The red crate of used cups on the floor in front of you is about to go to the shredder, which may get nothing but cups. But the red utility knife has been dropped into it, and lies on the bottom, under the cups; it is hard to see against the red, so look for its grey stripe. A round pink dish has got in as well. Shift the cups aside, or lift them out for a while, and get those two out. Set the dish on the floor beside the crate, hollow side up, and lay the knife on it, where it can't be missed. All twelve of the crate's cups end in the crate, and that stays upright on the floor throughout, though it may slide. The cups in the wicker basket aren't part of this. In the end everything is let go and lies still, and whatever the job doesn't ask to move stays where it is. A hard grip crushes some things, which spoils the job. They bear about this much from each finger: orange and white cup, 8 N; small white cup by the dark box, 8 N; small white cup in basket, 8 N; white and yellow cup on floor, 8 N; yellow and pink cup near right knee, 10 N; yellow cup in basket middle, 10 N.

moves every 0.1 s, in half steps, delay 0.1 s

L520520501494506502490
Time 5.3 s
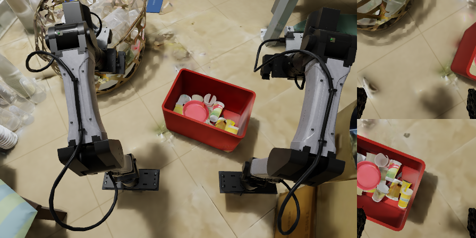C562 R578633357499587549599507490094 L444632364501587550600499499094

L542540502488510505490
L558558503484512507481
L564558507486510507485
L557556511490506506492
L557554513492504506489
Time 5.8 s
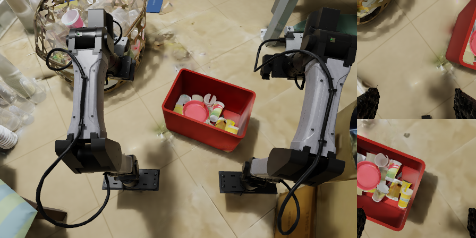C562 R578633357499587549599507490094 L456642363505592539599501487070

L557556515492504506489
L559556515492502506494
L561558515492502506491
L561558515494500504491
L563558515494500504495
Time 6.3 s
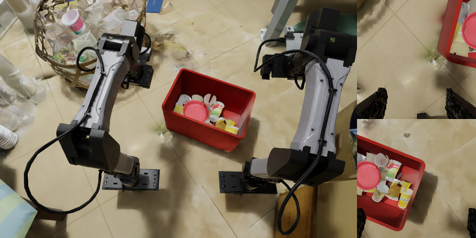C562 R578633357499587549599507490094 L470654364504595531598502479052

L563556515496498504491
L565556517496500504491
L565558515496500504500
L563562517496498502492
L561564517496498502492
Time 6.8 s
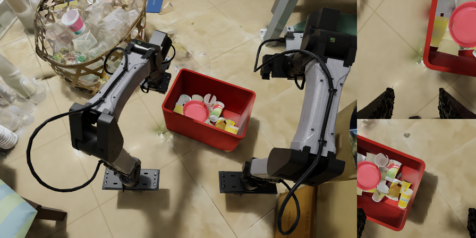C562 R578633357499587549599507490094 L484666366504597526596503474040

L559566517496498502495
L555568520496500502491
L553572520496500502492
L551574522498500502500
L549578522498500502500
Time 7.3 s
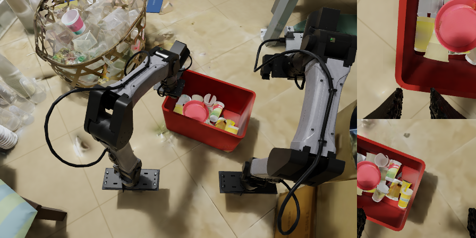C562 R578633357499587549599507490094 L495680369504598521596502471028

L545580524498500502500
L543582526498500502500
L537584526
L535586526498500502500
L531586527
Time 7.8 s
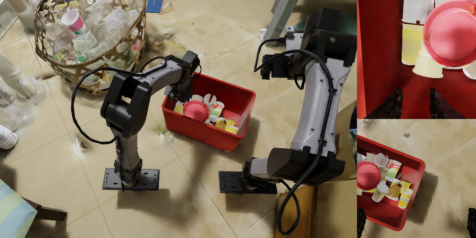C562 R578633357499587549599507490094 L503696373504598518595502469028

L523562519500500502500
L521554517
L519546517500502500500
L515552515
L513552511
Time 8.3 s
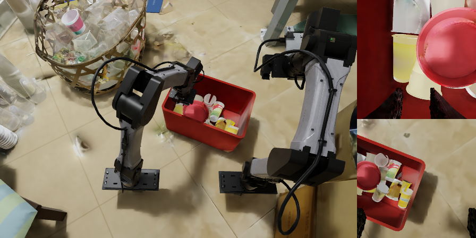C562 R578633357499587549599507490094 L506707377504598517595502468028

L513540511
L513526511
L510522510
L508522508
L508524508
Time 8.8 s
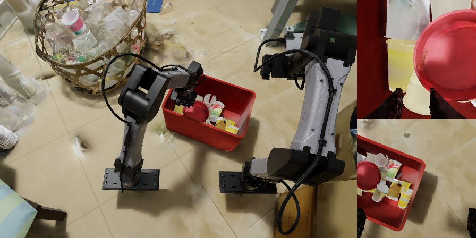C562 R578633357499587549599507490094 L507713378504598518595502468028

L508524508
L508524508
L506520508
L506514508
L506508506
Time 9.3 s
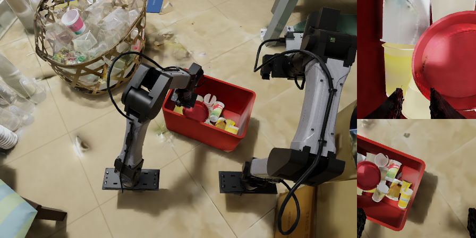C562 R578633357499587549599507490094 L507716379504598517595502468028

L506506506
L504506504
L504506504
L504506504
L504504502
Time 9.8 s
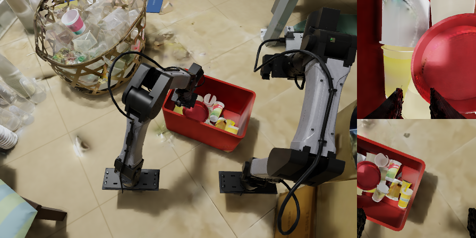C562 R578633357499587549599507490094 L508717379504598517595502468028

hold
hold
hold
hold
hold
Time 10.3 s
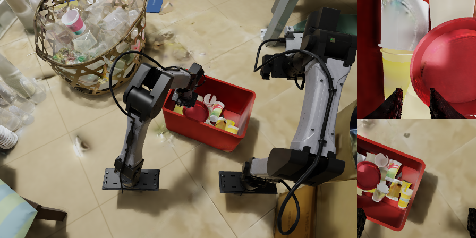C562 R578633357499587549599507490094 L508717380504598518595502468028

hold
L498520500494502504500
L496540504492502506500
L494550506490502508500
L488548501490500508500
L490526502496500504500
L490506504
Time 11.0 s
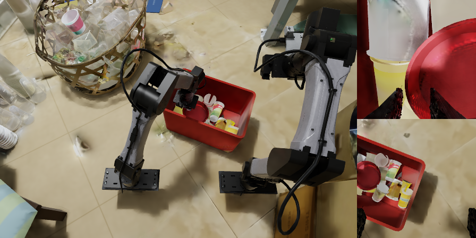C562 R578633357499587549599507490094 L509725381501599512594504467028

L492498506
L492496506
L492506506
L492516508
L492524506
L492532506
L494524506
L494514504
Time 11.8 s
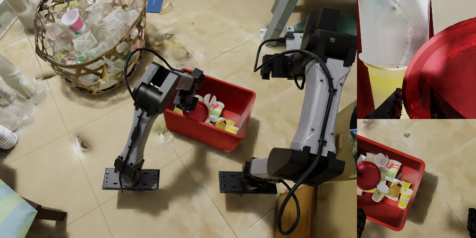C562 R578633357499587549599507490094 L509729381500599512594504466028

L492506504
L492506504
L492506502
L492506502
L490506500
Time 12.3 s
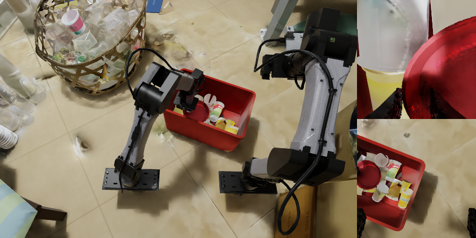C562 R578633357499587549599507490094 L509729381501599513594504466028

L490506498
L490506498498498502472
L490506496498498502472
L492506494498500502489
L490506492498500506489
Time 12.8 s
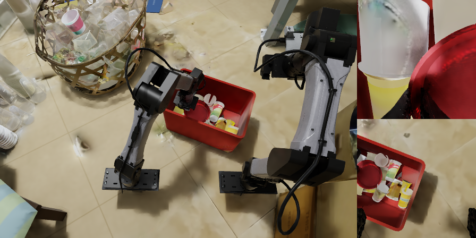C562 R578633357499587549599507490094 L510729383503599514594502467011

L490506490496500506490
L490506490496500506490
L490480490498500506490
L492452490
L494412490
L497376488498500506490
L502342490498500504491
L504322490500500504494
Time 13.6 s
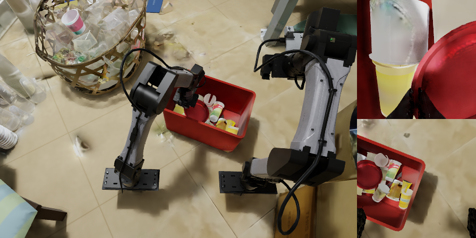C562 R578633357499587549599507490094 L509719382501599513594503467005

L502358490
L503356484
L505350476
L509370478
L511396479
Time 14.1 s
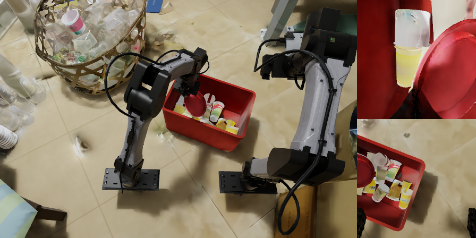C562 R578633357499587549599507490094 L509700384499599512594505467003

L505430474
L505448476
L509450484
L511450487504498496498
L514452493506498494498
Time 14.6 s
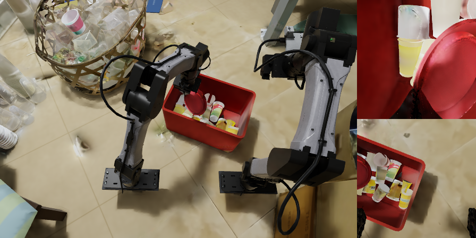C562 R578633357499587549599507490094 L509694381498599510594506466003

L510460500506498494498
L506478500
hold
L502508498
L502510500
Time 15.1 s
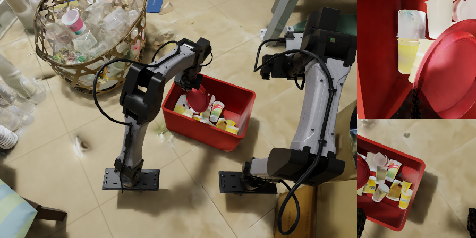C562 R578633357499587549599507490094 L510688381500599514594505467003

L502510500
L502510500
L502508500
L502508500
L502508500
L500508502
L500508502
L474496503502492496498
L448482504504482492498
L426470505507476488498
L413448516513468481498
L415434522519468479498
L421438522519468477498
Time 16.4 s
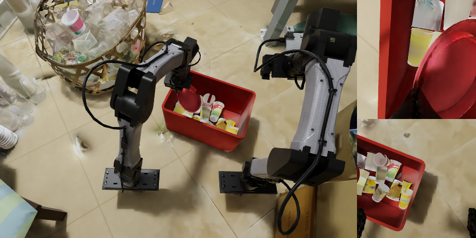C562 R578633357499587549599507490094 L496685381502599514598501480003

L423448519515470477498
L423456519513470477498
L449468516511480483498
L449466514511480483498
L445464516511478481498
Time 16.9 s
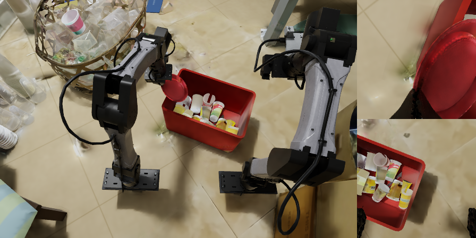C562 R578633357499587549599507490094 L482679384508598519600492498003

L429458519513474479498
L439462517513478483498
L441468515513480481498
L441474515511480479498
L437476517511478477498
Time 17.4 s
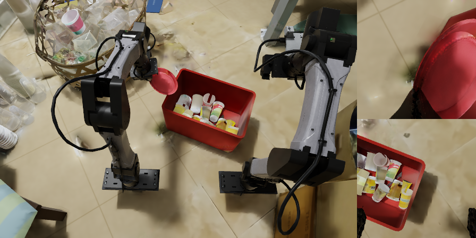C562 R578633357499587549599507490094 L469675386514596523598483513003

L427496519513472477498
L433514519515472475498
L449522518515478477498
L461534520517478479498
L473544523517480481498
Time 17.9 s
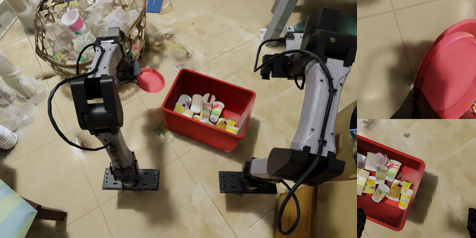C562 R578633357499587549599507490094 L454680387520594526591472531003

L475560521517478479498
L481538525517482485498
L483544527517484487498
L489556529515486487498
L489578521513484485498
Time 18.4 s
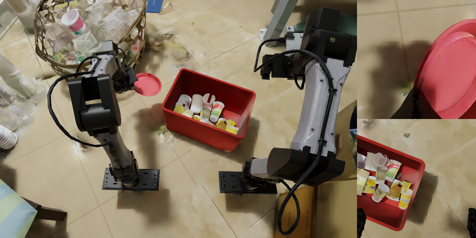C562 R578633357499587549599507490094 L451692387525592532585464539003

L487564517509486488498
L489566519509486488498
L489566523513486487498
L491584518511484487498
L491568512510488490498
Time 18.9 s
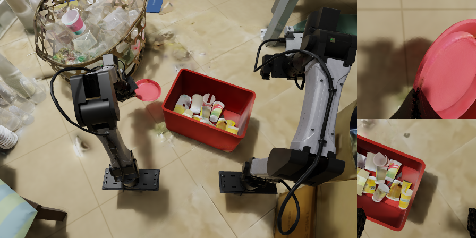C562 R578633357499587549599507490094 L450705386527590534579459545003

L491566518510488490498
L489564523514486489498
L489582519511484487498
L490566508509488488498
L491562512510488490498
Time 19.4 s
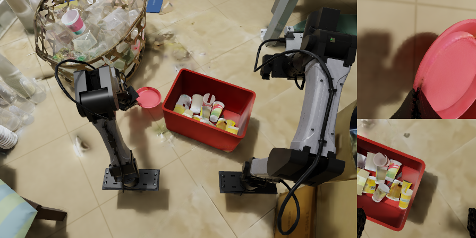C562 R578633357499587549599507490094 L449723384530589534573455552003

L491554518514490491498
L493560516512490491498
L494550508510492492498
L494540508510494494498
L493530512510496496498
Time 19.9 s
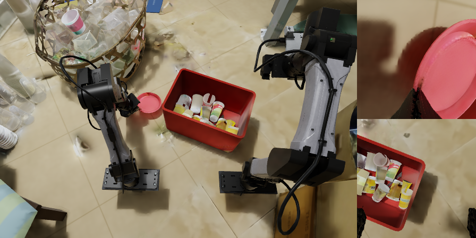C562 R578633357499587549599507490094 L448733385531587537569452554003

L494532510508498496498
L494532506506498496498
L494524506508498496498
L492518508508498498498
L494516510508498498498
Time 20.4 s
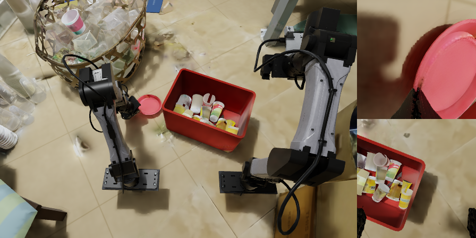C562 R578633357499587549599507490094 L448738386532587538569451554003

L494520506506498498498
L494524504506498498498
L494518506506498498498
L494512504506498498498
L492510502
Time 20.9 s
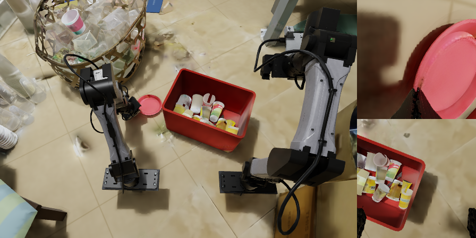C562 R578633357499587549599507490094 L449740386533586540569450553003

L492510500
L492510500
L492510500
L492508498
L494508496
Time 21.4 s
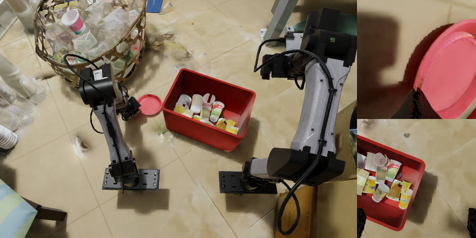C562 R578633357499587549599507490094 L448740387534585541568448552003

L494506496
L498506494
L498504492
L498504492
L498504492
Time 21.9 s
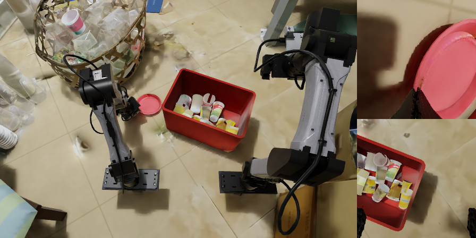C562 R578633357499587549599507490094 L448740387533584542567447552003

L500504492
L500504492
L500504492
L500504492
L500504494
L500504494
L500504494496500500520
L500502494496500500520
L502500496498500500514
L504494506
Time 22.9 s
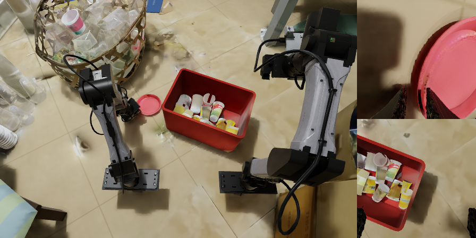C562 R578633357499587549599507490094 L447742385531586540568451555021

L504490510
L505490512
L504490510
L505490512
L504492510
L504492510
L498476502
L492460494
L498430492
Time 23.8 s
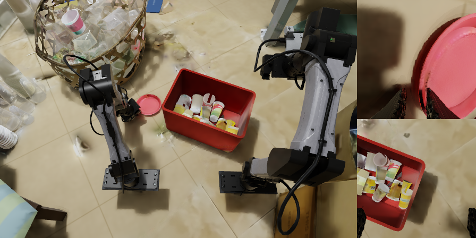C562 R578633357499587549599507490094 L447741385532586539567450555021

L504404492
L526378501
L546370500
L562370495
L570372491490498500500
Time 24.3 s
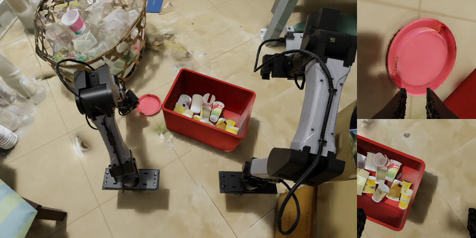C562 R578633357499587549599507490094 L451719387533584544568447550021

L566374493488494503500
L560370499490492504500
L566374497490490506500
L572382493490488506500
L588398488488488509500
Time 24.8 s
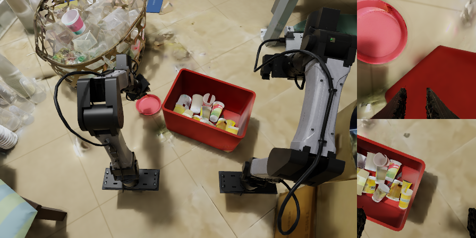C562 R578633357499587549599507490094 L468695388534585541569448550021

L595410484488486511500
L589432484489484513493
L577450485491482512493
L565460487495480512500
L538472494497482512500
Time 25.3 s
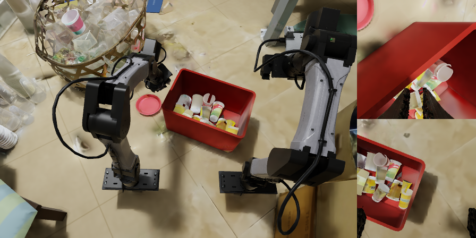C562 R578633357499587549599507490094 L489683386531588535571454554015

L542484496497482512500
L550494498497482512500
L568502497497484514500
L552504500497488512500
L548508502497486512493
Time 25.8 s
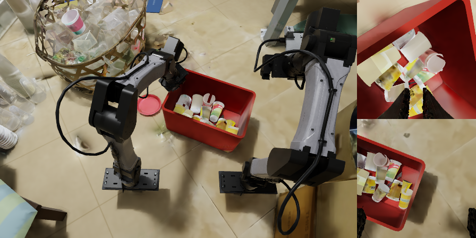C562 R578633357499587549599507490094 L504681383527590533571458557015

L550512502499484514493
L564516501499484514500
L552514496499488512500
L548520498499486512500
L546524502499484514500
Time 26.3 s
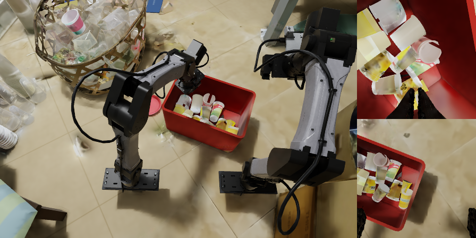C562 R578633357499587549599507490094 L516684381523593530571463560007

L560530503499484516500
L550526498501488514500
L546532496501488514493
L542534500501486514493
L556542504501486514500
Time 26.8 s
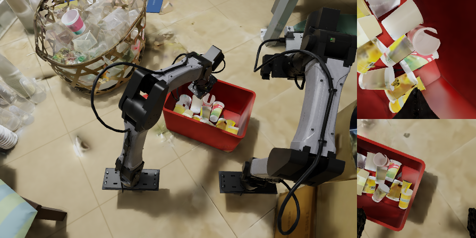C562 R578633357499587549599507490094 L528690380517594528570468564000

L544536500501490514500
L540542496501490514500
L538548498501488514500
L548558500501488516500
L534550496501490514500
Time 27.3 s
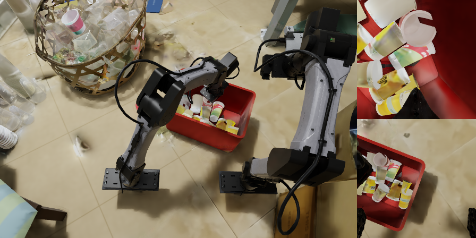C562 R578633357499587549599507490094 L541699379514595526569471566000

L530554493501490516500
L528556495501490516500
L540566500503490516500
L528558497503492514500
L518558491501492516500
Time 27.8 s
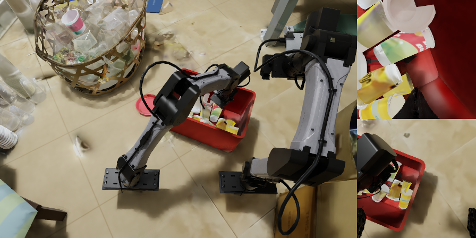C562 R578633357499587549599507490094 L550710377510597524569476569000

L514550497503492514500
L516548503505492514500
L512550497503492514500
L506546494503494514500
L500534496503494514500
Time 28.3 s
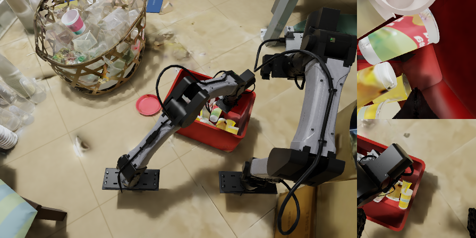C562 R578633357499587549599507490094 L555718377508597522568478570000

L498528498505494514500
L498524500505496514500
L496528498505496514500
L494530494503496514500
L492532494503496514500
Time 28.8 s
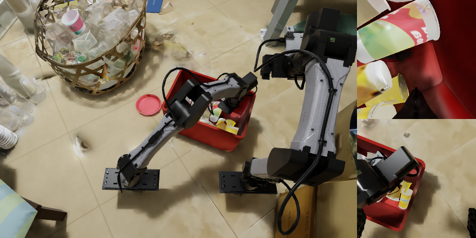C562 R578633357499587549599507490094 L557721377507597522567479571000

L494530494503496514500
L492524496505496514500
L490520496505496514500
L486516497505498514500
L486514499505498512500
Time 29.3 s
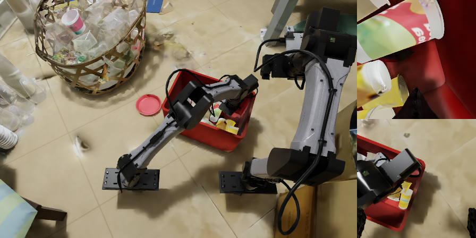C562 R578633357499587549599507490094 L558723376506597522567480572000

L486514499505498512500
L486516499505498512500
L488514497503498512500
L490512496502498508500
L494504498
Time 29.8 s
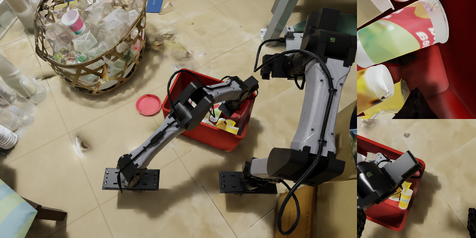C562 R578633357499587549599507490094 L557725376501597523567482572000

L496498502
hold
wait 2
L498522500
L498544500
L498562500
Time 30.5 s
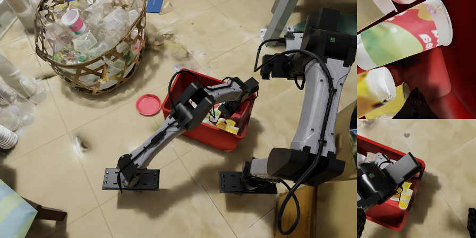C562 R578633357499587549599507490094 L556726376500597524567483572000

L502574504
L500562492496502500500
L497542482492504500500
L495522470488506503500
L496512460484508503500
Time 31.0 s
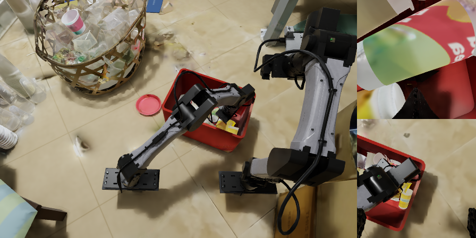C562 R578633357499587549599507490094 L554735374497598521568486572000

L494508450482508503500
L489508442478510505500
L490504452482508503500
L492498462484508503500
L492498464486508505500
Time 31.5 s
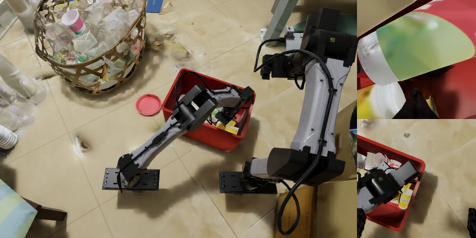C562 R578633357499587549599507490094 L553737370496599517569490572000

L495498468488508505500
L493474474490516504500
L493450480492526502500
L491440486496538502514
L502426502504548496507
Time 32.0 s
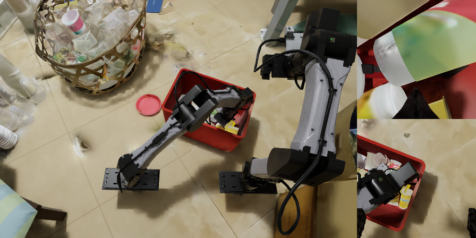C562 R578633357499587549599507490094 L550737367492599512574498567003

L509422514510552490510
L513426521513556487500
L515440529517556485512
L518448537521556485507
L518454543523556485510
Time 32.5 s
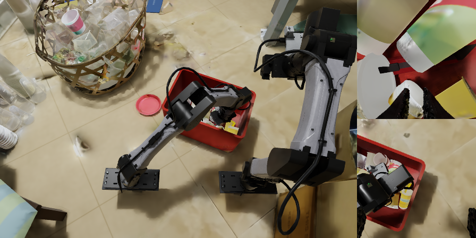C562 R578633357499587549599507490094 L547731365495599513591499541019

L520452547525556483506
L524452553527558483509
L522452555529556483506
L521454561529556485511
L517458561529554487508
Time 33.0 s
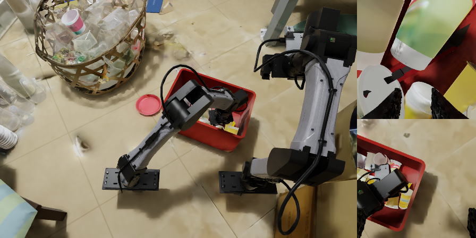C562 R578633357499587549599507490094 L547731365502598519600496508034

L511462562530552489510
L509466560532552491506
L510464554526538491500
L508466552526538493507
L506468552526538493507
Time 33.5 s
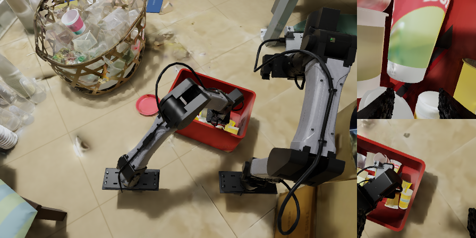C562 R578633357499587549599507490094 L546731368509596525598496480046

L506468548524530493500
L512464548524526491500
L514462545522526491500
L518460543520520489500
L520456543517512487500
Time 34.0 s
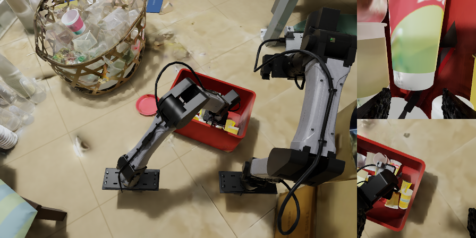C562 R578633357499587549599507490094 L544733368510596528593501463049

L520454541517506485500
L522454543515502483500
L522454541515500483500
L522454541515500483500
L522456539513500485500
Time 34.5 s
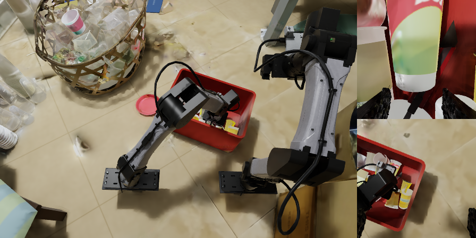C562 R578633357499587549599507490094 L544732370512595529592501461049

L519468529511500487500
L515484515508500492500
L508496506
hold
hold
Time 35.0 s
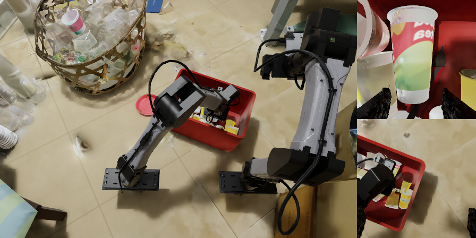C562 R578633357499587549599507490094 L547727374518592535592497461049

L498504498
L498504498
L500502498
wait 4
L500502496
L500520498
L500538500
L498550500
L498564498
L492576492496500504500
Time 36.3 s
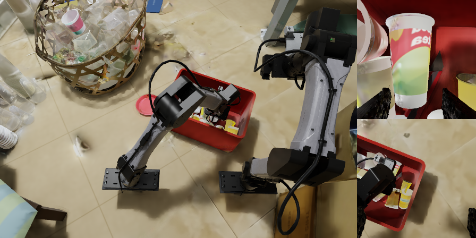C562 R578633357499587549599507490094 L548727375520591537592496461049

L487582489494500506500
L487568489494500506500
L490554492494500506500
L492544492496500506500
L492542492496500504500
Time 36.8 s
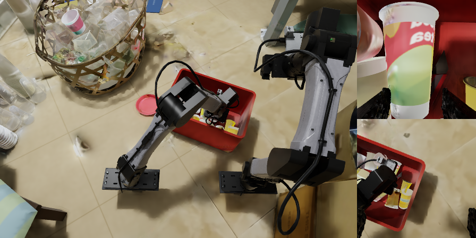C562 R578633357499587549599507490094 L548732375519591536592496461049

L492540492496500504500
L490542492496500506500
L490538490494500506495
L494522494496500504495
L500504500500500500495
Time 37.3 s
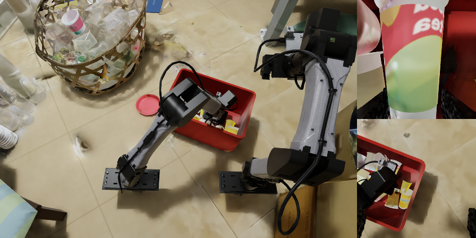C562 R578633357499587549599507490094 L546738374516593534592498461045

L504494502500500498495
L504494502500500498495
L504494502500500498495
L504494502500500498495
L504494502500500498495
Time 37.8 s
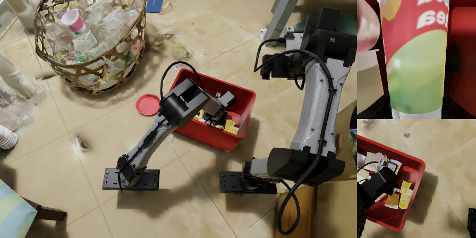C562 R578633357499587549599507490094 L546738374517593534592498461038

L504494502500500498495
L504494502500500498495
L504474502500500498508
L504454502
L504434502
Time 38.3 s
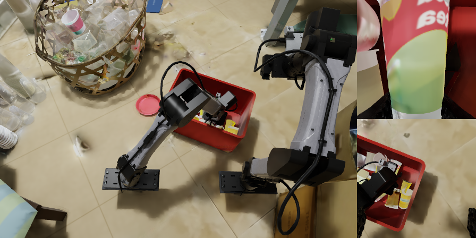C562 R578633357499587549599507490094 L546738374516593534592498461038

L504414502
L504396500
L504388498
L497388484
L491390472
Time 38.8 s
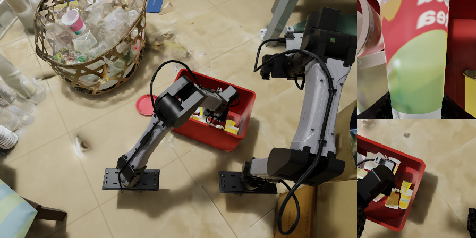C562 R578633357499587549599507490094 L546725374517592535592498461038

L489420474
L489450476
L487480477496498504500
L489490476494498504500
L491488480
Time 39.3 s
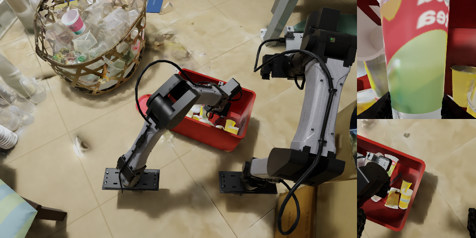C562 R578633357499587549599507490094 L546717373518592535592497461038

L493488484
L496486490
L498488496
L500494500
hold
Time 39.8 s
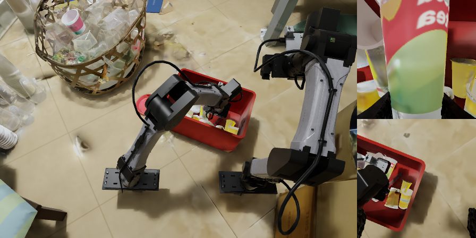C562 R578633357499587549599507490094 L545715371517592534592497462038

hold
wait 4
L472500509502504504500
L445498518504506508500
L421494530506510510500
L418484548510510508500
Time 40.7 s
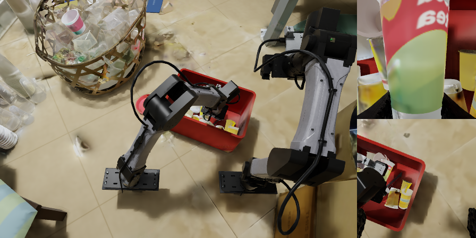C562 R578633357499587549599507490094 L538717369513594532592501460038

L419480560512512505500
L450482548512512503500
L452490544512514505500
L446496544512516505500
L432498545512516507500
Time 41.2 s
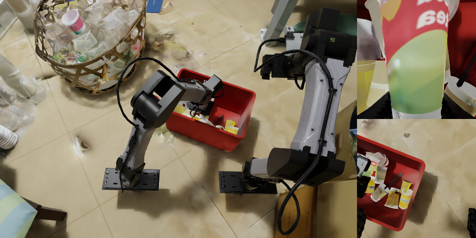C562 R578633357499587549599507490094 L524716374509594533590506456038

L448494546512510503500
L466502544514510501500
L480512537512510499500
L477520533512510501500
L478518535510508502500
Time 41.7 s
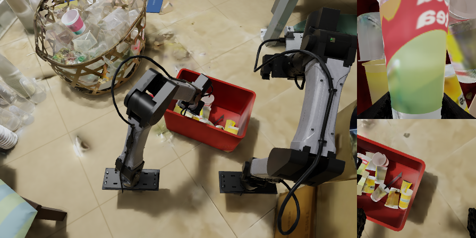C562 R578633357499587549599507490094 L515719377508594534588510453038

L481520533510506500500
L487524531508504500500
L489528525506504500500
L491530522506504502500
L487536519
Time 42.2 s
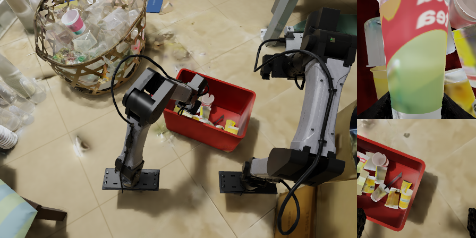C562 R578633357499587549599507490094 L513720379509593537587511452038

L485542517
L485544515
L485538515
L489532513
L491528514
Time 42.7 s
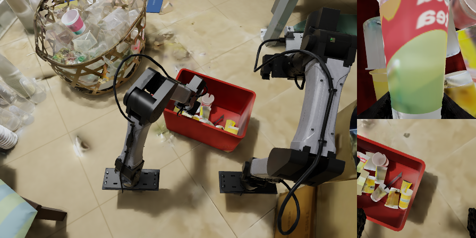C562 R578633357499587549599507490094 L512722380509592538587511452038

L489528513
L489528513
L490524510
L494512508
L498504506
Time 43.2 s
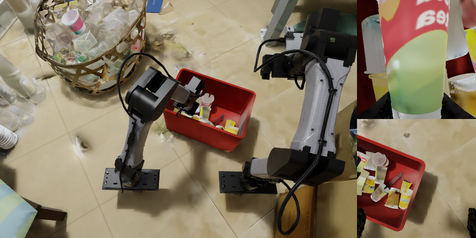C562 R578633357499587549599507490094 L511725381509592538586512451038

L500502502
hold
hold
hold
L498500498498500500514
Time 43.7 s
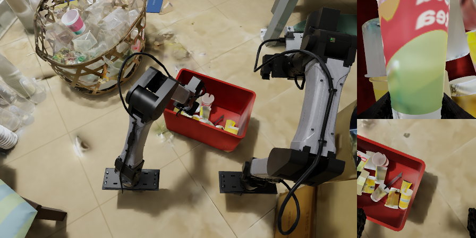C562 R578633357499587549599507490094 L511725382509592538586512451038

L498500498498500500514
L500500498498500500508
hold
hold
hold
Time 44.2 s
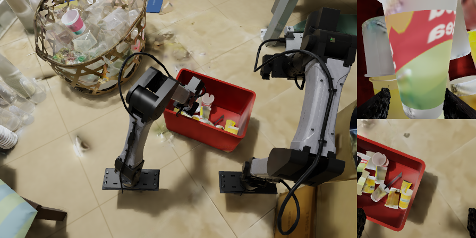C562 R578633357499587549599507490094 L511726381508592538586512451051

hold
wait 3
L508470498
L516442497
L550420490498510496500
L581402484498518492500
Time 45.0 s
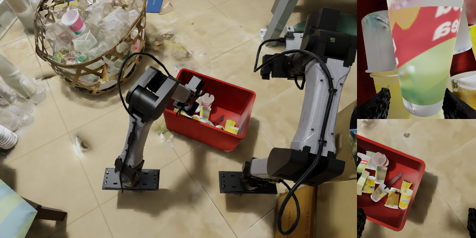C562 R578633357499587549599507490094 L511724381506594535586513450051

L605410475500522490500
L611432465498522490500
L600456456494518492500
L590478456492514492500
L588498458492510494500
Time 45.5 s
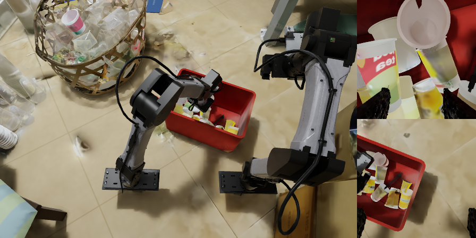C562 R578633357499587549599507490094 L531712378515593534578510438051

L586518454490510496500
L578544452490512496500
L572558457490514494500
L566562463492514492500
L559562477494514490495
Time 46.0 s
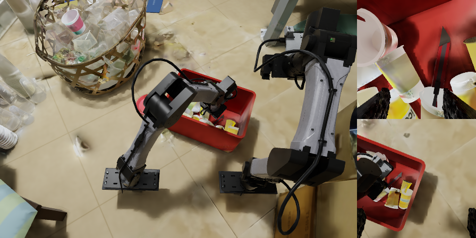C562 R578633357499587549599507490094 L542721371516595527572507431051

L552552488497514486495
L546542496501514484495
L542532498503516484495
L538528496503514486495
L530524495502512490495
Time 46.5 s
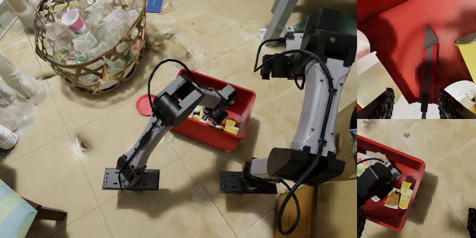C562 R578633357499587549599507490094 L547729370521595524568503427042

L522526493500510492500
L520524491500510492500
L518522493500510490500
L518522493500510490500
L516524491500510492500
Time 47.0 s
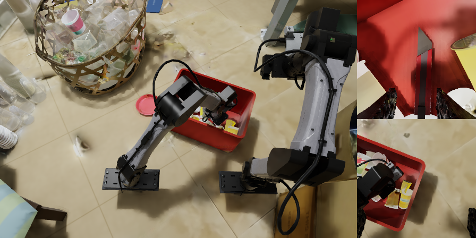C562 R578633357499587549599507490094 L549733370524594523565502424039

L511526487500508494500
L507522488500506496500
L508516490500504496500
L508512490500504494500
L508512490500504494500
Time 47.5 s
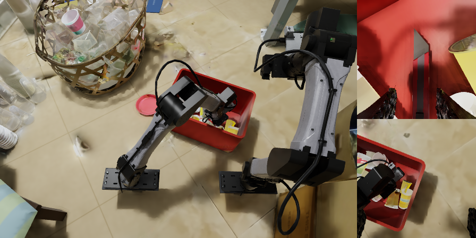C562 R578633357499587549599507490094 L549735370524594522564502423039

L508512490500504496500
L508510490498504496500
L508508490
L504506494
L502504496
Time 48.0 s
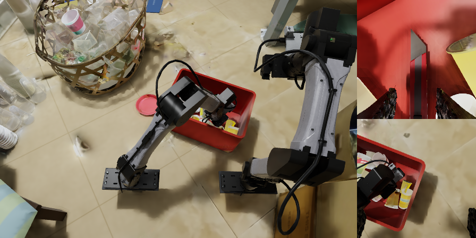C562 R578633357499587549599507490094 L549736369526594522563500423039

hold
hold
hold
hold
L500514500500498500500
L502524500500496500500
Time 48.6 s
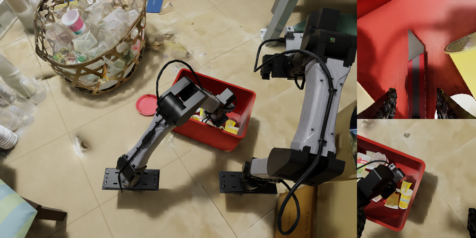C562 R578633357499587549599507490094 L550736369527594522563500422039

L502532500
L500530500
L502522502
L502520502
L498516500
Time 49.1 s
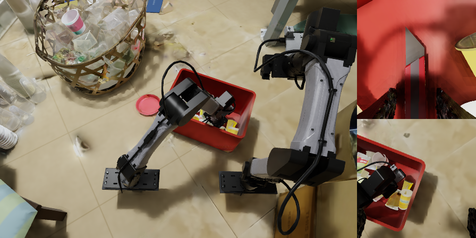C562 R578633357499587549599507490094 L550741369528593522563499422039

L496514498
L496512500
L494512500
L494512500
L494512500
L494512500
L494510498
L494510498498496502461
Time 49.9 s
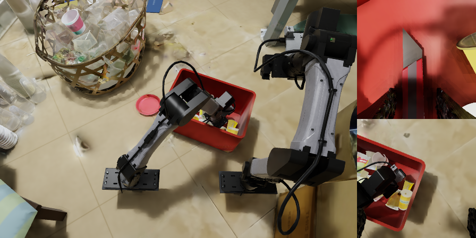C562 R578633357499587549599507490094 L551741369529593521563498422039

L494510498498496502461
L486514495498496506481
L486514495498498506480
L486514495498496506481
L496502500504500498490
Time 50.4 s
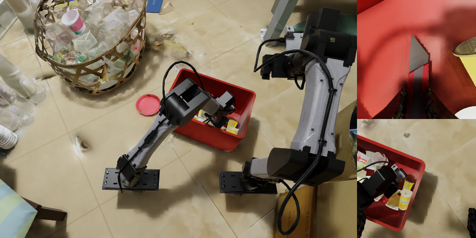C562 R578633357499587549599507490094 L552741369530593522563498422020

L506492504510502490490
L520476507515510481490
L533460511521516473490
L545440512521526469490
L557422515524536465490
L559398519523540467490
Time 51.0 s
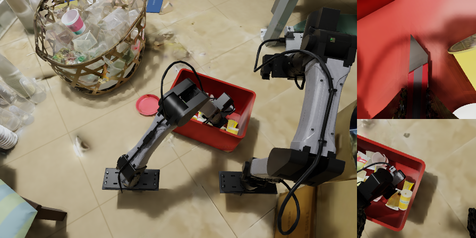C562 R578633357499587549599507490094 L552739368537589525558498419020

L561374521521540467490
L549336526515528475490
L539340530515518479490
L535354530513512481490
L525342529509506488490
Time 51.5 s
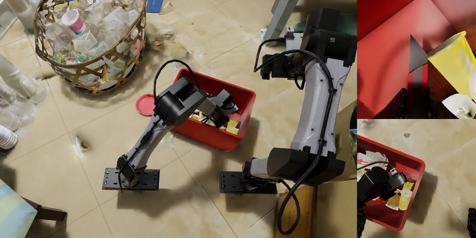C562 R578633357499587549599507490094 L556729368546586522547498412020

L501326522502496498490
L499336520
L505354524506496492490
L489350523502488498490
L465338518496478508490
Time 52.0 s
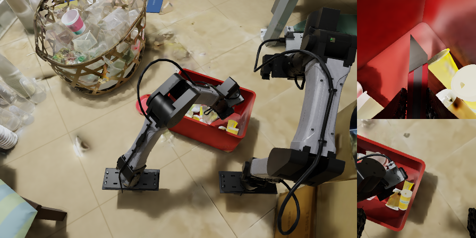C562 R578633357499587549599507490094 L556716369542588520548497412020

L471346517498480506490
L481360519504484498490
L469352513502480502490
L468380507500482504490
L476388511504486500490
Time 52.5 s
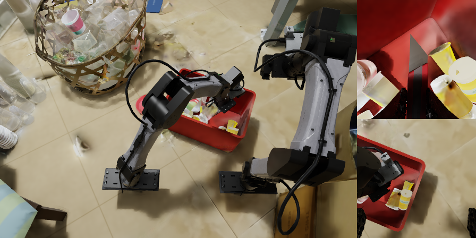C562 R578633357499587549599507490094 L553704371532593519556498417020

L484404509508490494490
L488414509508494492490
L495412512510496490490
L497410514509496488490
L501414514511496487490
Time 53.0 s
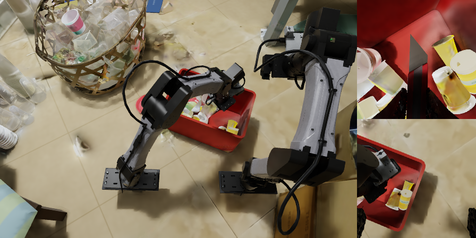C562 R578633357499587549599507490094 L550701370529594518559498419020

L507426514511498487490
L508448510508500490490
L506476504504500494490
hold
L500508498
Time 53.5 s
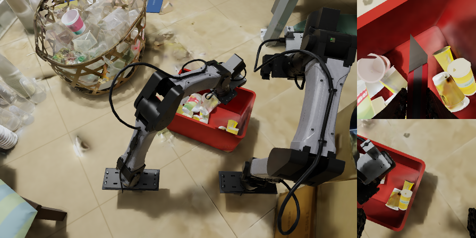C562 R578633357499587549599507490094 L551691373534591524560499420020

L500508498
L500508498
L498508498
L498506498
L498508498
L498508498
L498506498
L500504500
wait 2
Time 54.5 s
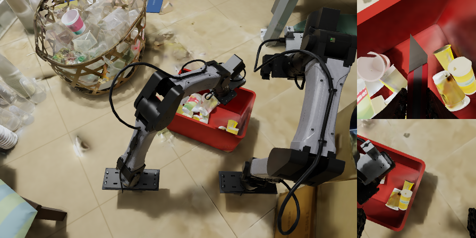C562 R578633357499587549599507490094 L550691372533591523560499420020

L500516502500492500490
L498532506502484500490
L496558510502472500490
L497576516504460498490
L501590520506456496490
L503604520508454496490
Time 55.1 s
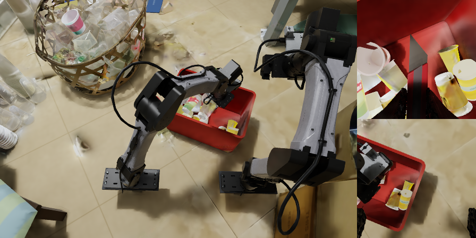C562 R578633357499587549599507490094 L547699373530591528572498431020

L505590518506464498490
L509590514508468498490
L513588511510472496490
L514602507510476496490
L510610504508480498490
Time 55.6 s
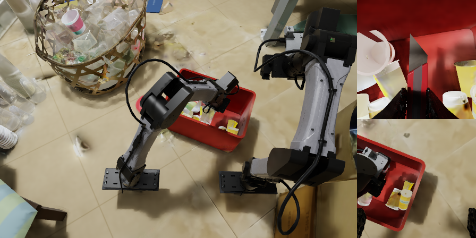C562 R578633357499587549599507490094 L546712376525590536584498446020

L510588502506486500490
L512572501508488502490
L516560503508492502490
L514558499508494502490
L510562496504496506490
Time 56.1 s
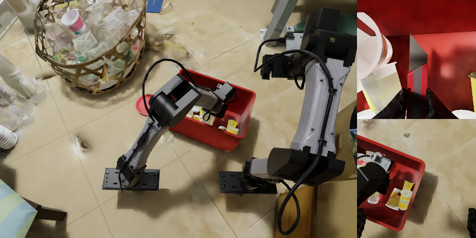C562 R578633357499587549599507490094 L546725377522589541589498455020

L506558494504498508490
L506554494504500508490
L508548494504500508490
L508544494504500508490
L508542494507500516490
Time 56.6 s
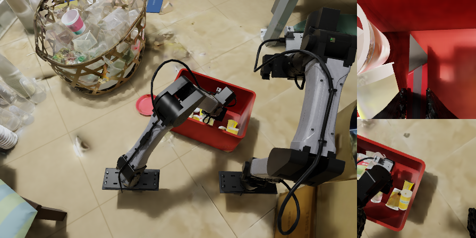C562 R578633357499587549599507490094 L545731377520589542590501456020

L506540496509498524490
L506534498514498535490
L498530494516496547490
L486528491516496555490
L473530487515494559490
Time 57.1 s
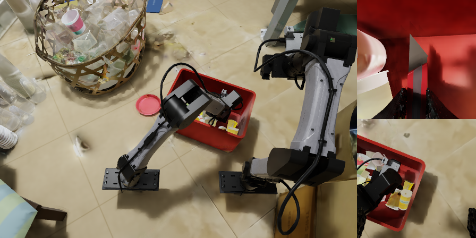C562 R578633357499587549599507490094 L550732378508586550589516458020

L463530486512494555490
L459530486508494550490
L459528486506496538490
L467526487503498530490
L473524487501500524490
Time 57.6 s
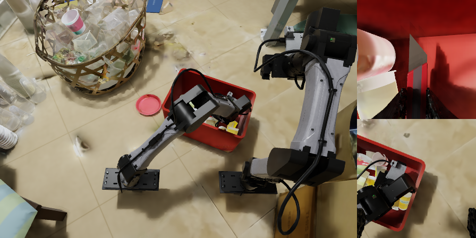C562 R578633357499587549599507490094 L548733379491583555586534462020

L481526487501500520490
L485526487501500518490
L485526487501500516490
L485526483499502516490
L485528479497502514490
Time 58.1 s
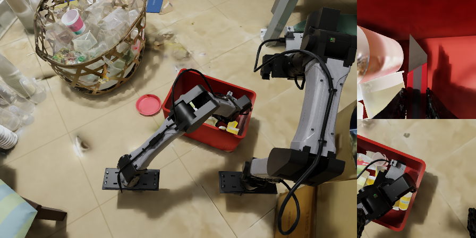C562 R578633357499587549599507490094 L547732380488581557586537464020

L485530477495502514490
L485530475493504512490
L485528473493504512490
L495514482494504504490
L508490496
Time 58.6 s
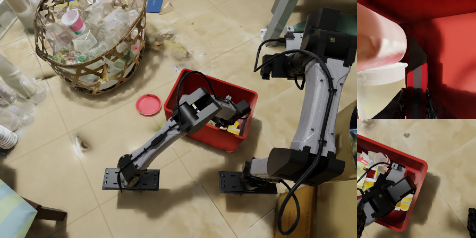C562 R578633357499587549599507490094 L544739376481582554581544462020

L514476507504500492490
L514476507504500492490
L514478507504500492490
L512478507504500492490
L512478507504500492490
L512478507502500494490
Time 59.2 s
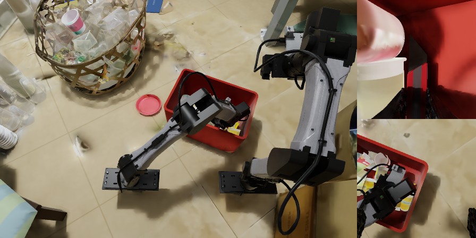C562 R578633357499587549599507490094 L544739376482582554582543462020

L510478508502500494490
L510482508
L510482508
L508486508
L506492506
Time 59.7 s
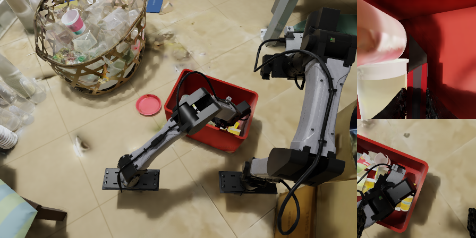C562 R578633357499587549599507490094 L545737376483582555582542462020

L504498506
L504498506
L502498506
L502498506
L502498506
L504492506498500492490
L506486506495502486490
L506474506493504476490
L504470506489506468490
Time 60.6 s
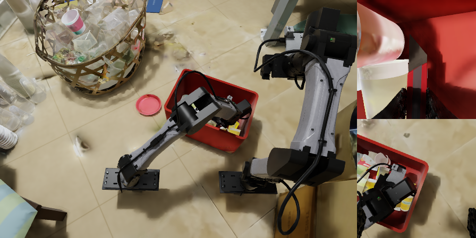C562 R578633357499587549599507490094 L546735376487584554584538460020

L502466506484510463490
L501462512482510461490
L501460512480514461490
L506458510480516461490
L508470506485516467490
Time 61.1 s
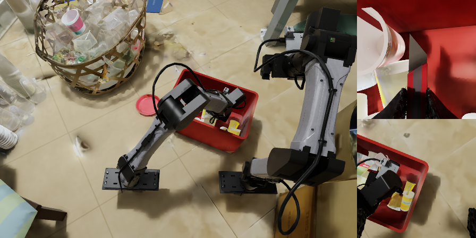C562 R578633357499587549599507490094 L547722376511589545588512453020

L508484502487514473490
L506502500491510482490
L502514498494508490490
L498516502496504494490
L496514504
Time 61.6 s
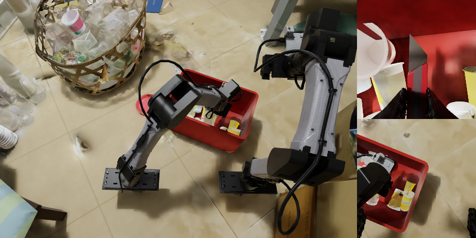C562 R578633357499587549599507490094 L548718375522589539586501449020

L494514506
L494514508
L492512508
L496510506
L498508502
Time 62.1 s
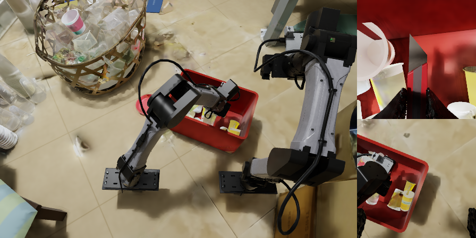C562 R578633357499587549599507490094 L547719377524589539586499448020

L500508498
L500508496
L498508496
L498508496
L498508496
L498508496
L498506498
L498506498
L498506498
L498506498
L504512492498508504490
L507518488496514504490
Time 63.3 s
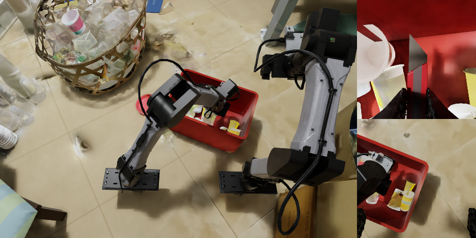C562 R578633357499587549599507490094 L548719377525589539585499448020

L515530479494526506490
L521542473490536508490
L527552469490544510490
L537552466490548508490
L541546470492546506490
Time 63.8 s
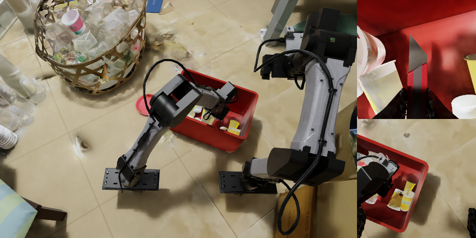C562 R578633357499587549599507490094 L549726373526592530575501434020

L543546472492544504490
L535550474492536504490
L527556479492528504490
L519552483494520502490
L519542487496514500490
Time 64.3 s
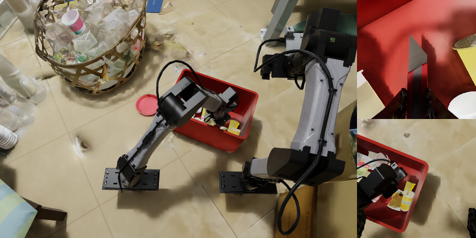C562 R578633357499587549599507490094 L552736369527594521561500421020

L522532493500510498490
L520530497500506498490
L514528497
L508526496
L504522494
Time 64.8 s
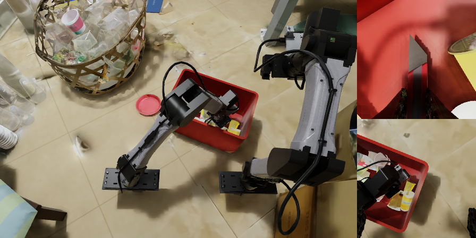C562 R578633357499587549599507490094 L554739369529593521559499419020

L502522494
L502522494
L502522494
L500518492498502504515
L496514492498502504515
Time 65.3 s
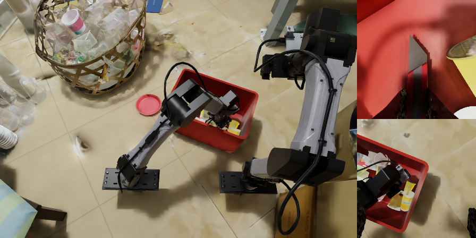C562 R578633357499587549599507490094 L555741369529593520558499419021

L496506496498502502513
L498500496
hold
L498500496
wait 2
L500488498500500500500
L500476498500500498500
L504474502502500494500
L510472504504500490500
L514468507505500486500
L518468509507500482500
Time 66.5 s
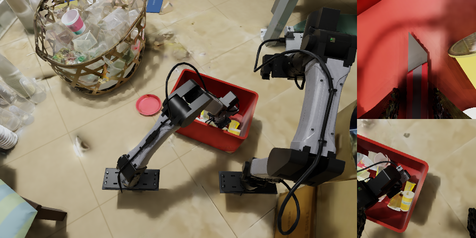C562 R578633357499587549599507490094 L555741369530593520557499418033

L523468513509500480500
L521470511507500482500
L517470511505500484500
L512472509503500488500
L508474508504500490500
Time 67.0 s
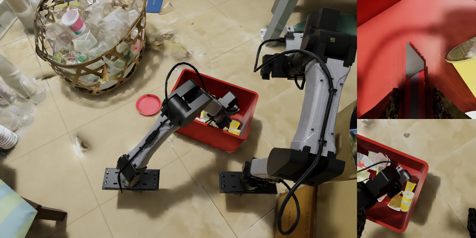C562 R578633357499587549599507490094 L557741369534591522557498418033

L506474506504500490500
L506474506504500492500
L506476506504500492500
L508476508504500494500
L508476510504500496500
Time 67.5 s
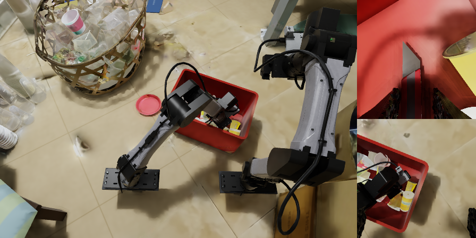C562 R578633357499587549599507490094 L557740368536591521556497417033

L509478512
L509480512
L508482510
L504488508
L502494506
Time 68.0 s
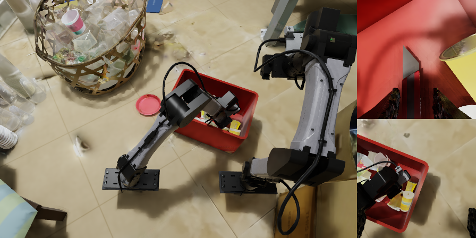C562 R578633357499587549599507490094 L558738369538590522556497417033

L502498504
L502500504
L502500504
L502498504
L502498504
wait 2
L496504500
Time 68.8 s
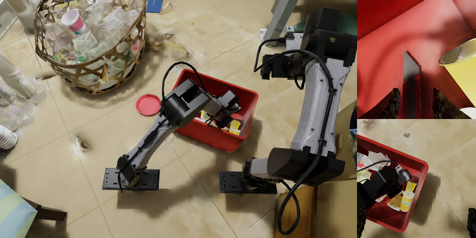C562 R578633357499587549599507490094 L558737369539589523556497417033

L496504500
L496504500
L494512500504500502500
L492520502508502502500
L492526502506504502500
L492534500506502502500
L488544497
L486552495
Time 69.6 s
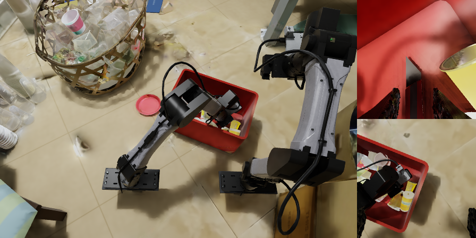C562 R578633357499587549599507490094 L560736371540588526555499416033

L482554491
L479558487498500506500
L477558485496500506500
L475560483494500508500
L473562481494500508500
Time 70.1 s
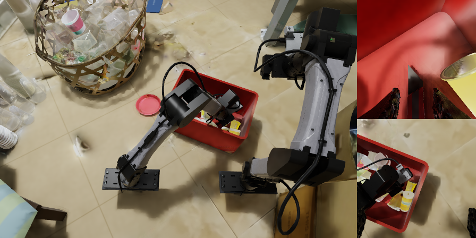C562 R578633357499587549599507490094 L561735372542586527555500416033

L473562481494500508500
L475554483494500508500
L484532491496500506500
L494512498500500502466
L492512496498500504466
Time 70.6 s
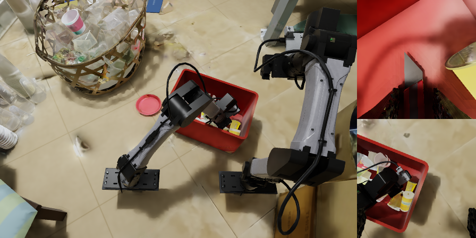C562 R578633357499587549599507490094 L559741370541588526554500416018

L490514494498498504482
L490512494498498504482
L490512494498500504482
L500504496500500500490
L508494498504502494490
L516482499507504488490
L524472501509506484490
L532456501511510479490
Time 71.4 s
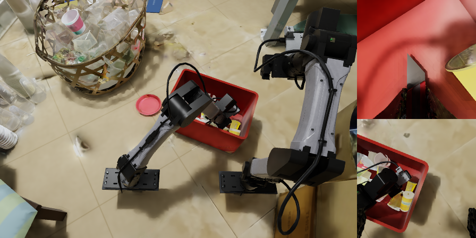C562 R578633357499587549599507490094 L559741371543586528554500416018

L540442500513512475490
L544424502513516475490
L548406502511520475490
L548384502509522478490
L548364506509520480490
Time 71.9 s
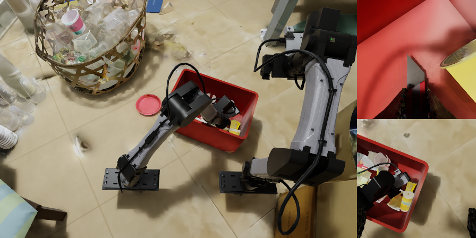C562 R578633357499587549599507490094 L559740369547584528550501413018

L546366510509516480490
L543346514507512480490
L537334512505508484490
L533352511505506484490
L535338514505504484490
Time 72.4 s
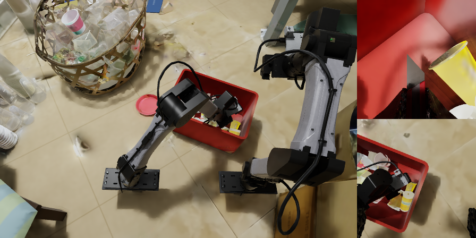C562 R578633357499587549599507490094 L560729369549583526546501411018

L537360516505504484490
L533346517505504486490
L533358517507504484490
L533370515507504482490
L533384515507504480490
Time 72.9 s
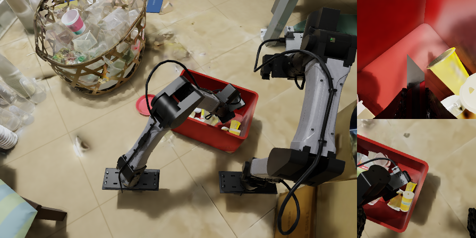C562 R578633357499587549599507490094 L560721369547585525546501411018

L533396515507504482490
L535396516509504480490
L537394516509504480490
L537398518509504480490
L529416515509502482490
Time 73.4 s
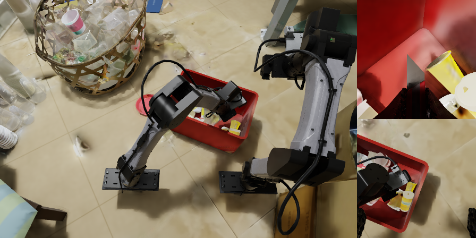C562 R578633357499587549599507490094 L562714370550583525545500411018

L516448507505502488490
L504482500
L500504498
L498510498
L498510500
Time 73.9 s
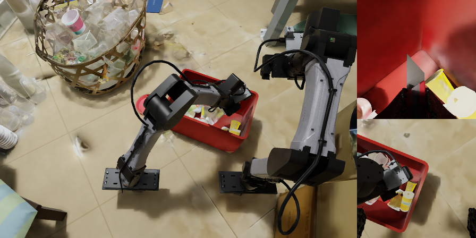C562 R578633357499587549599507490094 L565706371555579527544500410018

L498510500
L498510500
L498510500
L498510500
L498508500
L498508498
L498508498
L494532496496500504490
L490554492494500508490
L484580491490500510490
L477604487489500515490
L475612485487500515490
L479608485487500515490
L485596489491502512490
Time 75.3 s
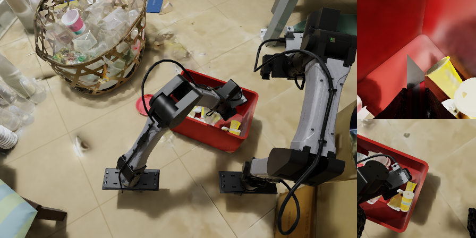C562 R578633357499587549599507490094 L561721370549585522545498411018

L492588490492502510490
L496578494494502508490
L502568500496500508490
L506554504
L510542506
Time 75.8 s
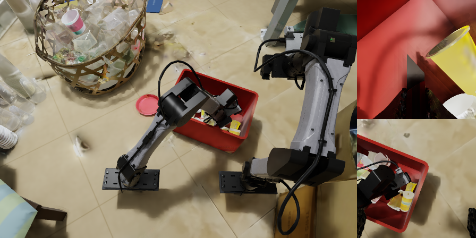C562 R578633357499587549599507490094 L559736367543589517545496411018

L508538504
L508538504
L508530504
L508520504
L508512504
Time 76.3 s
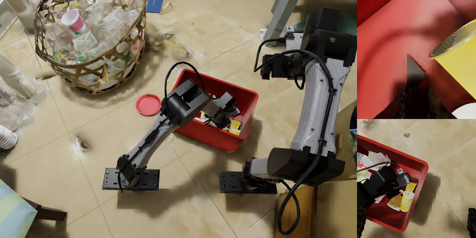C562 R578633357499587549599507490094 L559740367543589517545496411018

L506514502
L504514502
L502514500
L498512498500500502514
L494512496498500504513
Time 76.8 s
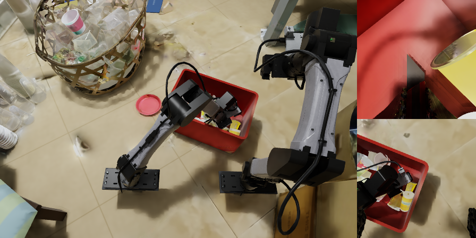C562 R578633357499587549599507490094 L560741369544588518544496410019

L492512494498500504511
L494508496
L494508494
L492508494
L492508494
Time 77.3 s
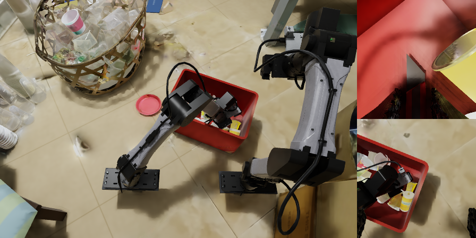C562 R578633357499587549599507490094 L560741369544588518544496410030

L492508496
L494482494496498504500
L494456494496498506500
L484428493490496508500
L476400493486494511500
L456376490481488517488
L444354494477482519488
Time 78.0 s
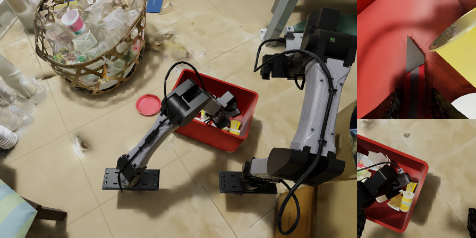C562 R578633357499587549599507490094 L556740366537592513545495411028

L432362499475476521486
L426384497473474523492
L431416489475476521500
L435438481475480523495
L443444479479482519495
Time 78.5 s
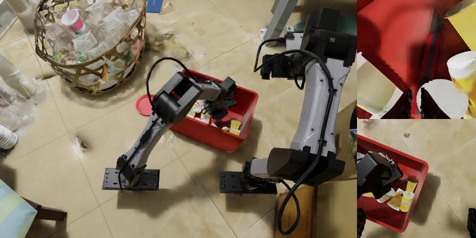C562 R578633357499587549599507490094 L545726366520598501555490417008

L453444488483482517500
L460448492487482513500
L468452493490484510500
L470460493490486508496
L472462495492486508500
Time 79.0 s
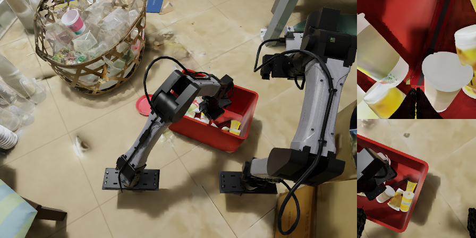C562 R578633357499587549599507490094 L539724364511599494561488421000

L474462497492486508500
L474464497492486508500
L474468497492488508500
L478472495494490506500
L482474497494490506500
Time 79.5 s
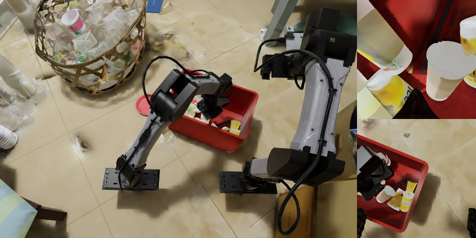C562 R578633357499587549599507490094 L536723364508599491563488424000

L486474497496490504500
L488476497496492502500
L488478497496492502500
L488478497496492502500
L490478498498492502500
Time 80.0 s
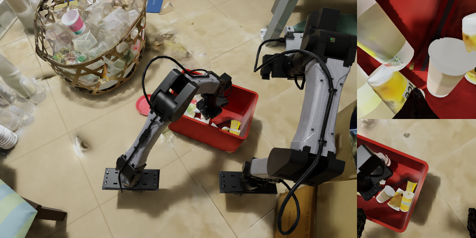C562 R578633357499587549599507490094 L535722364506599490565488425000

L496478500
L502480502
L506480504
L508480506
L508482506
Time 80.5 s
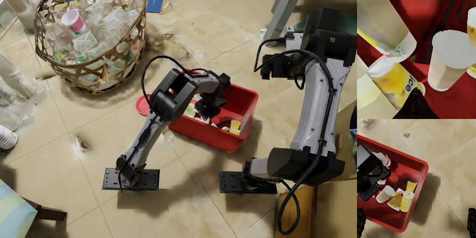C562 R578633357499587549599507490094 L533722363505599488567488427000

L506484506
L504490504
hold
hold
L500504500
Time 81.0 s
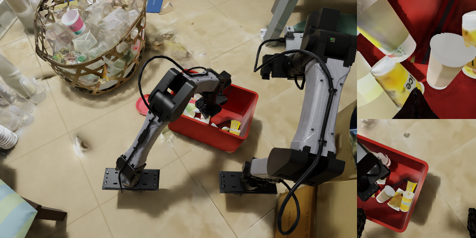C562 R578633357499587549599507490094 L534719364506599490567488427000

L500504500
L500504500
L502504500
L500504500
hold
L500504500
L500504500
L516506501504508496514
L532506503508514492508
L556508506515524485514
L577510511523532479508
L594518508529540477518
L600526508531542477512
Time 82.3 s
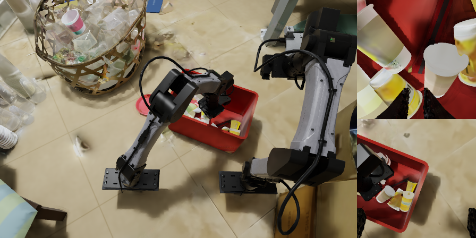C562 R578633357499587549599507490094 L541719364512599496559489420022

L587548510529536481506
L571566511523530485500
L548578508518522491500
L530588501510518496500
L522582495508514498500
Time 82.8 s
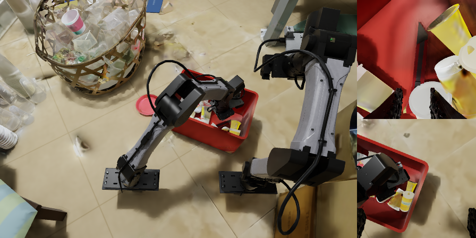C562 R578633357499587549599507490094 L554723366523597507545496411028

L518576493506512500500
L514572489504510500500
L509564488502508502500
L507560488502508502500
L503560486500508502500
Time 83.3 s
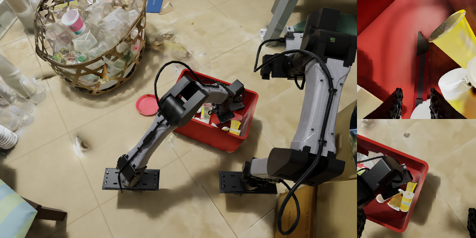C562 R578633357499587549599507490094 L556728367525597509543497410028

L503564486500508502500
L501566484500508504500
L501566482500506504500
L499560482500506504500
L499552482500506502500
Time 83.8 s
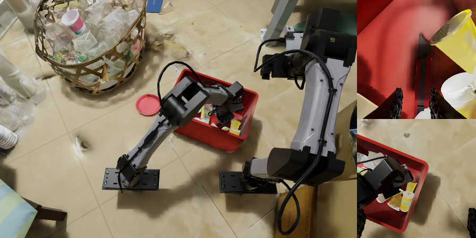C562 R578633357499587549599507490094 L556731367525596509542498409028

L499550482498506502500
L497548482498506504500
L499548482498506504500
L499546482498506504500
L497542484498506504500
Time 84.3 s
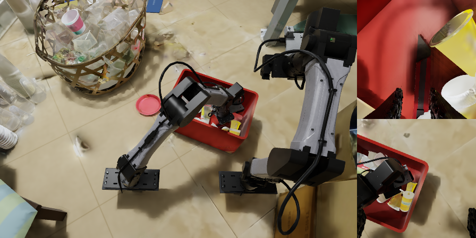C562 R578633357499587549599507490094 L556734367525596509541498409028

L497526488
L500508498
L502498502
L502498504
hold
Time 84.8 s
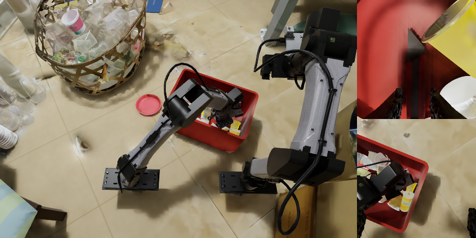C562 R578633357499587549599507490094 L556737365524597508539498408028

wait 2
L498506502498500500500
L498516502496502500500
L498522502
L498528504
L502522508
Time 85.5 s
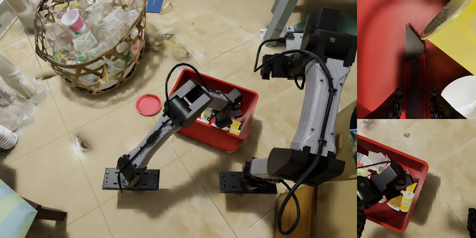C562 R578633357499587549599507490094 L555740364522597507538498408028

L506518510
L504512508
L504510506
L502506504
L502506504
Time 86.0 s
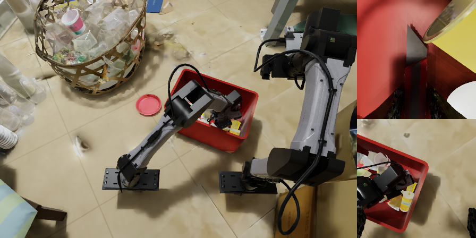C562 R578633357499587549599507490094 L556742365523597508538499408028

L502506504
L502506504
L502506500
L500506498
L496506498496500500471
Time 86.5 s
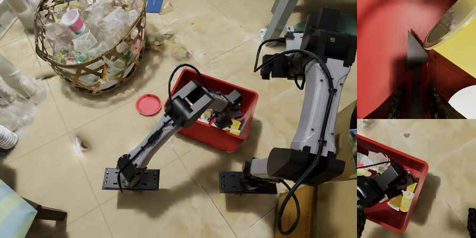C562 R578633357499587549599507490094 L557742365524597508538499407028

L496506496496500500471
L494506498498498502480
L494506498498498502480
L494506498498498502480
L492500502500494496490
L490494506504488492490
L487486513507478484490
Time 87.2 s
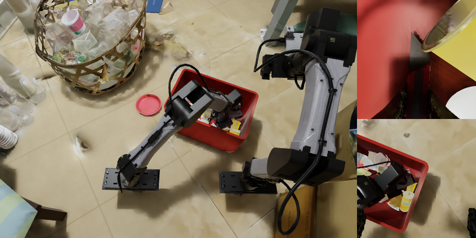C562 R578633357499587549599507490094 L557742365525596508538497407020

L483476521511468475490
L479466527513458473490
L479456533517454471490
L484446537517454473490
L488434539519454473490
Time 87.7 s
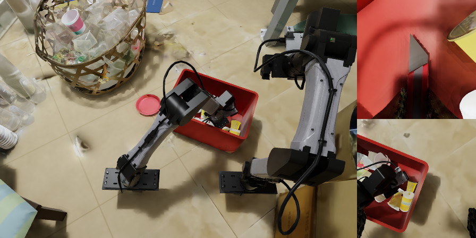C562 R578633357499587549599507490094 L553741369536591520553497415020

L492422536515460479490
L497408532513464483490
L501386528510474490490
L503362526508480492490
L501342524506484496490
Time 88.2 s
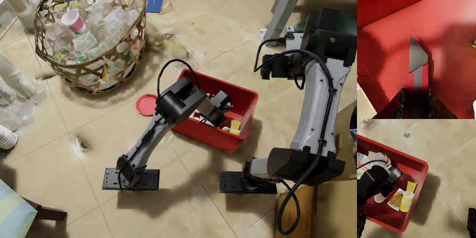C562 R578633357499587549599507490094 L550735372536589527566496425020

L501332526504488498490
L505358528506490496490
L505388524508490494490
L501418516508492494490
L503432512508492494490
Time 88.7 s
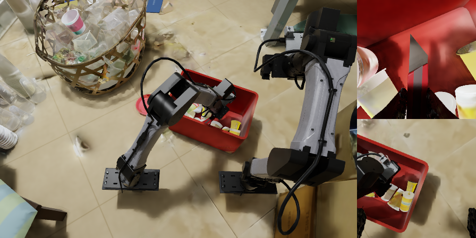C562 R578633357499587549599507490094 L549723373533591525567496426020

L509428518512492491490
L511426520512492489490
L513428519514494489490
L513434519514496489490
L511454516510498494490
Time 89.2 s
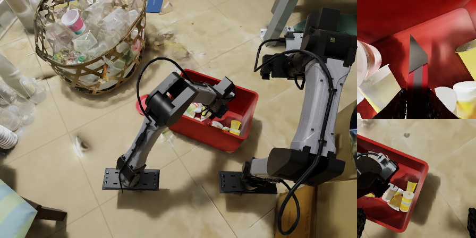C562 R578633357499587549599507490094 L550717374535589528569496428020

L506480508
hold
hold
hold
L502504500
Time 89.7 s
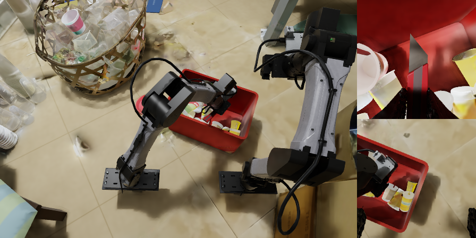C562 R578633357499587549599507490094 L550714375536588531570497428020

hold
L502504500
L502504500
L502504498
L500506498
L498508496
L498508496
L486478501
L474450505
L455408514
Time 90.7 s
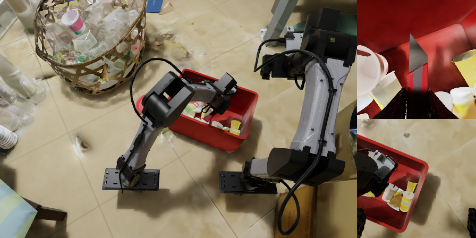C562 R578633357499587549599507490094 L549714375534589530570497429020

L441364527500502498490
L429340535502502496490
L421342532502506498490
L403376518496508502490
L388404509490510506490
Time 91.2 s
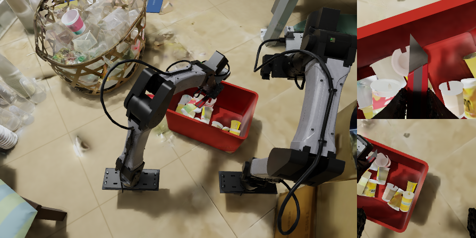C562 R578633357499587549599507490094 L536688384534588534573498431020

L390436503488512509490
L400450500488512507490
L412456498490514504490
L444464493492514500490
L444468496496514500490
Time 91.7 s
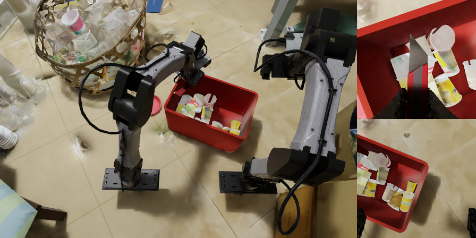C562 R578633357499587549599507490094 L515681389528592528573498432020

L438472499496514500490
L422474505496512500490
L438472505498510498490
L442482505498510498490
L444492502498512498490
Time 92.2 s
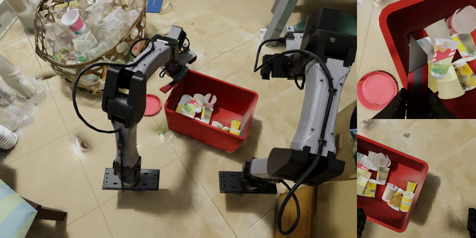C562 R578633357499587549599507490094 L501681392525594524573498431020

L434500505498512498490
L444500502498510498490
L448520500496510498490
L454540496492512498490
L448560496490512498490
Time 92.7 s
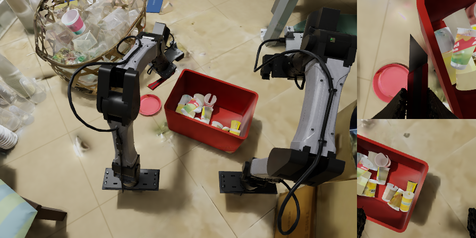C562 R578633357499587549599507490094 L489682396524594525571500430020

L458558496490510498490
L466578500490510498490
L474590501492512498490
L472602503492510498490
L476584503494508498490
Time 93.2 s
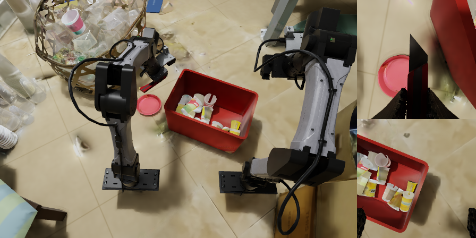C562 R578633357499587549599507490094 L480692396522596520570499429020

L478584505496508498490
L482586507498508498490
L478602505496508498490
L480590499494506498490
L478592499494506498490
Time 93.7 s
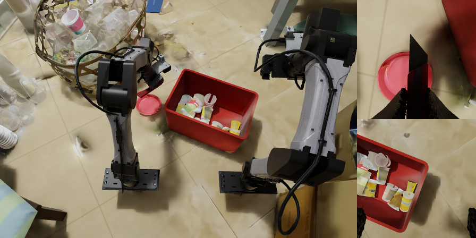C562 R578633357499587549599507490094 L474706398521596517570498428020

L478590503496506498490
L474602503496506498490
L480590495494506498490
L484590491494506498490
L490584492496506498490
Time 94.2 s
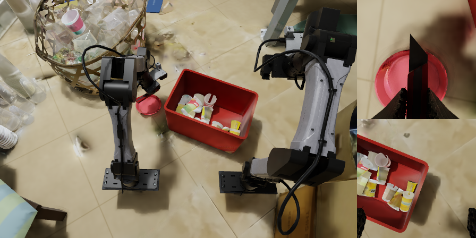C562 R578633357499587549599507490094 L470719400520597516569498428020

L490586490498506498490
L489574484496504498490
L493566482496504498490
L495556486
L497556486
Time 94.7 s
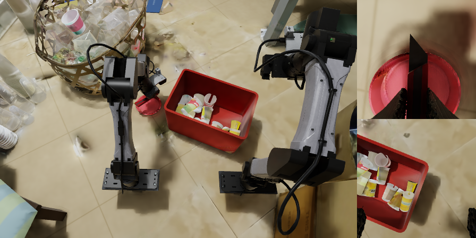C562 R578633357499587549599507490094 L469728402520597517568499427020

L497558480494504498490
L497552476492504498490
L497548476492504498490
L497544476494502498490
L497546478494502498490
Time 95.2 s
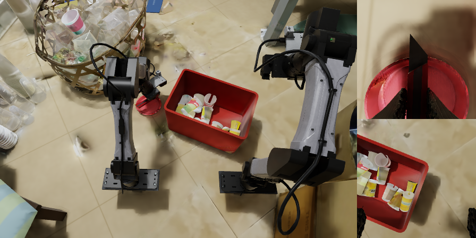C562 R578633357499587549599507490094 L469733402520597517568499427020

L497548476494502498490
L497546474492502498490
L497540474492502498490
L497534474492502498490
L497530476494502498490
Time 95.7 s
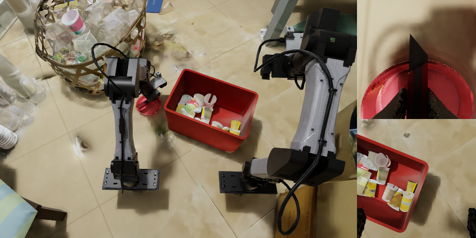C562 R578633357499587549599507490094 L469735402520596517568499427020

L497530474494502498490
L497530474494502498490
L497528476492502498490
L497518484494502498490
L502506494
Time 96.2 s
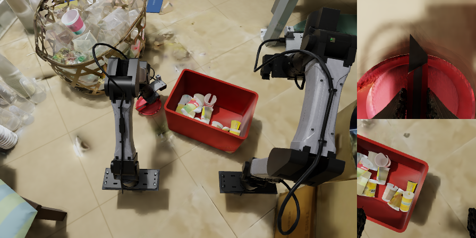C562 R578633357499587549599507490094 L469739400520597515568497427020

L502502496
L502502496
L502502496
L502502496
L502502496
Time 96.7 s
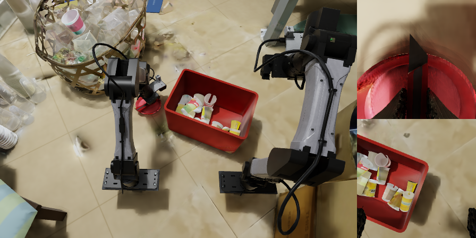C562 R578633357499587549599507490094 L468739400520597515567497426020

L502502496
L502502496
L502500496
hold
L502500498500500500518
L502500498500500500518
L502500498500500500516
hold
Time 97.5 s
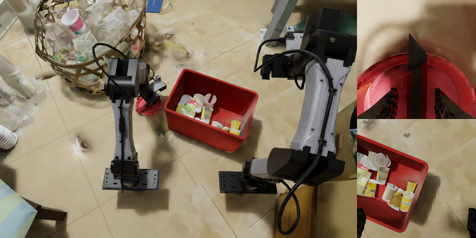C562 R578633357499587549599507490094 L469739399521597514567496426037

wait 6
L500474502
L500452502
L500424504502500500506
L500396506502500500506
L501358514506500500517
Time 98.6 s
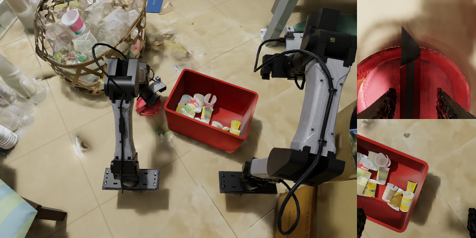C562 R578633357499587549599507490094 L468737397521597511567494426042

L501336520508500500514
L501324520508500500520
L501324514506500500514
L500338504504500500517
L500354496500500500511
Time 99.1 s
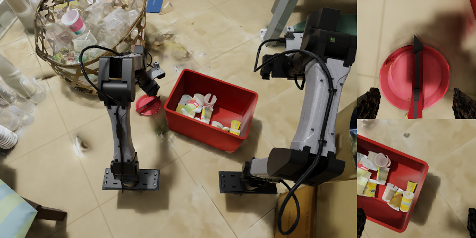C562 R578633357499587549599507490094 L468711401520597515567497426074

L500394492500500500506
L500426490
L502450490
L500454496
L500454504506500500500
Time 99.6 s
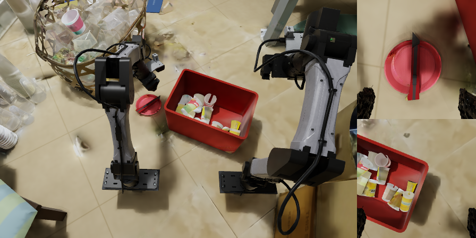C562 R578633357499587549599507490094 L468704399520597511567494426079

L500452506508500500500
L500456510508500500500
L501464512508498500500
L500480508
hold
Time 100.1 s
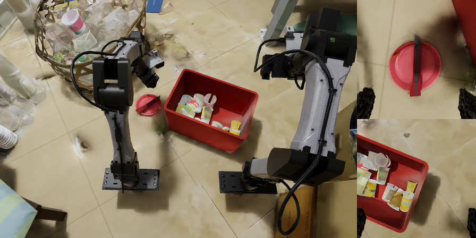C562 R578633357499587549599507490094 L468697400520597515567497426079

L500506498
L500508498
L500506500
L500506500
L500506500
L500506500
L500506500
L500506500
L500506500
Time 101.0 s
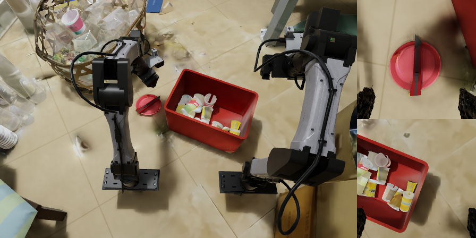C562 R578633357499587549599507490094 L468697400520597515568497427079

L500506500
L500506500
L500506500
L500506500
L500506500
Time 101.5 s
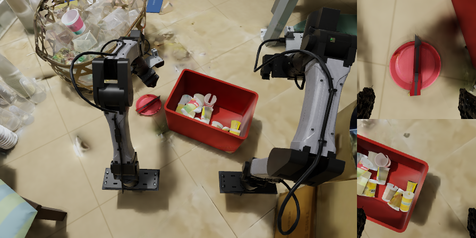C562 R578633357499587549599507490094 L468697400520597515568497427079

L500506500
L500506498
L500506498
L500506498
L500506498
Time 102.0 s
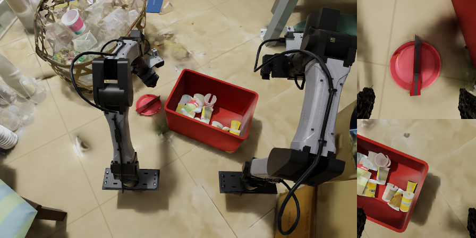C562 R578633357499587549599507490094 L468697400520597515568497427079

done
